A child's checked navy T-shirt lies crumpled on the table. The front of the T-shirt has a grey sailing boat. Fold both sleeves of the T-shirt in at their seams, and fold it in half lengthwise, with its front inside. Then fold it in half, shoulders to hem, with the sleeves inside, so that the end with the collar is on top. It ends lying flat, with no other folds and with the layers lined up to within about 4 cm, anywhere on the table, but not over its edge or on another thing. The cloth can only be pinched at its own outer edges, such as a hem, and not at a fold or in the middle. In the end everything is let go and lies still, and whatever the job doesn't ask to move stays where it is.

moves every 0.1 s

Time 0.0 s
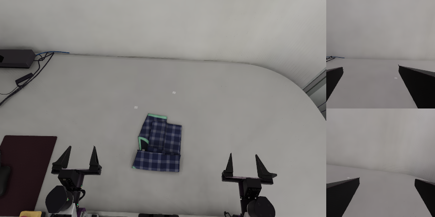C561 R577671298508501600599487492089 L427671302501502600600498500088

L513499503495505497460
L526496506490510494460
L534498509485513493460
L535504509482512494475
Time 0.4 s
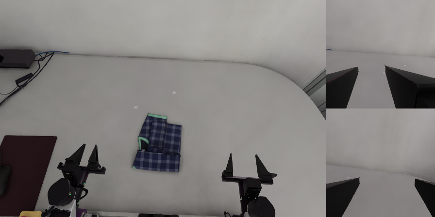C561 R577671298508501600599487492089 L436671304512516598599490489038

L535510509480510497488
L537513509480510499500
L538517507480509501500
L537520506480507502500
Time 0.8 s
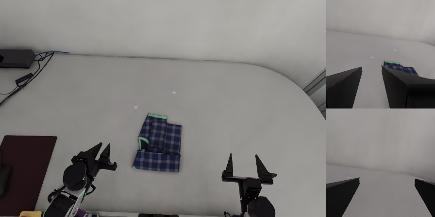C561 R577671298508501600599487492089 L448676307522540589597484483031

L527514503487505502500
L526515501488505505500
L529518500486505506500
L527516500488505505500
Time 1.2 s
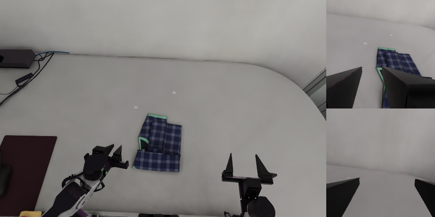C561 R577671298508501600599487492089 L458683307524556579597487480031

L527518498489504507500
L529521496488503509500
L528520496489504509500
L525524495491504509500
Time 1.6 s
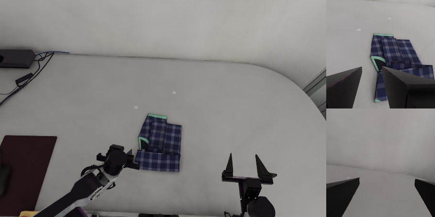C561 R577671298508501600599487492089 L466689306520568571597493478031

L523528494492503509500
L520526494494503508500
L512524497497503504500
L506521499
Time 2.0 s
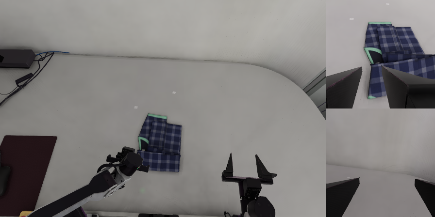C561 R577671298508501600599487492089 L473699305516573566597500476031

L501520498
L499518498
L500515498
L501512499
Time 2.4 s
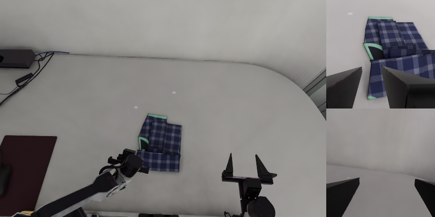C561 R577671298508501600599487492089 L473705305516574566597500476031

L501510499
L501509499
L501509499
L501508499
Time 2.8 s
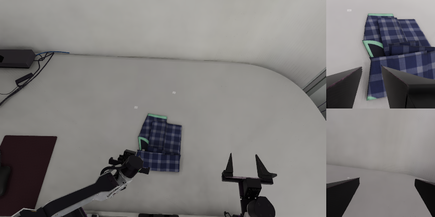C561 R577671298508501600599487492089 L473708305516574566597500476031

L501506498
L501503498
hold
hold
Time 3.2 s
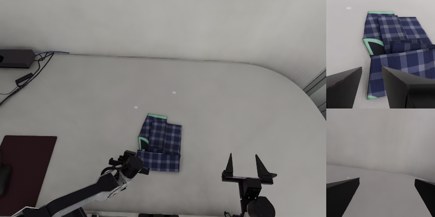C561 R577671298508501600599487492089 L472709304516574565597501476031

hold
hold
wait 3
L499503500
L499506500
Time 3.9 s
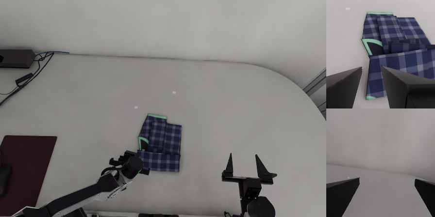C561 R577671298508501600599487492089 L473709304516574566597500475031

L497508500
L497509499
L497509500
L498507500
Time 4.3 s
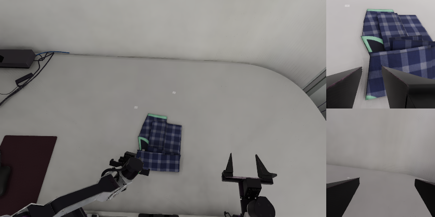C561 R577671298508501600599487492089 L473712304517574566597500475031

L498507500
L499507500
L498507500
L498507500
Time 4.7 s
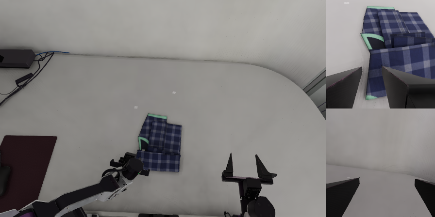C561 R577671298508501600599487492089 L473715304517574566597500475031

L499508500
L498507500
L498508499
L499508500
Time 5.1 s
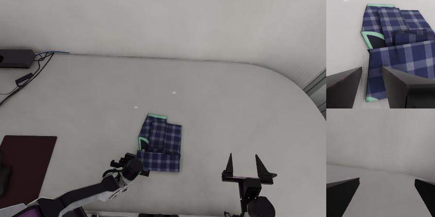C561 R577671298508501600599487492089 L473717304517573566597500475031

L499507500
L498507500
L499508500
L498508499
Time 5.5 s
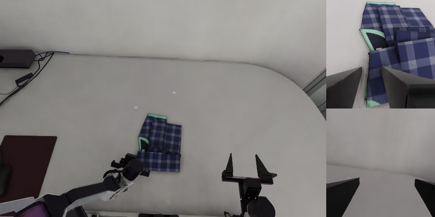C561 R577671298508501600599487492089 L473719304517573566597500475031

L498505499
L498502500
hold
hold
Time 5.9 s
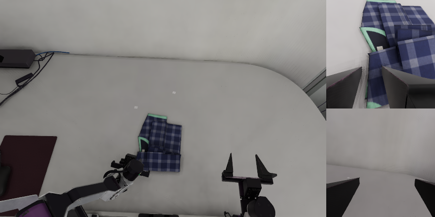C561 R577671298508501600599487492089 L472720304516574566597500476031

hold
hold
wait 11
L500495500
L500489500
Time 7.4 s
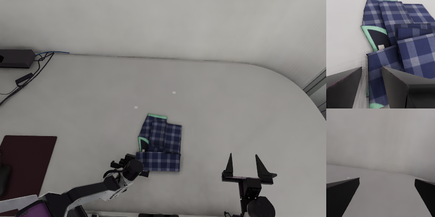C561 R577671298508501600599487492089 L472720304516574565597501476031

L500490500
L502493502
L502497501
L501498501
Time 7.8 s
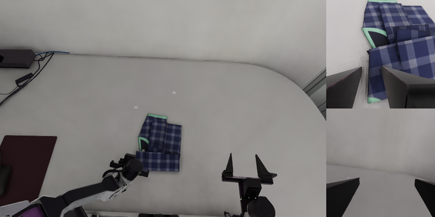C561 R577671298508501600599487492089 L472718304515575565597501476031

L501498501
L502498501
L501498501
L501498501
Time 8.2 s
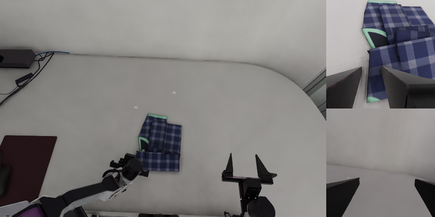C561 R577671298508501600599487492089 L472718304516574565597501475031

hold
hold
hold
hold
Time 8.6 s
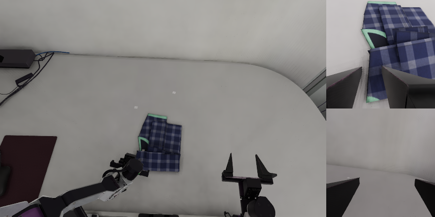C561 R577671298508501600599487492089 L472718304516574565597501475031

hold
hold
hold
hold
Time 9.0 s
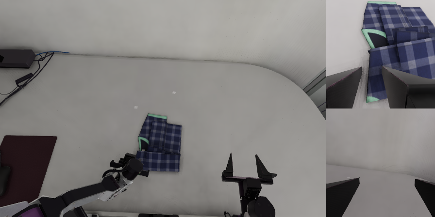C561 R577671298508501600599487492089 L472718304516574565597501475031

hold
hold
hold
hold
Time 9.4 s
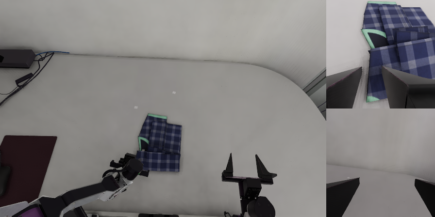C561 R577671298508501600599487492089 L472718304516574565597501475031

hold
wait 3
L500500500500499500469
L500500500500499500469
L500500500499500500483
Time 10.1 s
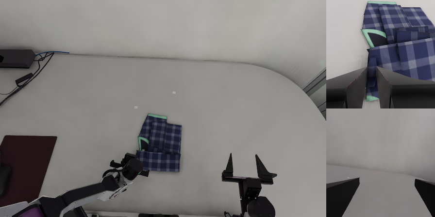C561 R577671298508501600599487492089 L472718304516574565597501475013

L500501499499500500489
L500500500500500500489
L500500500500500500489
hold
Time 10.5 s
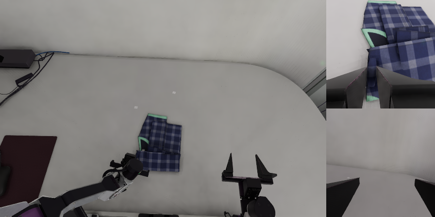C561 R577671298508501600599487492089 L472718304515575565597501475012

hold
hold
hold
L500479500504499507490
L500457501508498515490
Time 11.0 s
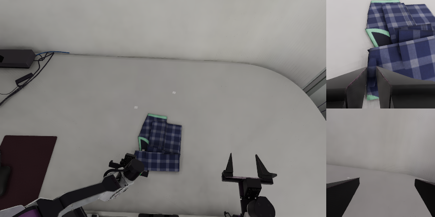C561 R577671298508501600599487492089 L470717303510575565597507477012

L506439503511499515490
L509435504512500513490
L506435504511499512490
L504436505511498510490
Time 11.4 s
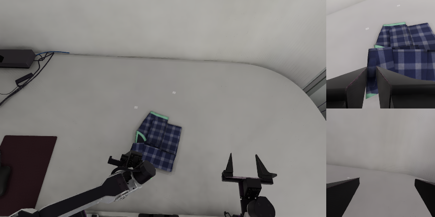C561 R577671298508501600599487492089 L470692305490564577592535483012

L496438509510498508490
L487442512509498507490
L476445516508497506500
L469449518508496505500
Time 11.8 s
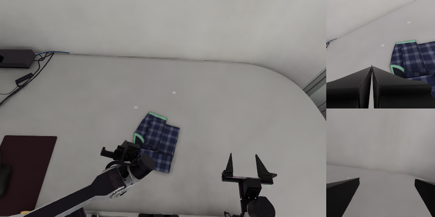C561 R577671298508501600599487492089 L465671310482553583588546489000

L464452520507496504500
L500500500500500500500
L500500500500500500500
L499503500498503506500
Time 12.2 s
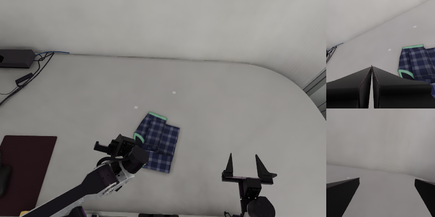C561 R577671298508501600599487492089 L461665312480550584586549491000

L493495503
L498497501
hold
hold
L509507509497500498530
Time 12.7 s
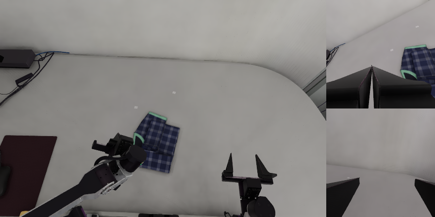C561 R577671298508501600599487492089 L460665313480550584587549491005

L519516516494500495530
L524522520493500495521
L525524521493500495500
L525524522492500495500
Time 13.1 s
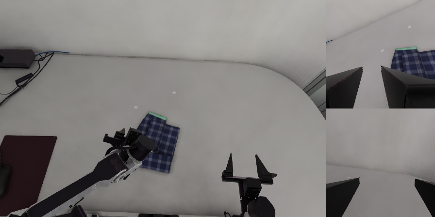C561 R577671298508501600599487492089 L468670319484557581590543487030

L524523521492500495500
L524523521493499495500
L525524522493499494500
L525524521492500495500
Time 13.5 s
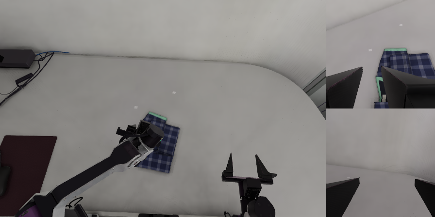C561 R577671298508501600599487492089 L479679327490567574593533483030

L524524521492500495500
L525524522493500494500
L524524521493499495500
L524524521493499495500
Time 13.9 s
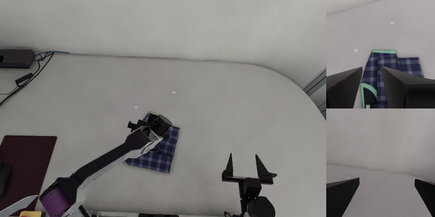C561 R577671298508501600599487492089 L487685334495573569595525480030

L524525521492500494500
L523525520492500495500
L520529519492499495500
L519533516492500494500
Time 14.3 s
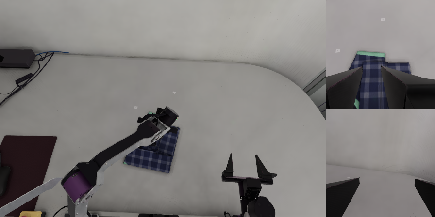C561 R577671298508501600599487492089 L498694342503580560596514477030

L515532513492500495500
L508522509495499497500
L503519504496499497500
L501520501496499497500
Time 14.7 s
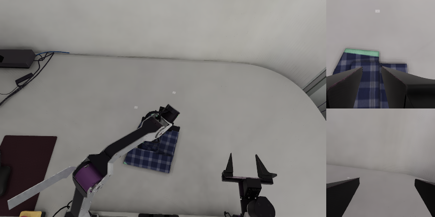C561 R577671298508501600599487492089 L501702345507583555597508476030

L500520500496499497500
L499520499496500498500
L498518498496500499500
L499514499497499499500
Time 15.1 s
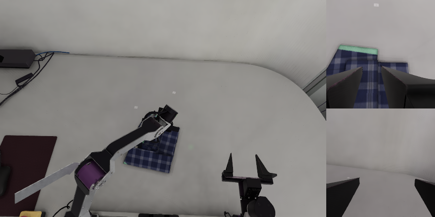C561 R577671298508501600599487492089 L502707345510585552597504476030

L499512499
L499512499498500499500
L499512498497500498500
L499511498497500499500
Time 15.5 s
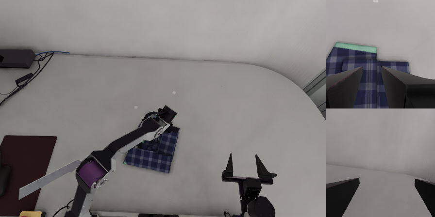C561 R577671298508501600599487492089 L502710345512586551597501476030

L499508499
L499506499
L499504499
L499503499
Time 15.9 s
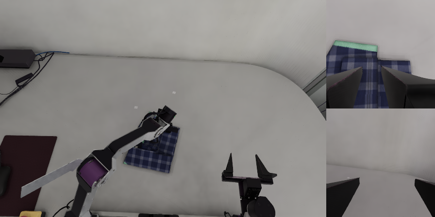C561 R577671298508501600599487492089 L502711345511586550597501476030

L500502499
L500502499
L500502499
L499502499
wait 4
L500503499
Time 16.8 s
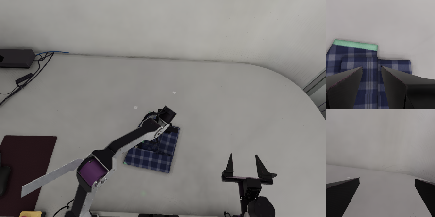C561 R577671298508501600599487492089 L501712345511586549597501476030

L500506499
L501508498
L501509498
L501509498
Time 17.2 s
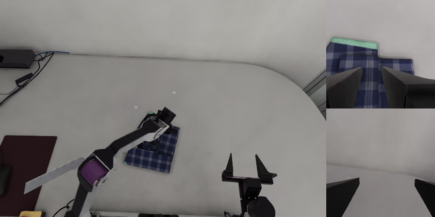C561 R577671298508501600599487492089 L501714345511586549597501476030

L501508498
L501507497
L501507498
L501507498
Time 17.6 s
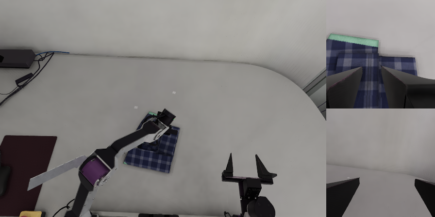C561 R577671298508501600599487492089 L501717344511586549597501476030

L501506499
L501507499
L502507499
L501507499
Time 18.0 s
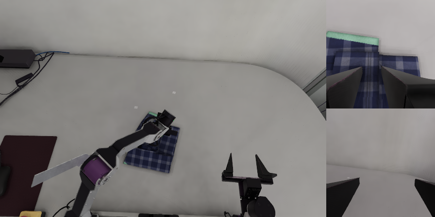C561 R577671298508501600599487492089 L501720344511586549597501476030

L501507498
L501507499
L501507499
L500500500500500500500
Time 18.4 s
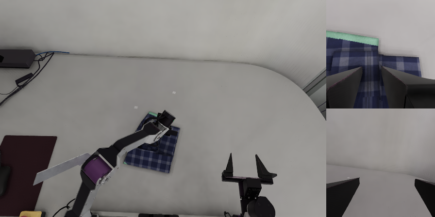C561 R577671298508501600599487492089 L501720345512586550597500476030

L500500500
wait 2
L502498498
L502495497
L501495498499501501470
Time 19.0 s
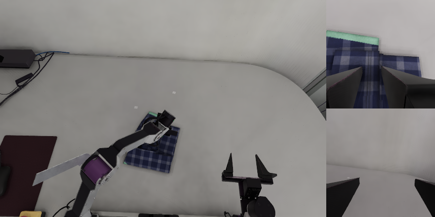C561 R577671298508501600599487492089 L501720344512586549597500476023

L502496499499501501470
L502498499500501500484
L502498500501501500489
L502498500501501500489
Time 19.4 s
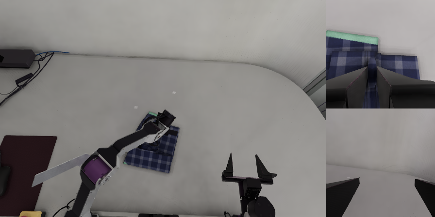C561 R577671298508501600599487492089 L501720344511587548597500476012

L502498500501500500489
L501499500
hold
hold
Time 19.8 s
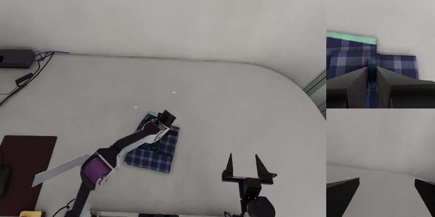C561 R577671298508501600599487492089 L502720344512587549597500476012

hold
L499492500501500499490
L499485499502501498490
L497474499504501496490
L495468500506501495490
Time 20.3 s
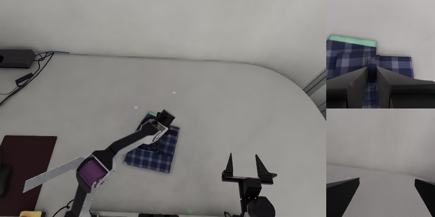C561 R577671298508501600599487492089 L501714343515585551597498475012

L494462499507501495490
L491460499507501494490
L490454499508501494490
L487451498509501494490
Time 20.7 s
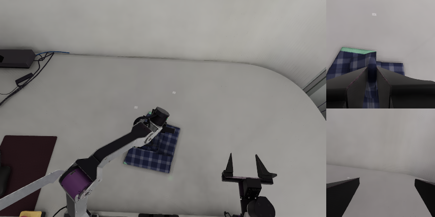C561 R577671298508501600599487492089 L499700342521579558596494473012

L485447497511501494490
L483446496511500494490
L480445496511500494490
L478446495512500495490
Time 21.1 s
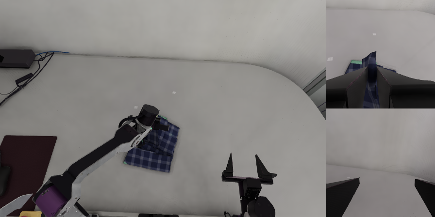C561 R577671298508501600599487492089 L494683341527570566595491471012

L474447494512499495490
L473448493512499495490
L470449493511499495490
L469450492511499495490
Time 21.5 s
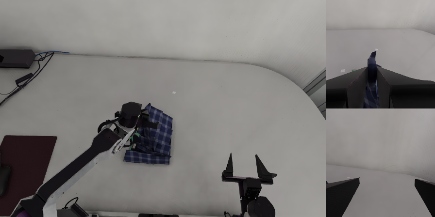C561 R577671298508501600599487492089 L483663338531557576595489470012

L467452491510499495490
L467453491509499495490
L467452491508498495490
L467452491508498495490
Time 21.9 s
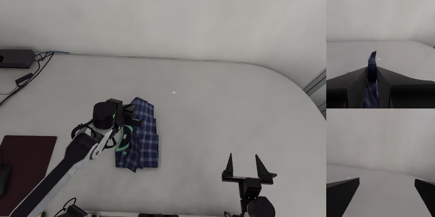C561 R577671298508501600599487492089 L472648335534548581594486469012

L468449492508498494490
L467449492507498493490
L468449492507499493490
L468448491506499493490
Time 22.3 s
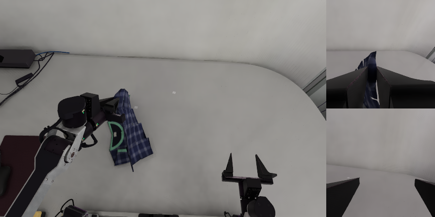C561 R577671298508501600599487492089 L461631332538540583592479468012

L468448491505500493490
L467448492505500492490
L466449492505500492490
L466451492504500492490
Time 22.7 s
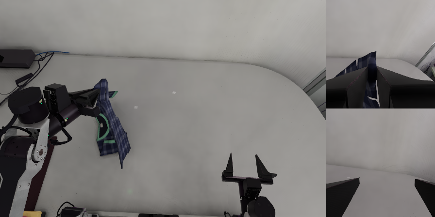C561 R577671298508501600599487492089 L450613328545532583588469464012

L466451493503500492490
L466453494503501492490
L465454494502501491490
L465454494502502491490
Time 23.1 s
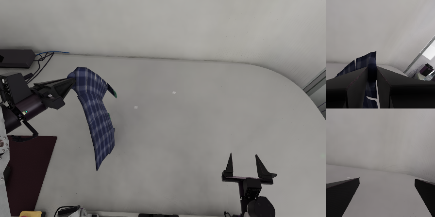C561 R577671298508501600599487492089 L439596324554524581581458459012

L464454495502502492490
L464455496502503492490
L474472500501500495490
L485489504
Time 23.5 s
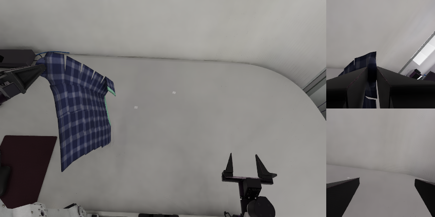C561 R577671298508501600599487492089 L430583323558519579575451456012

L495498502
L498499500
L499498498
L499498498
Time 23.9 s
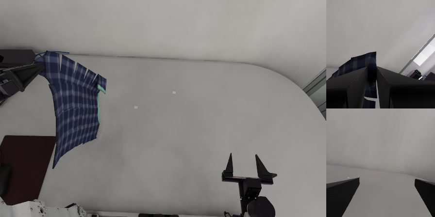C561 R577671298508501600599487492089 L429583324558519579575450457012

L500498499
L500498499
hold
hold
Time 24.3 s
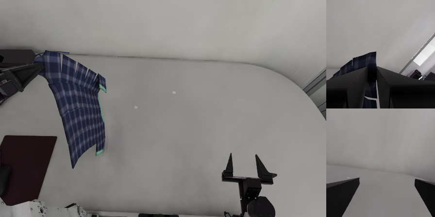C561 R577671298508501600599487492089 L429583323558518579575451457012

hold
hold
hold
hold
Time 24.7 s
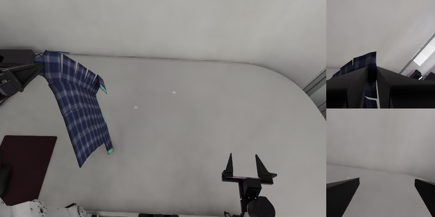C561 R577671298508501600599487492089 L429583323558518579575451457012

hold
hold
hold
hold
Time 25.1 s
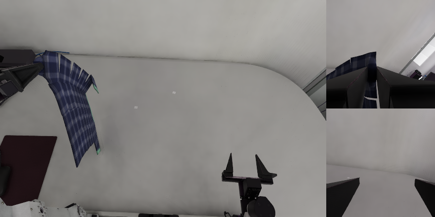C561 R577671298508501600599487492089 L429582323558518579575451457012

hold
hold
hold
hold
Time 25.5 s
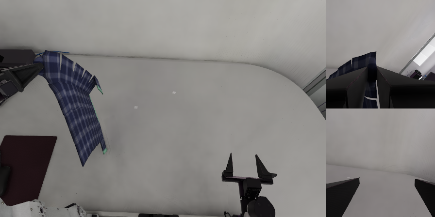C561 R577671298508501600599487492089 L429582323558518579575451457012

hold
hold
hold
hold
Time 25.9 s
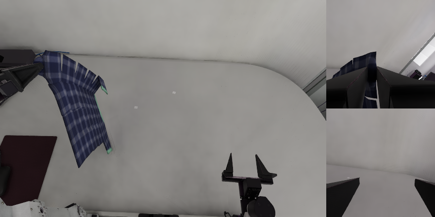C561 R577671298508501600599487492089 L429582323558518579575451457012

hold
hold
hold
hold
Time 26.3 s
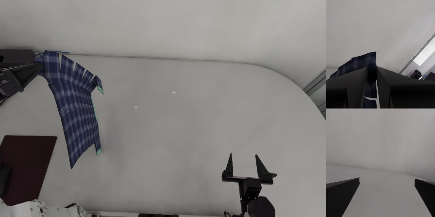C561 R577671298508501600599487492089 L429582323558518579575451457012

hold
hold
hold
hold
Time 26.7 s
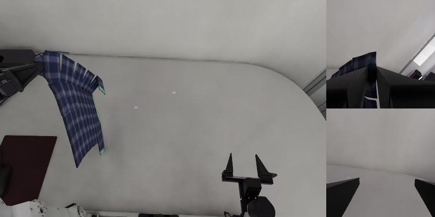C561 R577671298508501600599487492089 L429582323558518579575451457012

hold
hold
hold
hold
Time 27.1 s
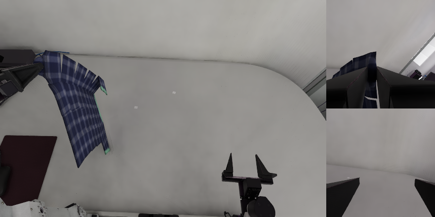C561 R577671298508501600599487492089 L429582323558518579575451457012

hold
hold
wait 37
L504503500500501500490
L508505500500502501490
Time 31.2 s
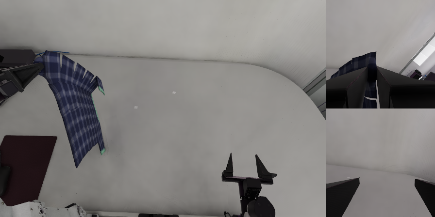C561 R577671298508501600599487492089 L429583323558518579575451456012

L514509500
L518510499501502501490
L523512497500504501490
L526514496500504501490
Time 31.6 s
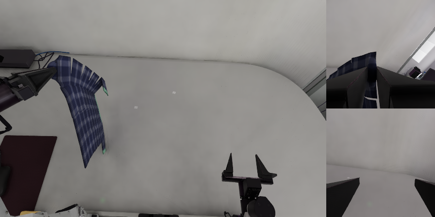C561 R577671298508501600599487492089 L435587324560519577575453453012

L527515497500504501490
L529516497499504500490
L529517497499504500490
L529517497499504501490
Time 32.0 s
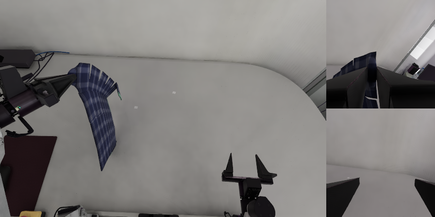C561 R577671298508501600599487492089 L445593323563520575574454451012

L529517496499503503490
L529517496500502504490
L529516496500501505490
L529516496500501505490
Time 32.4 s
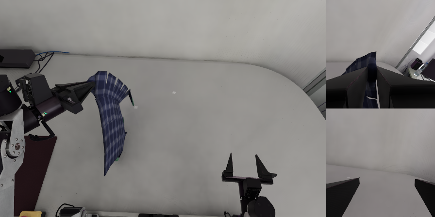C561 R577671298508501600599487492089 L455600323562525575577459451012

L529516496500501506490
L529517497500500506490
L530518497501500506490
L531519496501501506490
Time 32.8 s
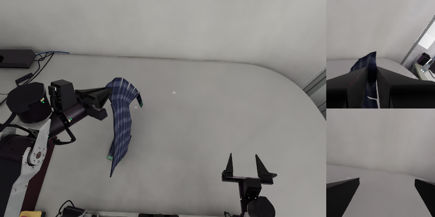C561 R577671298508501600599487492089 L465607323557530576581467452012

L532521496500502507490
L532522496500501507490
L533524497500501507490
L534526497500501507490
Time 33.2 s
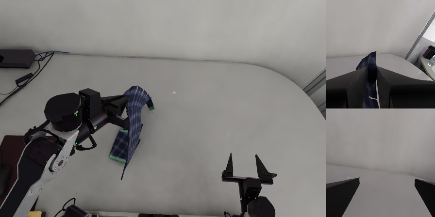C561 R577671298508501600599487492089 L476615322553534577585476453012

L525519498500501505490
L526521498498502504490
L527523500499502504490
L527522499499503504490
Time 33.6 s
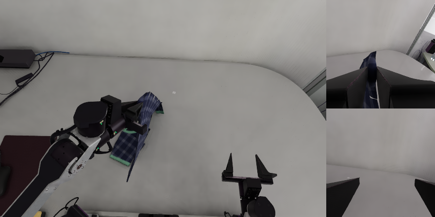C561 R577671298508501600599487492089 L484621321553537577585480451012

L527526499498503503490
L528527499498503502490
L528528499497504502490
L529530499496504502490
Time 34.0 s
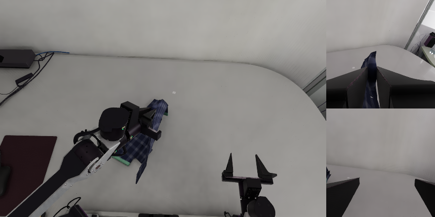C561 R577671298508501600599487492089 L495631321555541573583483447012

L529530500497503501490
L528530499497503502490
L527531499497503502490
L528531499497503502490
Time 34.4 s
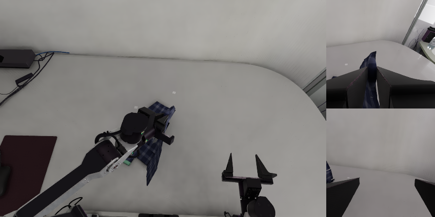C561 R577671298508501600599487492089 L505641320557543570581483444012

L527530499496503502490
L527532499496503502490
L528532500496503502490
L526532499496503502490
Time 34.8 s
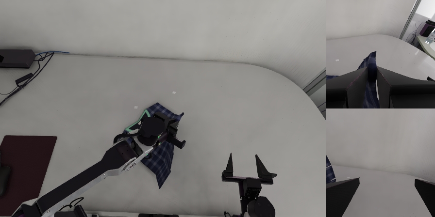C561 R577671298508501600599487492089 L515651320559547565579482441012

L526532499496503502490
L527533499496504502490
L526532498496504502490
L525533498495503503490
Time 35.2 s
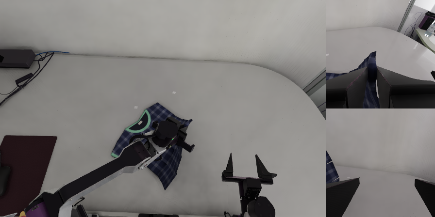C561 R577671298508501600599487492089 L524662320560552560577482438012

L527532499495503502490
L526530499496504502490
L525532499495504502490
L526533499494504502490
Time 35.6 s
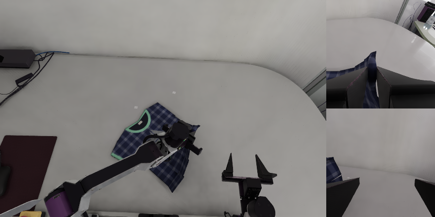C561 R577671298508501600599487492089 L533673319562557554574481435012

L525532499494503502490
L524533499494503503490
L525534498494504503490
L524533498493504503490
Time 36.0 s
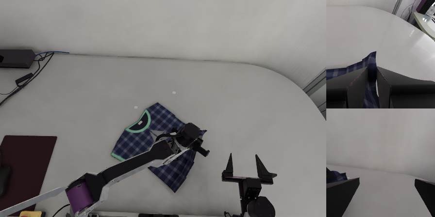C561 R577671298508501600599487492089 L541682319563562548572479433012

L522535498492503504490
L522536499491503504490
L522535499491503503490
L521536499491503504490
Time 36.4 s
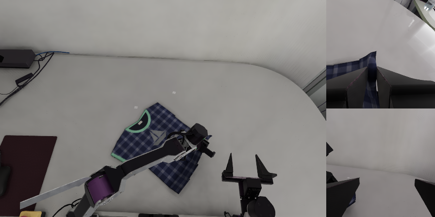C561 R577671298508501600599487492089 L550696319561570537569475432012

L521536499490503504490
L520533498490502504490
L513524499493501503490
L511520499494500503490
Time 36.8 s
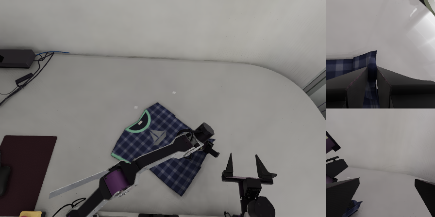C561 R577671298508501600599487492089 L556706319559576527569471433012

L510518498494500502490
L510516499495500501490
L507516498495500502490
L506514498496500502490
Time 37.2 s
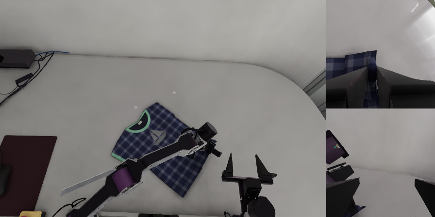C561 R577671298508501600599487492089 L559710319558579522569468435012

L505511498497500502490
L505510498497500502490
L505510498496500501490
L505510498496500501490
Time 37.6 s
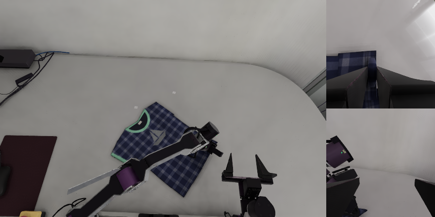C561 R577671298508501600599487492089 L561713319556580519569467435012

L503509499497499501490
L502506499
L501504499
L500502498
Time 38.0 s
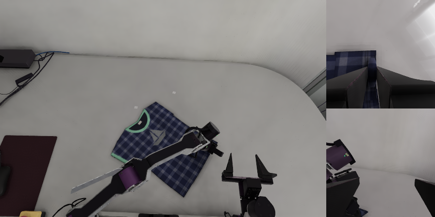C561 R577671298508501600599487492089 L562715319556581518569466436012

L500502498
L500502498
L500502498
L500502498
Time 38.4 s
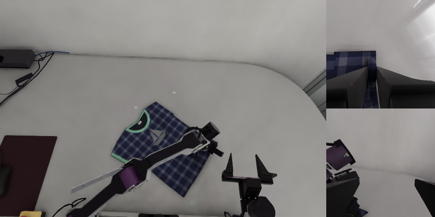C561 R577671298508501600599487492089 L562715318556581518569466436012

hold
hold
hold
hold
R497486502500499499460 L500500500500500500519
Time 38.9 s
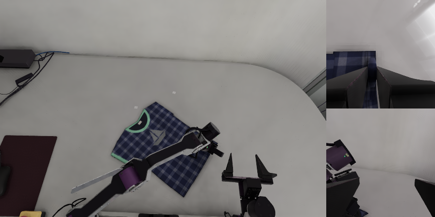C561 R577671298508501600599487492089 L562715318556581518569466437012

R495471504499497498460 L500500500500500500519
R493460505499496497460 L500500500500500500515
R495470505499498498474
R491465511495496497486 L490480497
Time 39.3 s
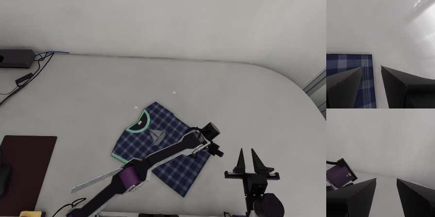C561 R574658300504503600599484496033 L561715318555582517570466437030

R486456518491493495500 L480459494
R484455525490493494500 L471456496501500501500
R484467528489493495500 L468463501502499500500
R483479530487493495500 L462478502501499502500
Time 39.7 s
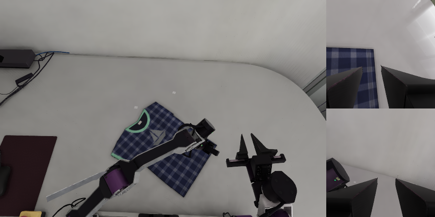C561 R570643308497515599597478506030 L551703316554583518571467437030

R489487521491496497500 L472490501
R487491523492495497500 L472489500500499502500
R485495527489494496500 L468486499501500503500
R482494534488493496500 L462482499501499503500
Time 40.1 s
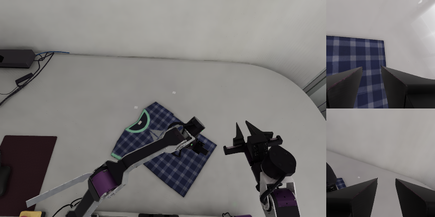C561 R565640318492528596595475515030 L540701315549585517573470438030

R487497524492495497500 L474485502
R486502524491495497500 L474487501501499502500
R482507527489494496500 L468487500
R479506533488493495500 L461487499500499503500
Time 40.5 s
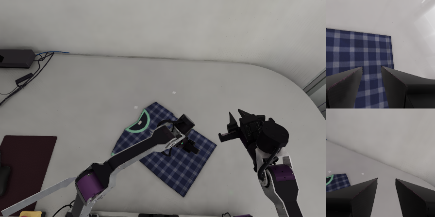C561 R560640327487539591593473525030 L529697315546587518575473439030

R485507523491495497500 L473487501
R485510523492495497500 L474488500501500502500
R481514525490493496500 L468489499501500503500
R477516530488492496500 L460490499500499503500
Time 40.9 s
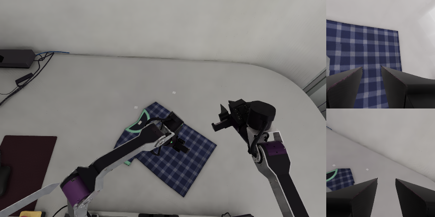C561 R556642335484548586590472533030 L519694315543588518576475440030

R484514521491495498500 L473490501
R484516520492495497500 L473490500501499502500
R482521521490494496500 L468491499501499503500
R478523526489493496500 L461492499500499503500
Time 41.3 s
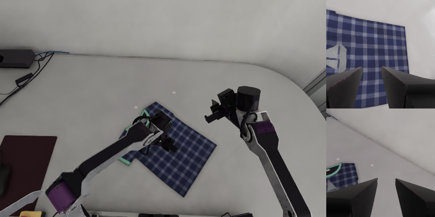C561 R549649345480561577586473544030 L506691315539590519578478441030

R483521519490495497500 L472491501
R483523516491495497500 L472493500501499502500
R481527516490494497500 L468494499501499503500
R478529519489493497500 L462493498501498503500
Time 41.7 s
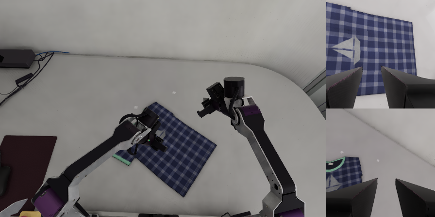C561 R543657352478570567582476552030 L495689315536591519579481442030

R483525515491495497500 L472493500
R484527512491495497500 L471493500501499502500
R482530511490494497500 L467494499
R480533513490494497500 L461494499500499503500
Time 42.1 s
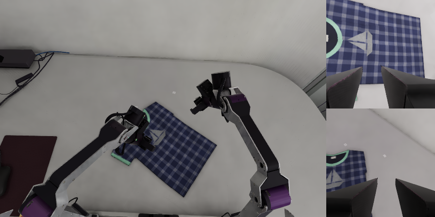C561 R538665356476578559578479559030 L485687315533592520580484442030

R484527509492495497500 L472494499
R485530506491495497500 L472494499501498502500
R483532506490494497500 L467495499501499503500
R481535507490494497500 L461494499500498503500
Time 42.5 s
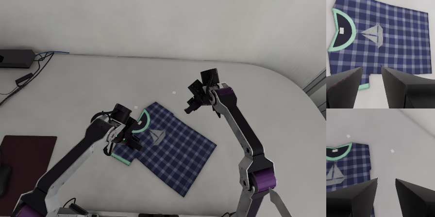C561 R533676360476584548573483566030 L473686314530593520581487443030

R485530505492496498500 L472495500
R486532502491495498500 L472495499501499502500
R485534501490494497500 L468495498501500502500
R483536501489494497500 L461493498501498503500
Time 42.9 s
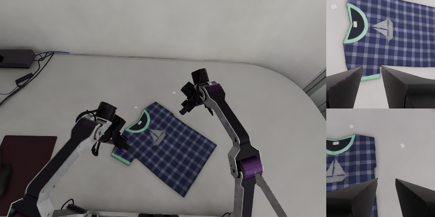C561 R528687361476590537569489572030 L462684314526594520582490444030

R487531500491495497500 L472494499
R488529499492495497500 L471495499501498502500
R488530498491495497500 L466495498500499503500
R486533498489494497500 L460494498500498503500
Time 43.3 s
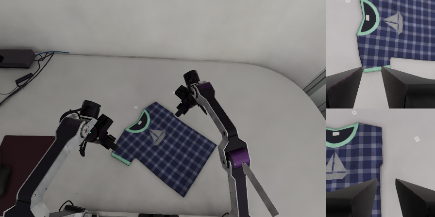C561 R524699361478595522563496578030 L448683313522595520583493445030

R490526498492495498500 L473495500
R493530499496498499500 L473494501501498502500
R494535498 L468494499501499503500
R494537497 L463493499501498503500
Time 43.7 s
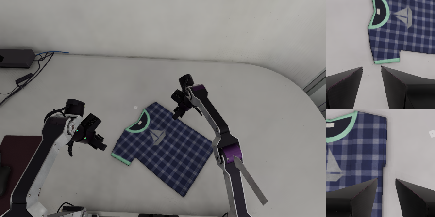C561 R521710362479596518560499580030 L437682313519596520584495446030

R495529496 L472494500501498502500
R497516497 L477494501
R498506499 L479495500501499502500
R498501500 L479496500
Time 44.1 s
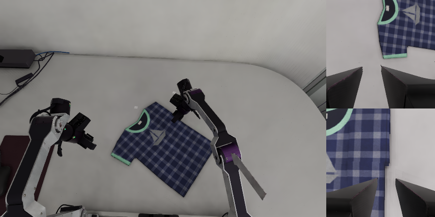C561 R521716361479596516560500580030 L429680313517596521585497447030

L483497500
L486497500501500501500
L488498500
L490498500501500502500
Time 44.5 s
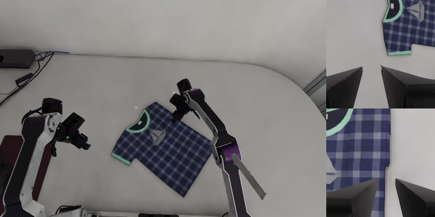C561 R520716361479596516560499580030 L423679313515596522585498448030

L490498500
L491498500
L490497500
L493498501
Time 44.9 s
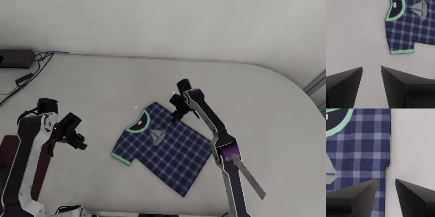C561 R520716361479596516560499580030 L421679313514596522585499448030

L496499501
hold
hold
hold
hold
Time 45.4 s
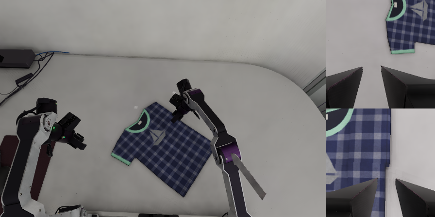C561 R520716361479596516560499580030 L420679313514597522585500448030

hold
hold
hold
R501503498
R502505496
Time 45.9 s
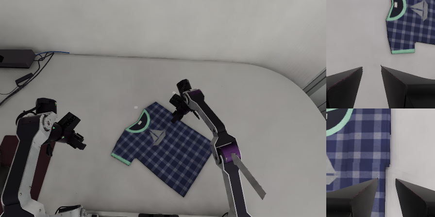C561 R520718360479596516560500580030 L420679313514596522585500448030

R503506494
R503504495
R502503495
R503504495
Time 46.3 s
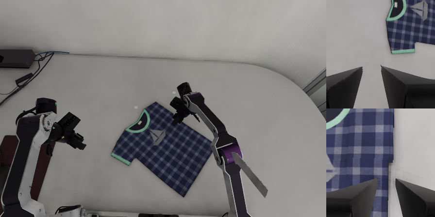C561 R521720359479596516560500580030 L420679313514596522585500448030

R503504495
R502505497
R501505499
R501504500
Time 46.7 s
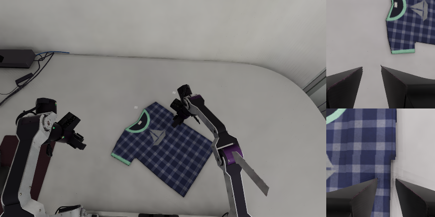C561 R521722357479596516560500580030 L420679313514596522585500448030

R501506500
R501507500
R501506500
R501506500
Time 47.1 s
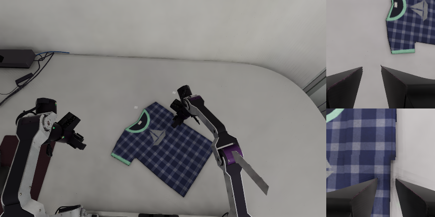C561 R521723358479596517560499580030 L420679313514596522585500448030

R501507500
R501508499
R502511498
R500500500500500500500
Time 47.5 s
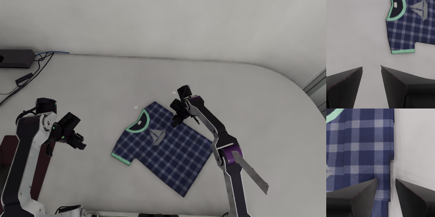C561 R521723359478596519560498580030 L420679313514596522585500448030

R500500500
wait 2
R503499495
R504496492496500499500
R503496494497500499470
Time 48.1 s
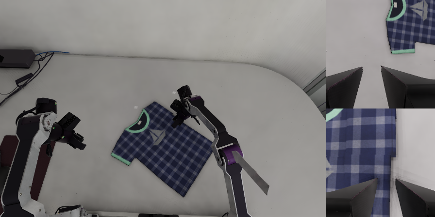C561 R521723357479596517560499580023 L420679313514596522585500448030

R502497498499500499470
R501498501500500500484
R501498500500500500489
R501498500500500500488
R501499500500500500489
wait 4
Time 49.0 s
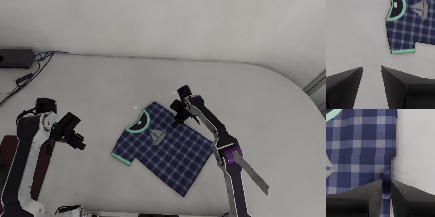C561 R521723357479596516560500580012 L420679313514596522585500448030

R498480496506500496490
R495460492512500491490
R486445487517499490490
R480442484518498491490
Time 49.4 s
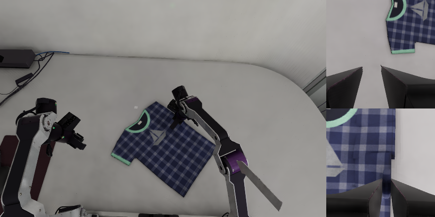C561 R520710354492595529559481578012 L420679313514596522585500448030

R478449478517498491490
R477457474516498491490
R475474470515498492490
R474488468514498493490
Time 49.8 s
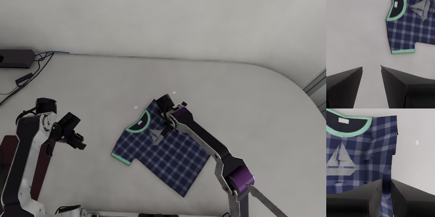C561 R512696345505587549555457572012 L420679313514596522585500448030

R478498472510498494490
R480510475510498494490
R482519477511499493490
R484523476509499493490
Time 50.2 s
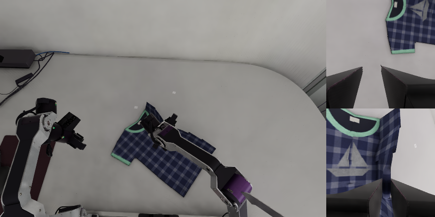C561 R505700336513579560550442565012 L420679313514596522585500448030

R486529481509499493490
R489534486511499493490
R491538486509499492490
R492526486504499495519
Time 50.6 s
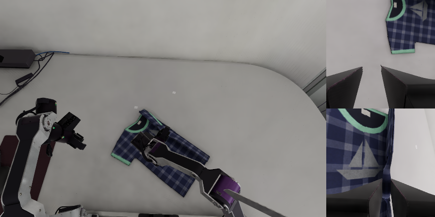C561 R502709331519569570544430557012 L420679313514596522585500448030

R492513489501499498519
R489483487497500502514
R485460483494500505500
R472464482492498509500
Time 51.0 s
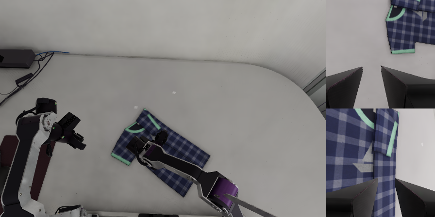C561 R498706324519574565544435561029 L420679313514596522585500448030

R463481483492497511500
R463497482490497508500
R464506481488496506500
R463506481488496507500
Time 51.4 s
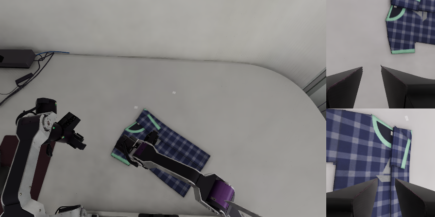C561 R485704318507584554549450571029 L420679313514596522585500448030

R463504482489497508500
R464503482489497507500
R463504482489497507500
R463504482489497507500
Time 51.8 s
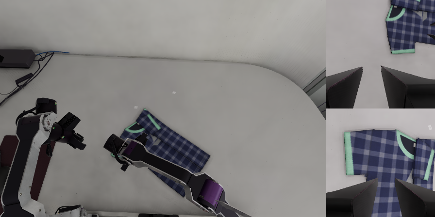C561 R471704311496591540551467580029 L420679313514596522585500448030

R463505481489497507500
R465505482489497507500
R469506484490497506500
R478505489493498504500
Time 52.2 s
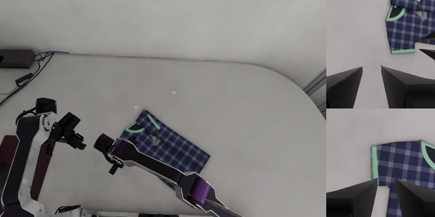C561 R459706305486595527550483585029 L420679313514596522585500448030

R487510493494498504500
R492514495494498504500
R494515498495499504500
R497514500496500503500
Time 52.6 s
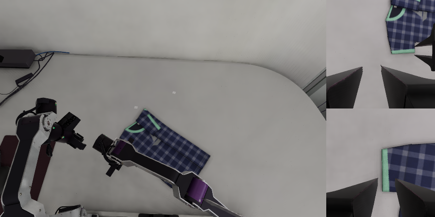C561 R455709303481596520549492587029 L420679313514596522585500448030

R498512501496500502500
R498510501497499502500
R497509501497499502500
R497509500497500502500
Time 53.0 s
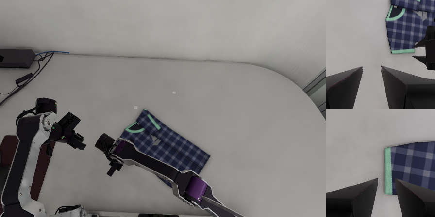C561 R454713302478596515548497588029 L420679313514596522585500448030

R497509501497500502500
R498506502
R499504502
R499502502
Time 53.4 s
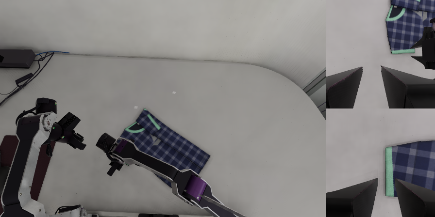C561 R454714302477597513548499588029 L420679313514596522585500448030

R499501502
R499501501
R499502501
hold
hold
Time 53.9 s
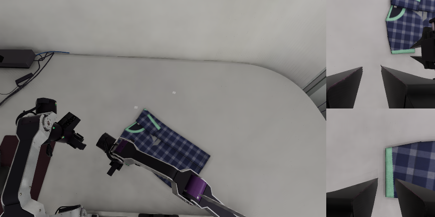C561 R454715302477596513548500588029 L420679313514596522585500448030

hold
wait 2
R499505502
R498509504
R499511504
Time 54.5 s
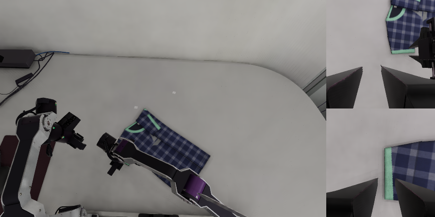C561 R454717303477596513548500588029 L420679313514596522585500448030

R499508503
R499506501
R499506500
R499507500
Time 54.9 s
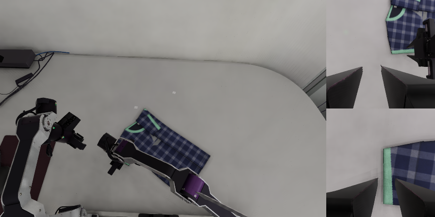C561 R453719304476596513548500588029 L420679313514596522585500448030

R500506500
R501505499
R500504500
R500502500500501501470
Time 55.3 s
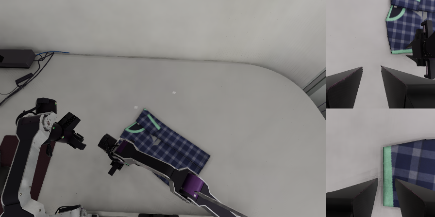C561 R453721304476596513548500588022 L420679313514596522585500448030

R500501500500501501470
R501500500500500500484
R500499500500500500489
R500498500500501500489
R500499500500500500489
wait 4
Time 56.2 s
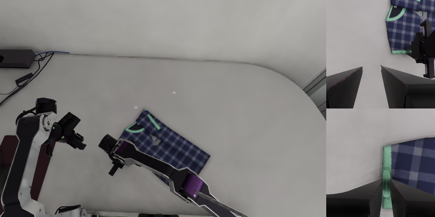C561 R454722304477596513548500588011 L420679313514596522585500448030

R502488503493500505490
R505477506487500510490
R511470516485501511490
R512469520485502512490
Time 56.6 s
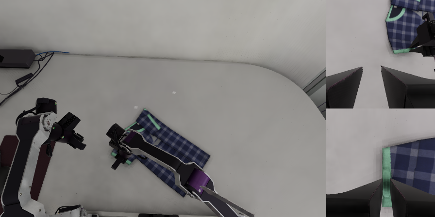C561 R455715305464593495546523586011 L420679313514596522585500448030

R514476522484502512490
R517482524484501512490
R519492527484501511490
R520501529484502511490
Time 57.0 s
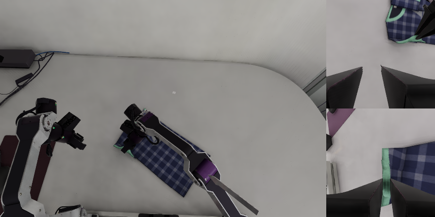C561 R461707313447581476539549578011 L420679313514596522585500448030

R520514527483501510490
R519520525483501510490
R514519519489502505519
R510513513496501500519
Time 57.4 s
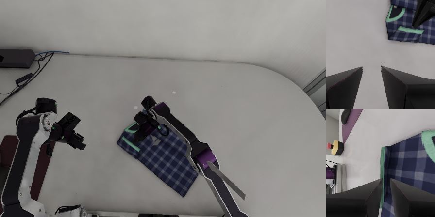C561 R468713322438569463534566567021 L420679313514596522585500448030

R507496508505500495515
R504480509512499492500
R504469510515499491500
R502466508516499492500
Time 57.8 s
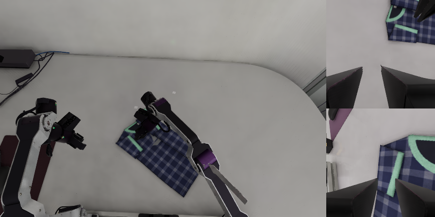C561 R471708326447580473541552575029 L420679313514596522585500448030

R509478516515503494500
R516490524514507496500
R514497518509506497500
R518500521509506497500
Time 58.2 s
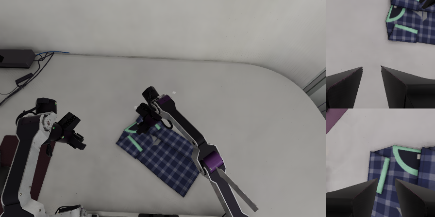C561 R476703333450586490548536580029 L420679313514596522585500448030

R520501527512508497500
R516501520508507497500
R518497521509507498500
R519498526512508497500
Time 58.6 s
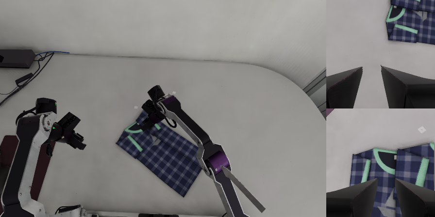C561 R481704341453588504555526579029 L420679313514596522585500448030

R516498519509506497500
R515501518508506498500
R513504518510507498500
R514505517509507497500
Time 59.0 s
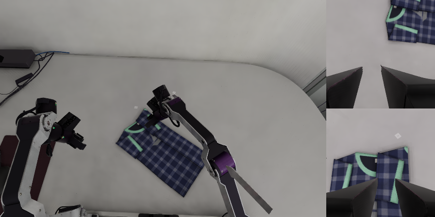C561 R488705349458588521564512576029 L420679313514596522585500448030

R509508509507505497500
R504510504506504498500
R501511500505503499500
R500510499504502499500
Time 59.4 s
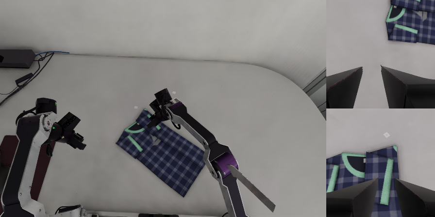C561 R491709352462587530569505572029 L420679313514596522585500448030

R499508498503502499500
R498507498503502499500
R499507499504502498500
R498507499504502498500
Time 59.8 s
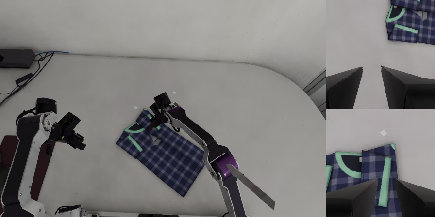C561 R491712352464587535571501570029 L420679313514596522585500448030

R498504498
R498501498
R498498500
R498498500
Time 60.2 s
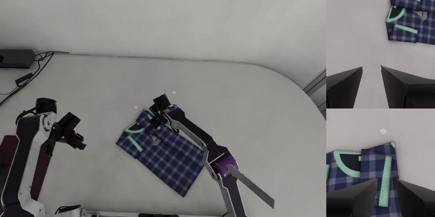C561 R491713352465587536572500570029 L420679313514596522585500448030

R498498500
R498498500
hold
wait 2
R499503501
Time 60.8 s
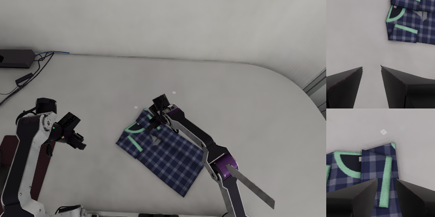C561 R491712352465586536572499570029 L420679313514596522585500448030

R498506501500499501500
R498508501
R499509501
R500511501
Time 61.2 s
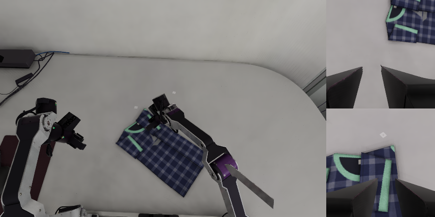C561 R490713353464585538572499570029 L420679313514596522585500448030

R499512501499498499500
R499512502
R500512501
R500511500
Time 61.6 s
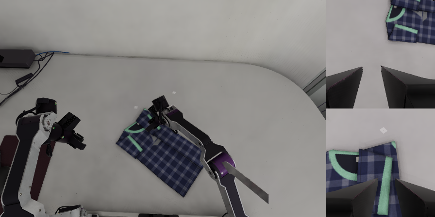C561 R490716354465586537571499570029 L420679313514596522585500448030

R501508500
R501509500
R501511499
R501511498
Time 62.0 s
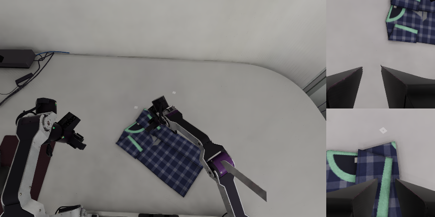C561 R489717354464585538571499570029 L420679313514596522585500448030

R502511499
R501511499
R501510499
R502510499
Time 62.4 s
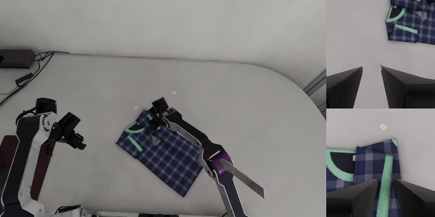C561 R489720354464586538571499570029 L420679313514596522585500448030

R501511499
R501510499
R502511498
R500500500500500500500
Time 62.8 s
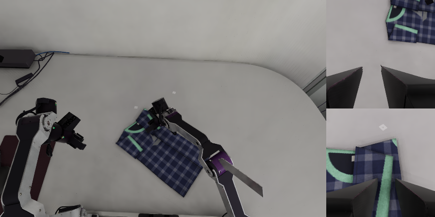C561 R489721355464585539571498570029 L420679313514596522585500448030

R500500500
hold
R500502499
R502500497498499500500
R503497495497499499500
R504498495497499499470
R503500497498500499470
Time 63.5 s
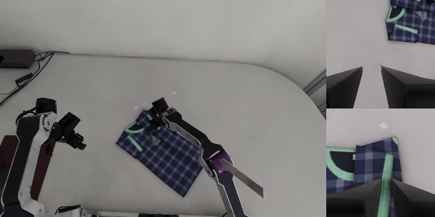C561 R489721354464586537571499571014 L420679313514596522585500448030

R502501499499500500484
R502501499499500500488
R502500500499500500488
R501500499499500500488
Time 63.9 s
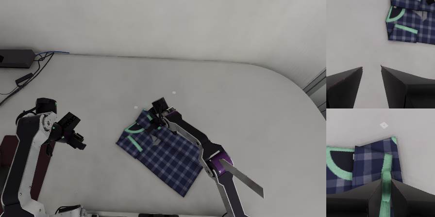C561 R489721353464586536571499571012 L420679313514596522585500448030

hold
hold
hold
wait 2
R498478497
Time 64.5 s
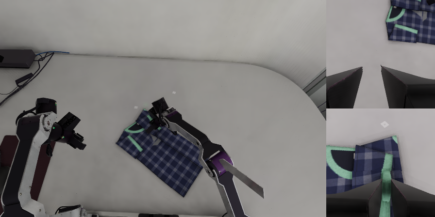C561 R490721352465587535571500571012 L420679313514596522585500448030

R495456493
R496437502
R497431509504499502490
R509441522503500502490
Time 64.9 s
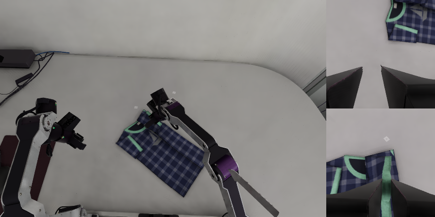C561 R489704351465588534570500571012 L420679313514596522585500448030

R518453532
R525477540502502501490
R524501539
R523515534
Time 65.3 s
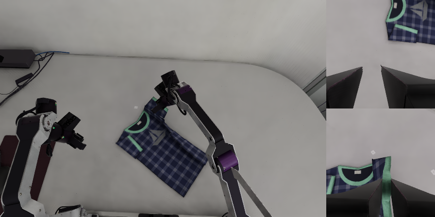C561 R497689363463585537570499571012 L420679313514596522585500448030

R515514521
R513516520
R514522522
R516525526
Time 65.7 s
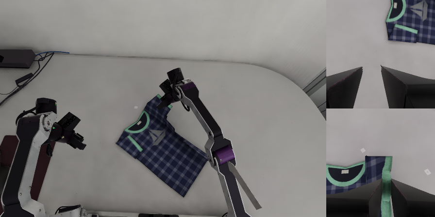C561 R503696372463586536570500572012 L420679313514596522585500448030

R515521519
R512526515
R510529515
R511533519
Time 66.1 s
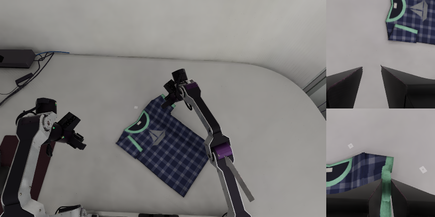C561 R507705377464586535570500571012 L420679313514596522585500448030

R510525514
R509528512501501499490
R507532512
R507530511503500499490
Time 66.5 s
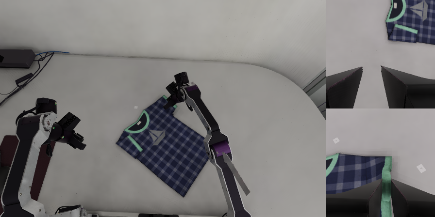C561 R510715382464586537570498571012 L420679313514596522585500448030

R505514504508500494490
R500498495513500490490
R491482486516500489490
R483469484519499489490
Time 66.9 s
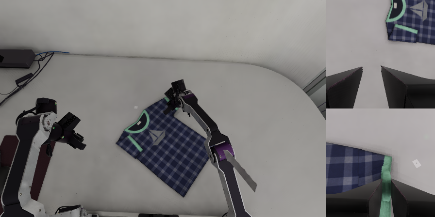C561 R511716381477583551570478568012 L420679313514596522585500448030

R481473480518498489490
R482481477517499489490
R482492474517499489490
R481499471517499489490
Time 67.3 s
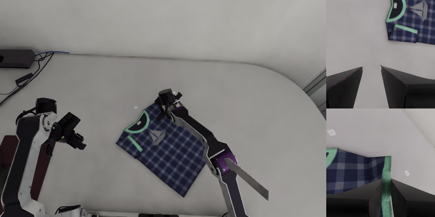C561 R504708374489570570564451559012 L420679313514596522585500448030

R481509471516499488490
R482516472515499488490
R486515479509499493518
R490511484502499497518
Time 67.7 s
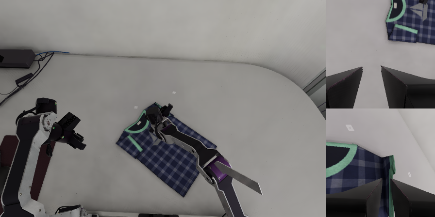C561 R498712365496560580556435551015 L420679313514596522585500448030

R491484486497500502515
R489461484494501505500
R485463475495498507500
R482474470497496510500
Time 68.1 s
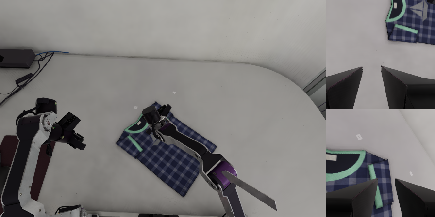C561 R494704358492565576559442556029 L420679313514596522585500448030

R488495463494496508500
R491506460493496506500
R491504460493496507500
R490501461494496508500
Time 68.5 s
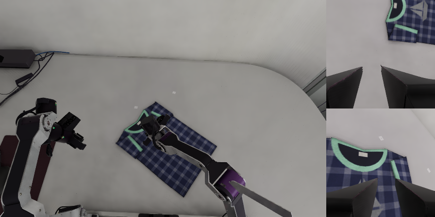C561 R490706343482571568562454564029 L420679313514596522585500448030

R490498462494497508500
R489499462494496508500
R489500462494496508500
R489500462494496508500
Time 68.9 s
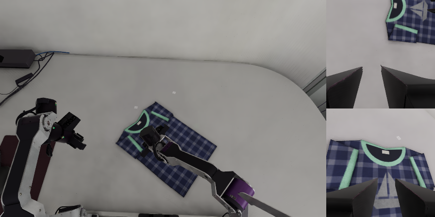C561 R486706328471575560563468570029 L420679313514596522585500448030

R489500462494496508500
R489500463495496508500
R489500463495496508500
R489500463494496508500
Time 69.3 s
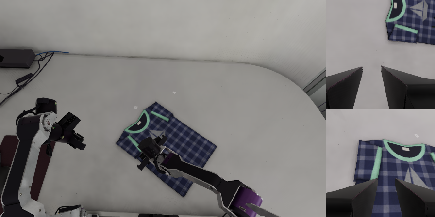C561 R482707314461576552563481576029 L420679313514596522585500448030

R491500467495497508500
R493499477497498506500
R495506486497497505500
R496511492497498505500
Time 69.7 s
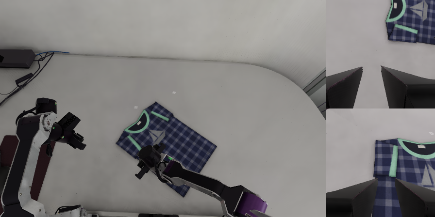C561 R479708306453575546561489579029 L420679313514596522585500448030

R499514494497499504500
R499513496498499503500
R500512497498499502500
R500510498498500502500
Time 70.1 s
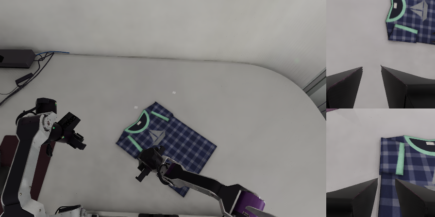C561 R478712304448574543559495580029 L420679313514596522585500448030

R500509499498500503500
R500509499498500503500
R501510499498500502500
R500507500
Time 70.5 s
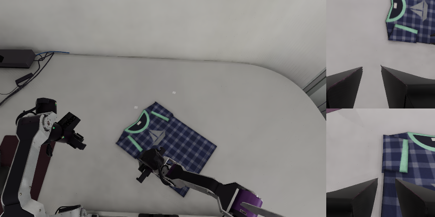C561 R478715302446574540559499581029 L420679313514596522585500448030

R500503501
R500501502
R500500502
R500500502
R500500502
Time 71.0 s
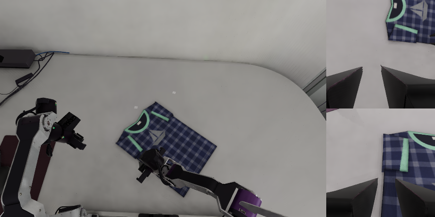C561 R478715303446574540559499581029 L420679313514596522585500448030

hold
hold
hold
hold
R502505498500501500500
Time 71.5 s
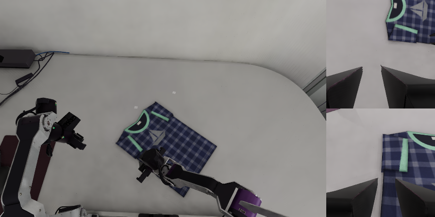C561 R478715303446573540559499581029 L420679313514596522585500448030

R504508496500503500500
R505510495
R504507496501502499500
R501506497
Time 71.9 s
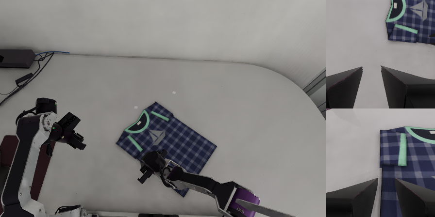C561 R479718302446573542562500578029 L420679313514596522585500448030

R499507497
R499508498
R500508498
R500506498
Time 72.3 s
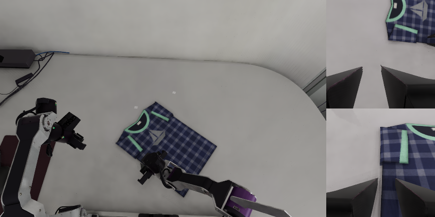C561 R479720302447573542562500578029 L420679313514596522585500448030

R500503499500500499470
R499501499500500500470
R499500499500500500484
R499500499501499500489
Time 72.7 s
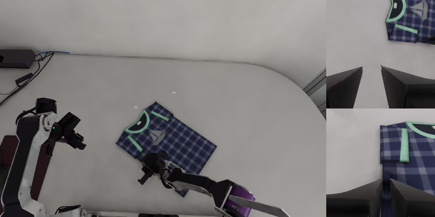C561 R479721302447573542562500578011 L420679313514596522585500448030

R499500499501499500489
R499500499500500500489
hold
hold
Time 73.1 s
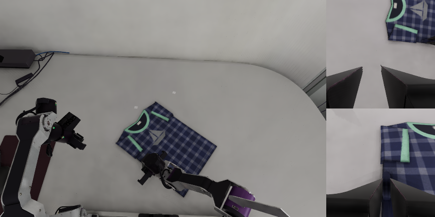C561 R479721302446573542562500578011 L420679313514596522585500448030

hold
hold
R503486503497500502490
R505471506494500504490
R506459511493501506490
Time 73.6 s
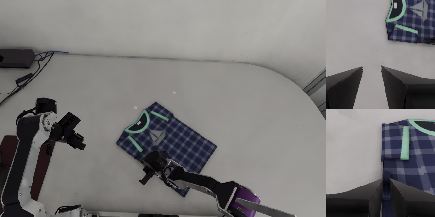C561 R481718301446576536561506579011 L420679313514596522585500448030

R502467512497501506490
R506470514497501506490
R510469514494500506490
R514464519493502506490
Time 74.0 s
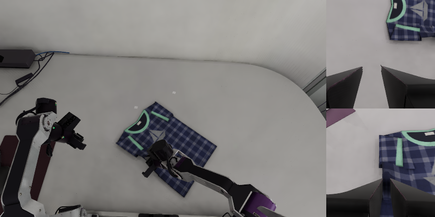C561 R484707305441574531561516578011 L420679313514596522585500448030

R507470516497502505490
R509474519497501505490
R514476520494500506490
R520472528493502506490
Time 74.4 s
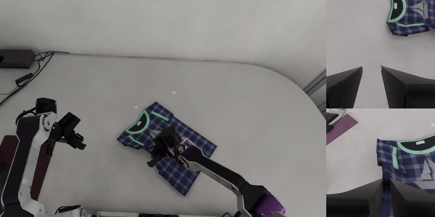C561 R488698311436573525559526576011 L420679313514596522585500448030

R513479521497502504490
R514483523497502505490
R518485524494500506490
R524483533493502506490
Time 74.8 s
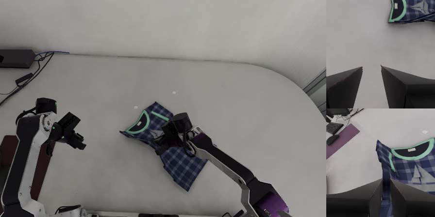C561 R493691318431569521557535574011 L420679313514596522585500448030

R516489524496502503490
R516495523496501504490
R519498525493500505490
R526500535492502505490
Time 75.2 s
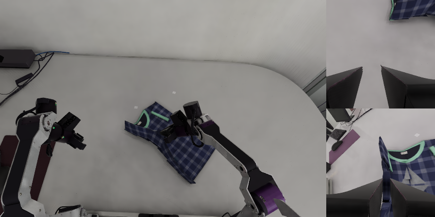C561 R500689327427566516555544571011 L420679313514596522585500448030

R518500525495502503490
R517505523495502504490 L510505509501499500500
R518509524493500505490 L521510519502498499500
R524513532492501505490 L528513524502500499500
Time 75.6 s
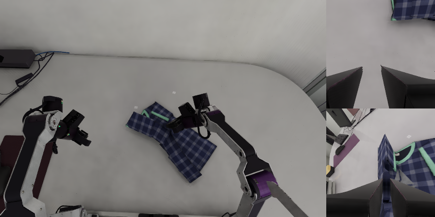C561 R507691336423563511552552568011 L424680318514596526587501450030

R518510522495502503490 L518511514
R516514520495502504490 L518511513500501499500
R516517521493500506490 L521512519501499499500
R521522528492501506490 L527514523502499499500
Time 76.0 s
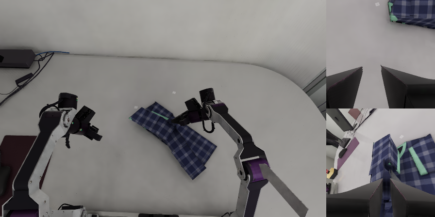C561 R512696343419558506548560564011 L432684324515595528587500451030

R517518520494502503490 L518511514
R514519517494501503490 L518511514501501499500
R514521518493500505490 L522512519502499499500
R517525524493501506490 L527514523502499499500
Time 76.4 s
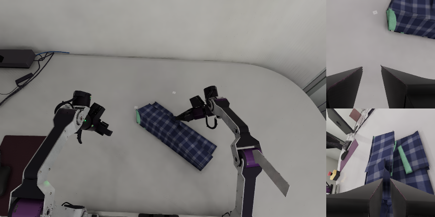C561 R517703350416554502545567559011 L440688331516594531588500452030

R515522516494502504490 L519510515
R509512509496502502519 L519510516501501500500
R506502506499500501519 L522511521502499499500
R505497507501500501514 L528513524503499499500
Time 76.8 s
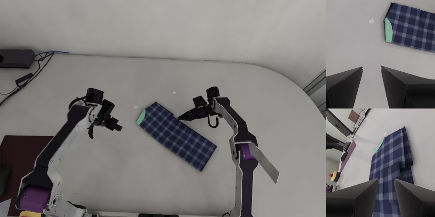C561 R521709354415553501544570556028 L448691338517593534588501453030

R507484510502501499500 L528515524502500499500
R511472513504501498500 L529515524502500499500
R513464517506501497500 L528515525502499499500
R521469504505502494500 L528515524502499499500
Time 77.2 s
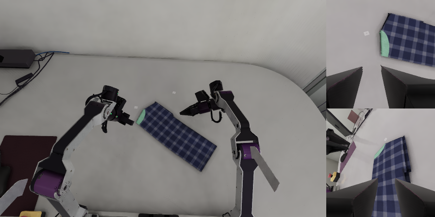C561 R524701357417556503547566558029 L458696347518591537589501455030

R528477489504504491500 L528515524502500499500
R532482478502506489500 L528515524502500499500
R521487484501504493500 L518511516
R520486485502503494500 L518512516501499499500
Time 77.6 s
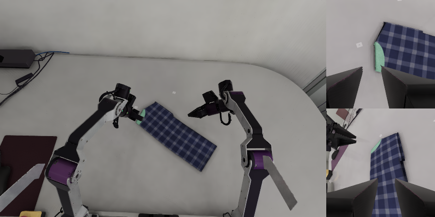C561 R533696351425566508557559557029 L467700355519590539589500455030

R526486482502504491500 L522513520502498499500
R532487477501505489500 L528514524503499499500
R522486485502504494500 L519513514
R521487484502504494500 L512520509502500499500
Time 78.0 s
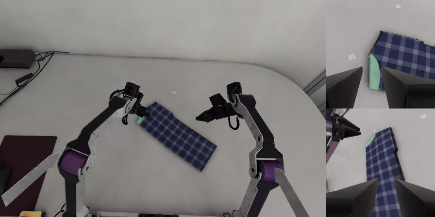C561 R541692344434574512567550555029 L475705362520588543590500457030

R526489480501504491500 L508527507503499499500
R531489476501505489500 L508534506502498499500
R521489484501504494500 L506528500
R520488483502504494500 L503516497
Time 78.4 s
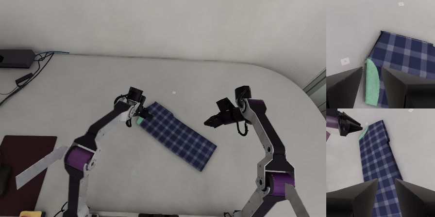C561 R550689337444581516575541552029 L477714364521587545591500458030

R526490479502504491500 L501505498
R531490475501505489500
R521490484501504494500
R520490483501503494500
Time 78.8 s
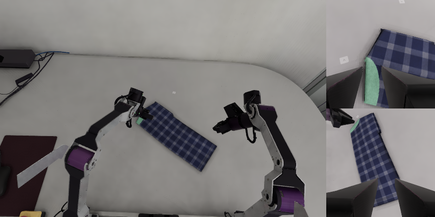C561 R559687330455587519581532549029 L477714364521587545591500458030

R526491479501504491500
R531490474501506489500
R520490483502504494500
R520490483502503494500
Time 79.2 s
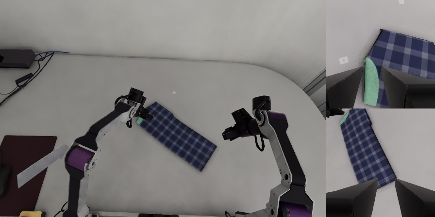C561 R567684323466592522587521545029 L477714364521587545591500458030

R526491479501504491500
R529491476500505490500
R519491483502504493500
R516493486502503495500
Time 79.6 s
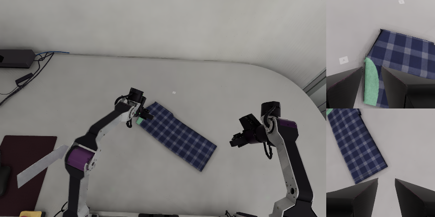C561 R575682316477595523590512541029 L477714364521587545591500458030

R516494486501503495500
R516494487501503495500
R513495489501502496500
R511496490500502496500
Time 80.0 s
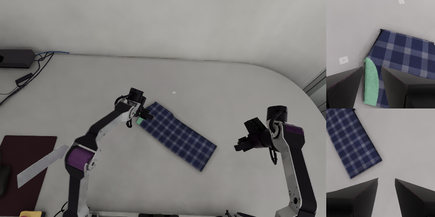C561 R581681312485596525592505539029 L477714364521587545591500458030

R509497491500502497500
R507497492500502498500
R507497493500502498500
R508497493
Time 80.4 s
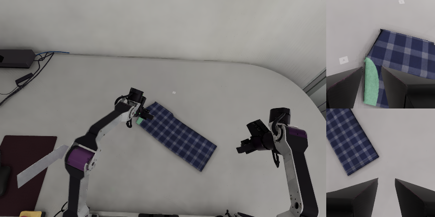C561 R583680310488596525593502537029 L477714364521587545591500458030

R508497493500501498500
R506498495
R502499497
R501499497
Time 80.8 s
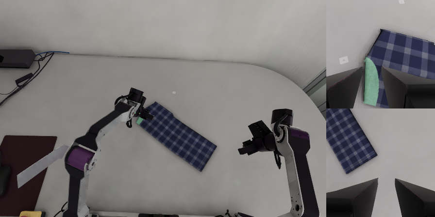C561 R584679309490596525593500537029 L477714364521587545591500458030

R501499497
R501499498
R502499498
R502500498
R501500499
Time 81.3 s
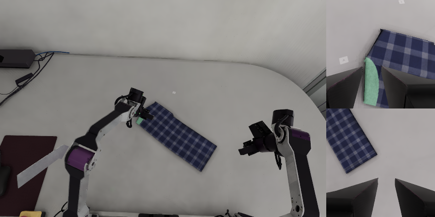C561 R585679308490596525593500536029 L477714364521587545591500458030

hold
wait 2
L498502500
L496504500
L495506500500499500500
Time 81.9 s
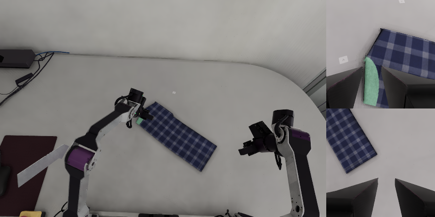C561 R585679308490596525593500536029 L477715363521587545591500458030

L494507500
L493507500
L492508500500498500500
L494506500
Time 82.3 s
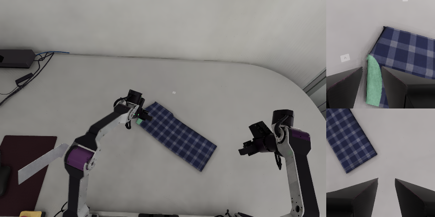C561 R585679308490596525593500536029 L475717363520586546591500459030

L496507499
L497508500
L497507500
L497509500
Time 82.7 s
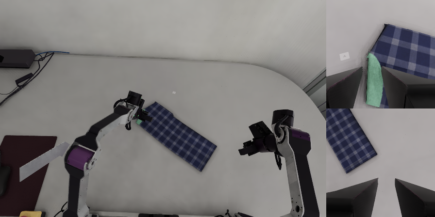C561 R585679308490596525593500536029 L475718363520586547592500460030

L497509501
L497508500
L497509500
L498510500
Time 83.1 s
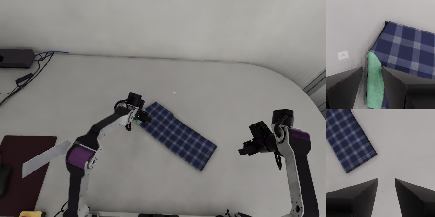C561 R585679308490596525593500536029 L475721363520586547592500460030

L498509500
L497509500
L497510500
L497510499
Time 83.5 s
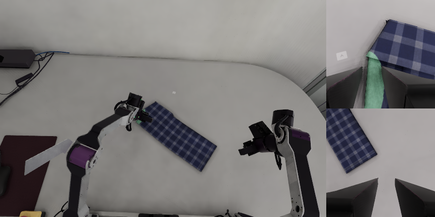C561 R585679308490596525593500536029 L475722364521585548592500460030

L500500500500500500500
hold
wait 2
L496500499
L495499498498500501500
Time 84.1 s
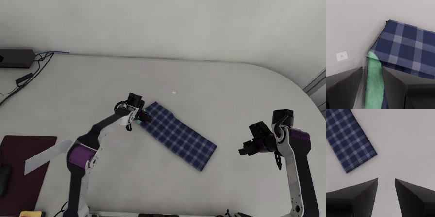C561 R585679308490596525593500536029 L475722364521585548592500460030

L495500498497500501470
L497500499498500500470
L498501500500500500484
L500501500500500500489
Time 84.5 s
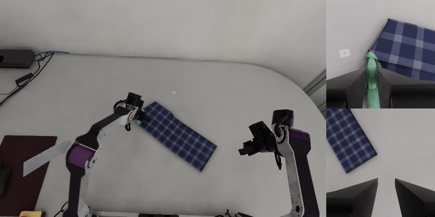C561 R585679308490596525593500536029 L474721363519586546592500461012

L500500501500501500489
L500500501500501500489
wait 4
L489493507
L479486515
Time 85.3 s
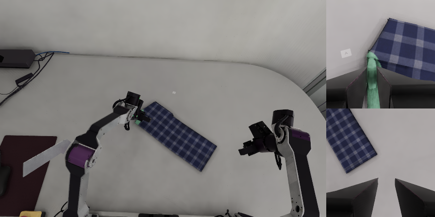C561 R585679308490596525593500536029 L472721364520587545591500459012

L470480522
L480484517
L478475518503498502490
L474464520503500504490
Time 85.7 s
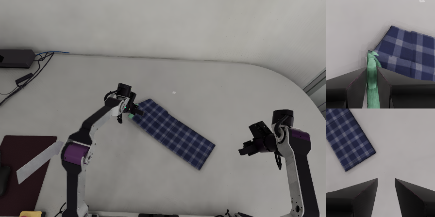C561 R585679308490596525593500536029 L463715370518588544591502459012

L477448520507499507490
L483437517511498510490
L508437500511500509490
L526440488509501507490
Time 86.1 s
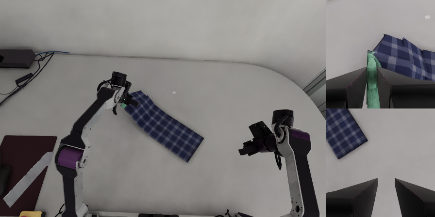C561 R585679308490596525593500536029 L459696373506585553591517462012

L539447478507502506490
L541450476507501506490
L544455474508501506490
L546459472508501506490
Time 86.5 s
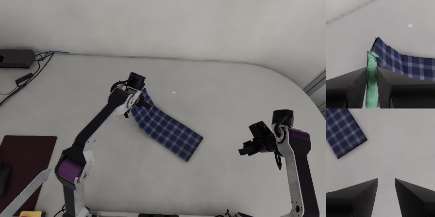C561 R585679308490596525593500536029 L472680364497580559588530463012

L543469473507502505490
L539477476506502504490
L534483478505501504490
L522488486503501502490
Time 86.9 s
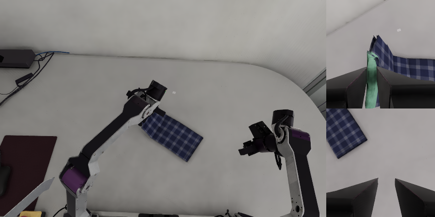C561 R585679308490596525593500536029 L485673355493576564585538464012

L524492485503501502490
L526495482504499503490
L536496477504501504490
L526499484503501502490
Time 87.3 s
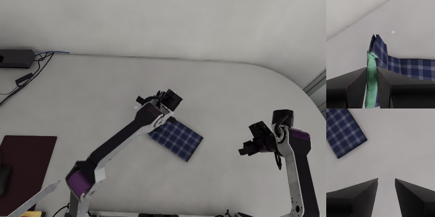C561 R585679308490596525593500536029 L493671349489573567584543466012

L524503485503501502490
L525506483504500504490
L534510477503501505490
L525508483502501503490
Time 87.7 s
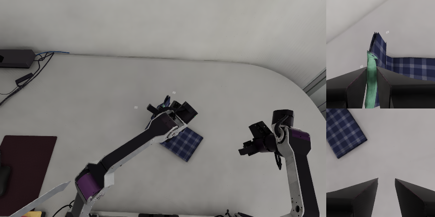C561 R585679308490596525593500536029 L503674341486570570581549467012

L523510486502501502490
L523513485504500503490
L530516479504501504490
L523514484502501503490
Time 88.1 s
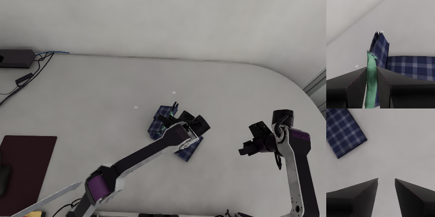C561 R585679308490596525593500536029 L511679335483566573578554469012

L520516486502501503490
L521519486504500504490
L527522482504500505490
L520518486502501503490
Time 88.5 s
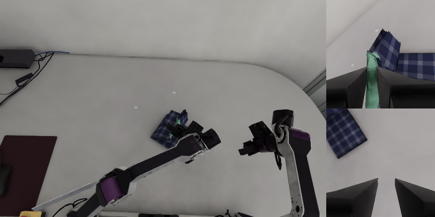C561 R585679308490596525593500536029 L518686330479562576575560472012

L518521488502501503490
L518523488504500503490
L522527485504500504490
L516523488502501504490
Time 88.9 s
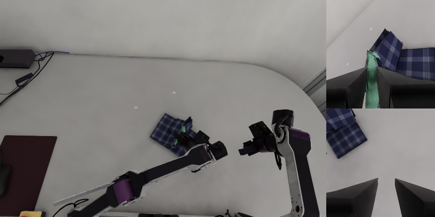C561 R585679308490596525593500536029 L524695326476558578572564474012

L515523490502501504490
L516524489504500504490
L520529486504500504490
L515524488502501503490
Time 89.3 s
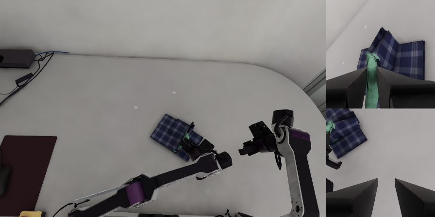C561 R585679308490596525593500536029 L529704322473554580569569477012

L511513492501501501519
L509503494501500499519
L516479491499500495515
L522459486496500492500
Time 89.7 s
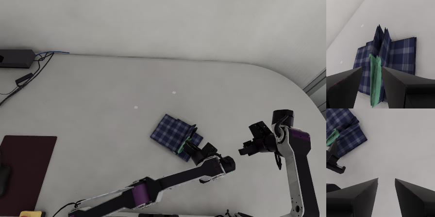C561 R585679308490596525593500536029 L532705320472554579568570476030

L503464489495502491500
L482477494496503492500
L461488496494502497500
L467490499496501498500
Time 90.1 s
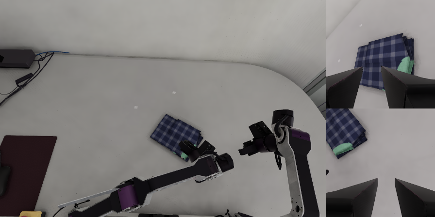C561 R585679308490596525593500536029 L529696316480563575572561468030

L468489499496501497500
L467490497495502496500
L460490497494502496500
L470490499497501497500
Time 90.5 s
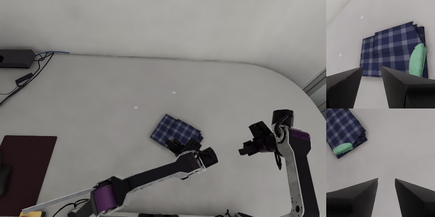C561 R585679308490596525593500536029 L515694316484569570573556461030

L470490499497501497500
L468492497495503496500
L460493497494502496500
L471490499497500496500
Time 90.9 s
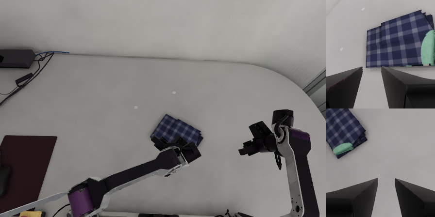C561 R585679308490596525593500536029 L505693316488575565573551455030

L471490499497501497500
L468492498495503496500
L461492498495501496500
L471491499497500496500
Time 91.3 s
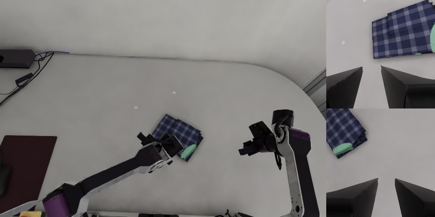C561 R585679308490596525593500536029 L492690315493580560574544449030

L477493499498500497500
L480494499498501497500
L480495499497501498500
L483494500
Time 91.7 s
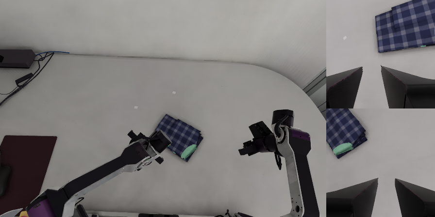C561 R585679308490596525593500536029 L484689315496583556574540446030

L486495500499500498500
L489497499
L491497499499500499500
L492497499
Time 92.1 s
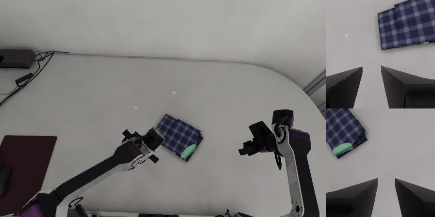C561 R585679308490596525593500536029 L481688315497584554574538445030

L492497499499501499500
L491498499
L493498499
L497498500
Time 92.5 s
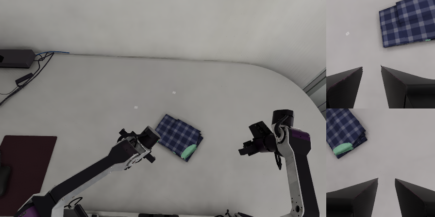C561 R585679308490596525593500536029 L478688315498584553573538444030

hold
hold
hold
hold
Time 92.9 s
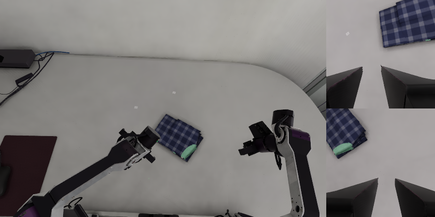C561 R585679308490596525593500536029 L478688315498584553574538444030

hold
hold
hold
hold
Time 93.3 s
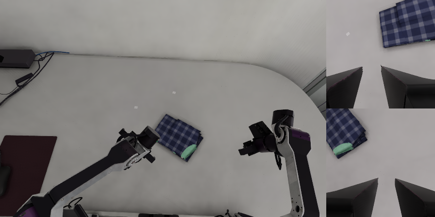C561 R585679308490596525593500536029 L478687315498584554574537444030

hold
hold
hold
hold
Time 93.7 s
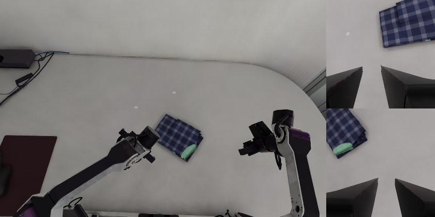C561 R585679308490596525593500536029 L478688315498584554574537444030

done
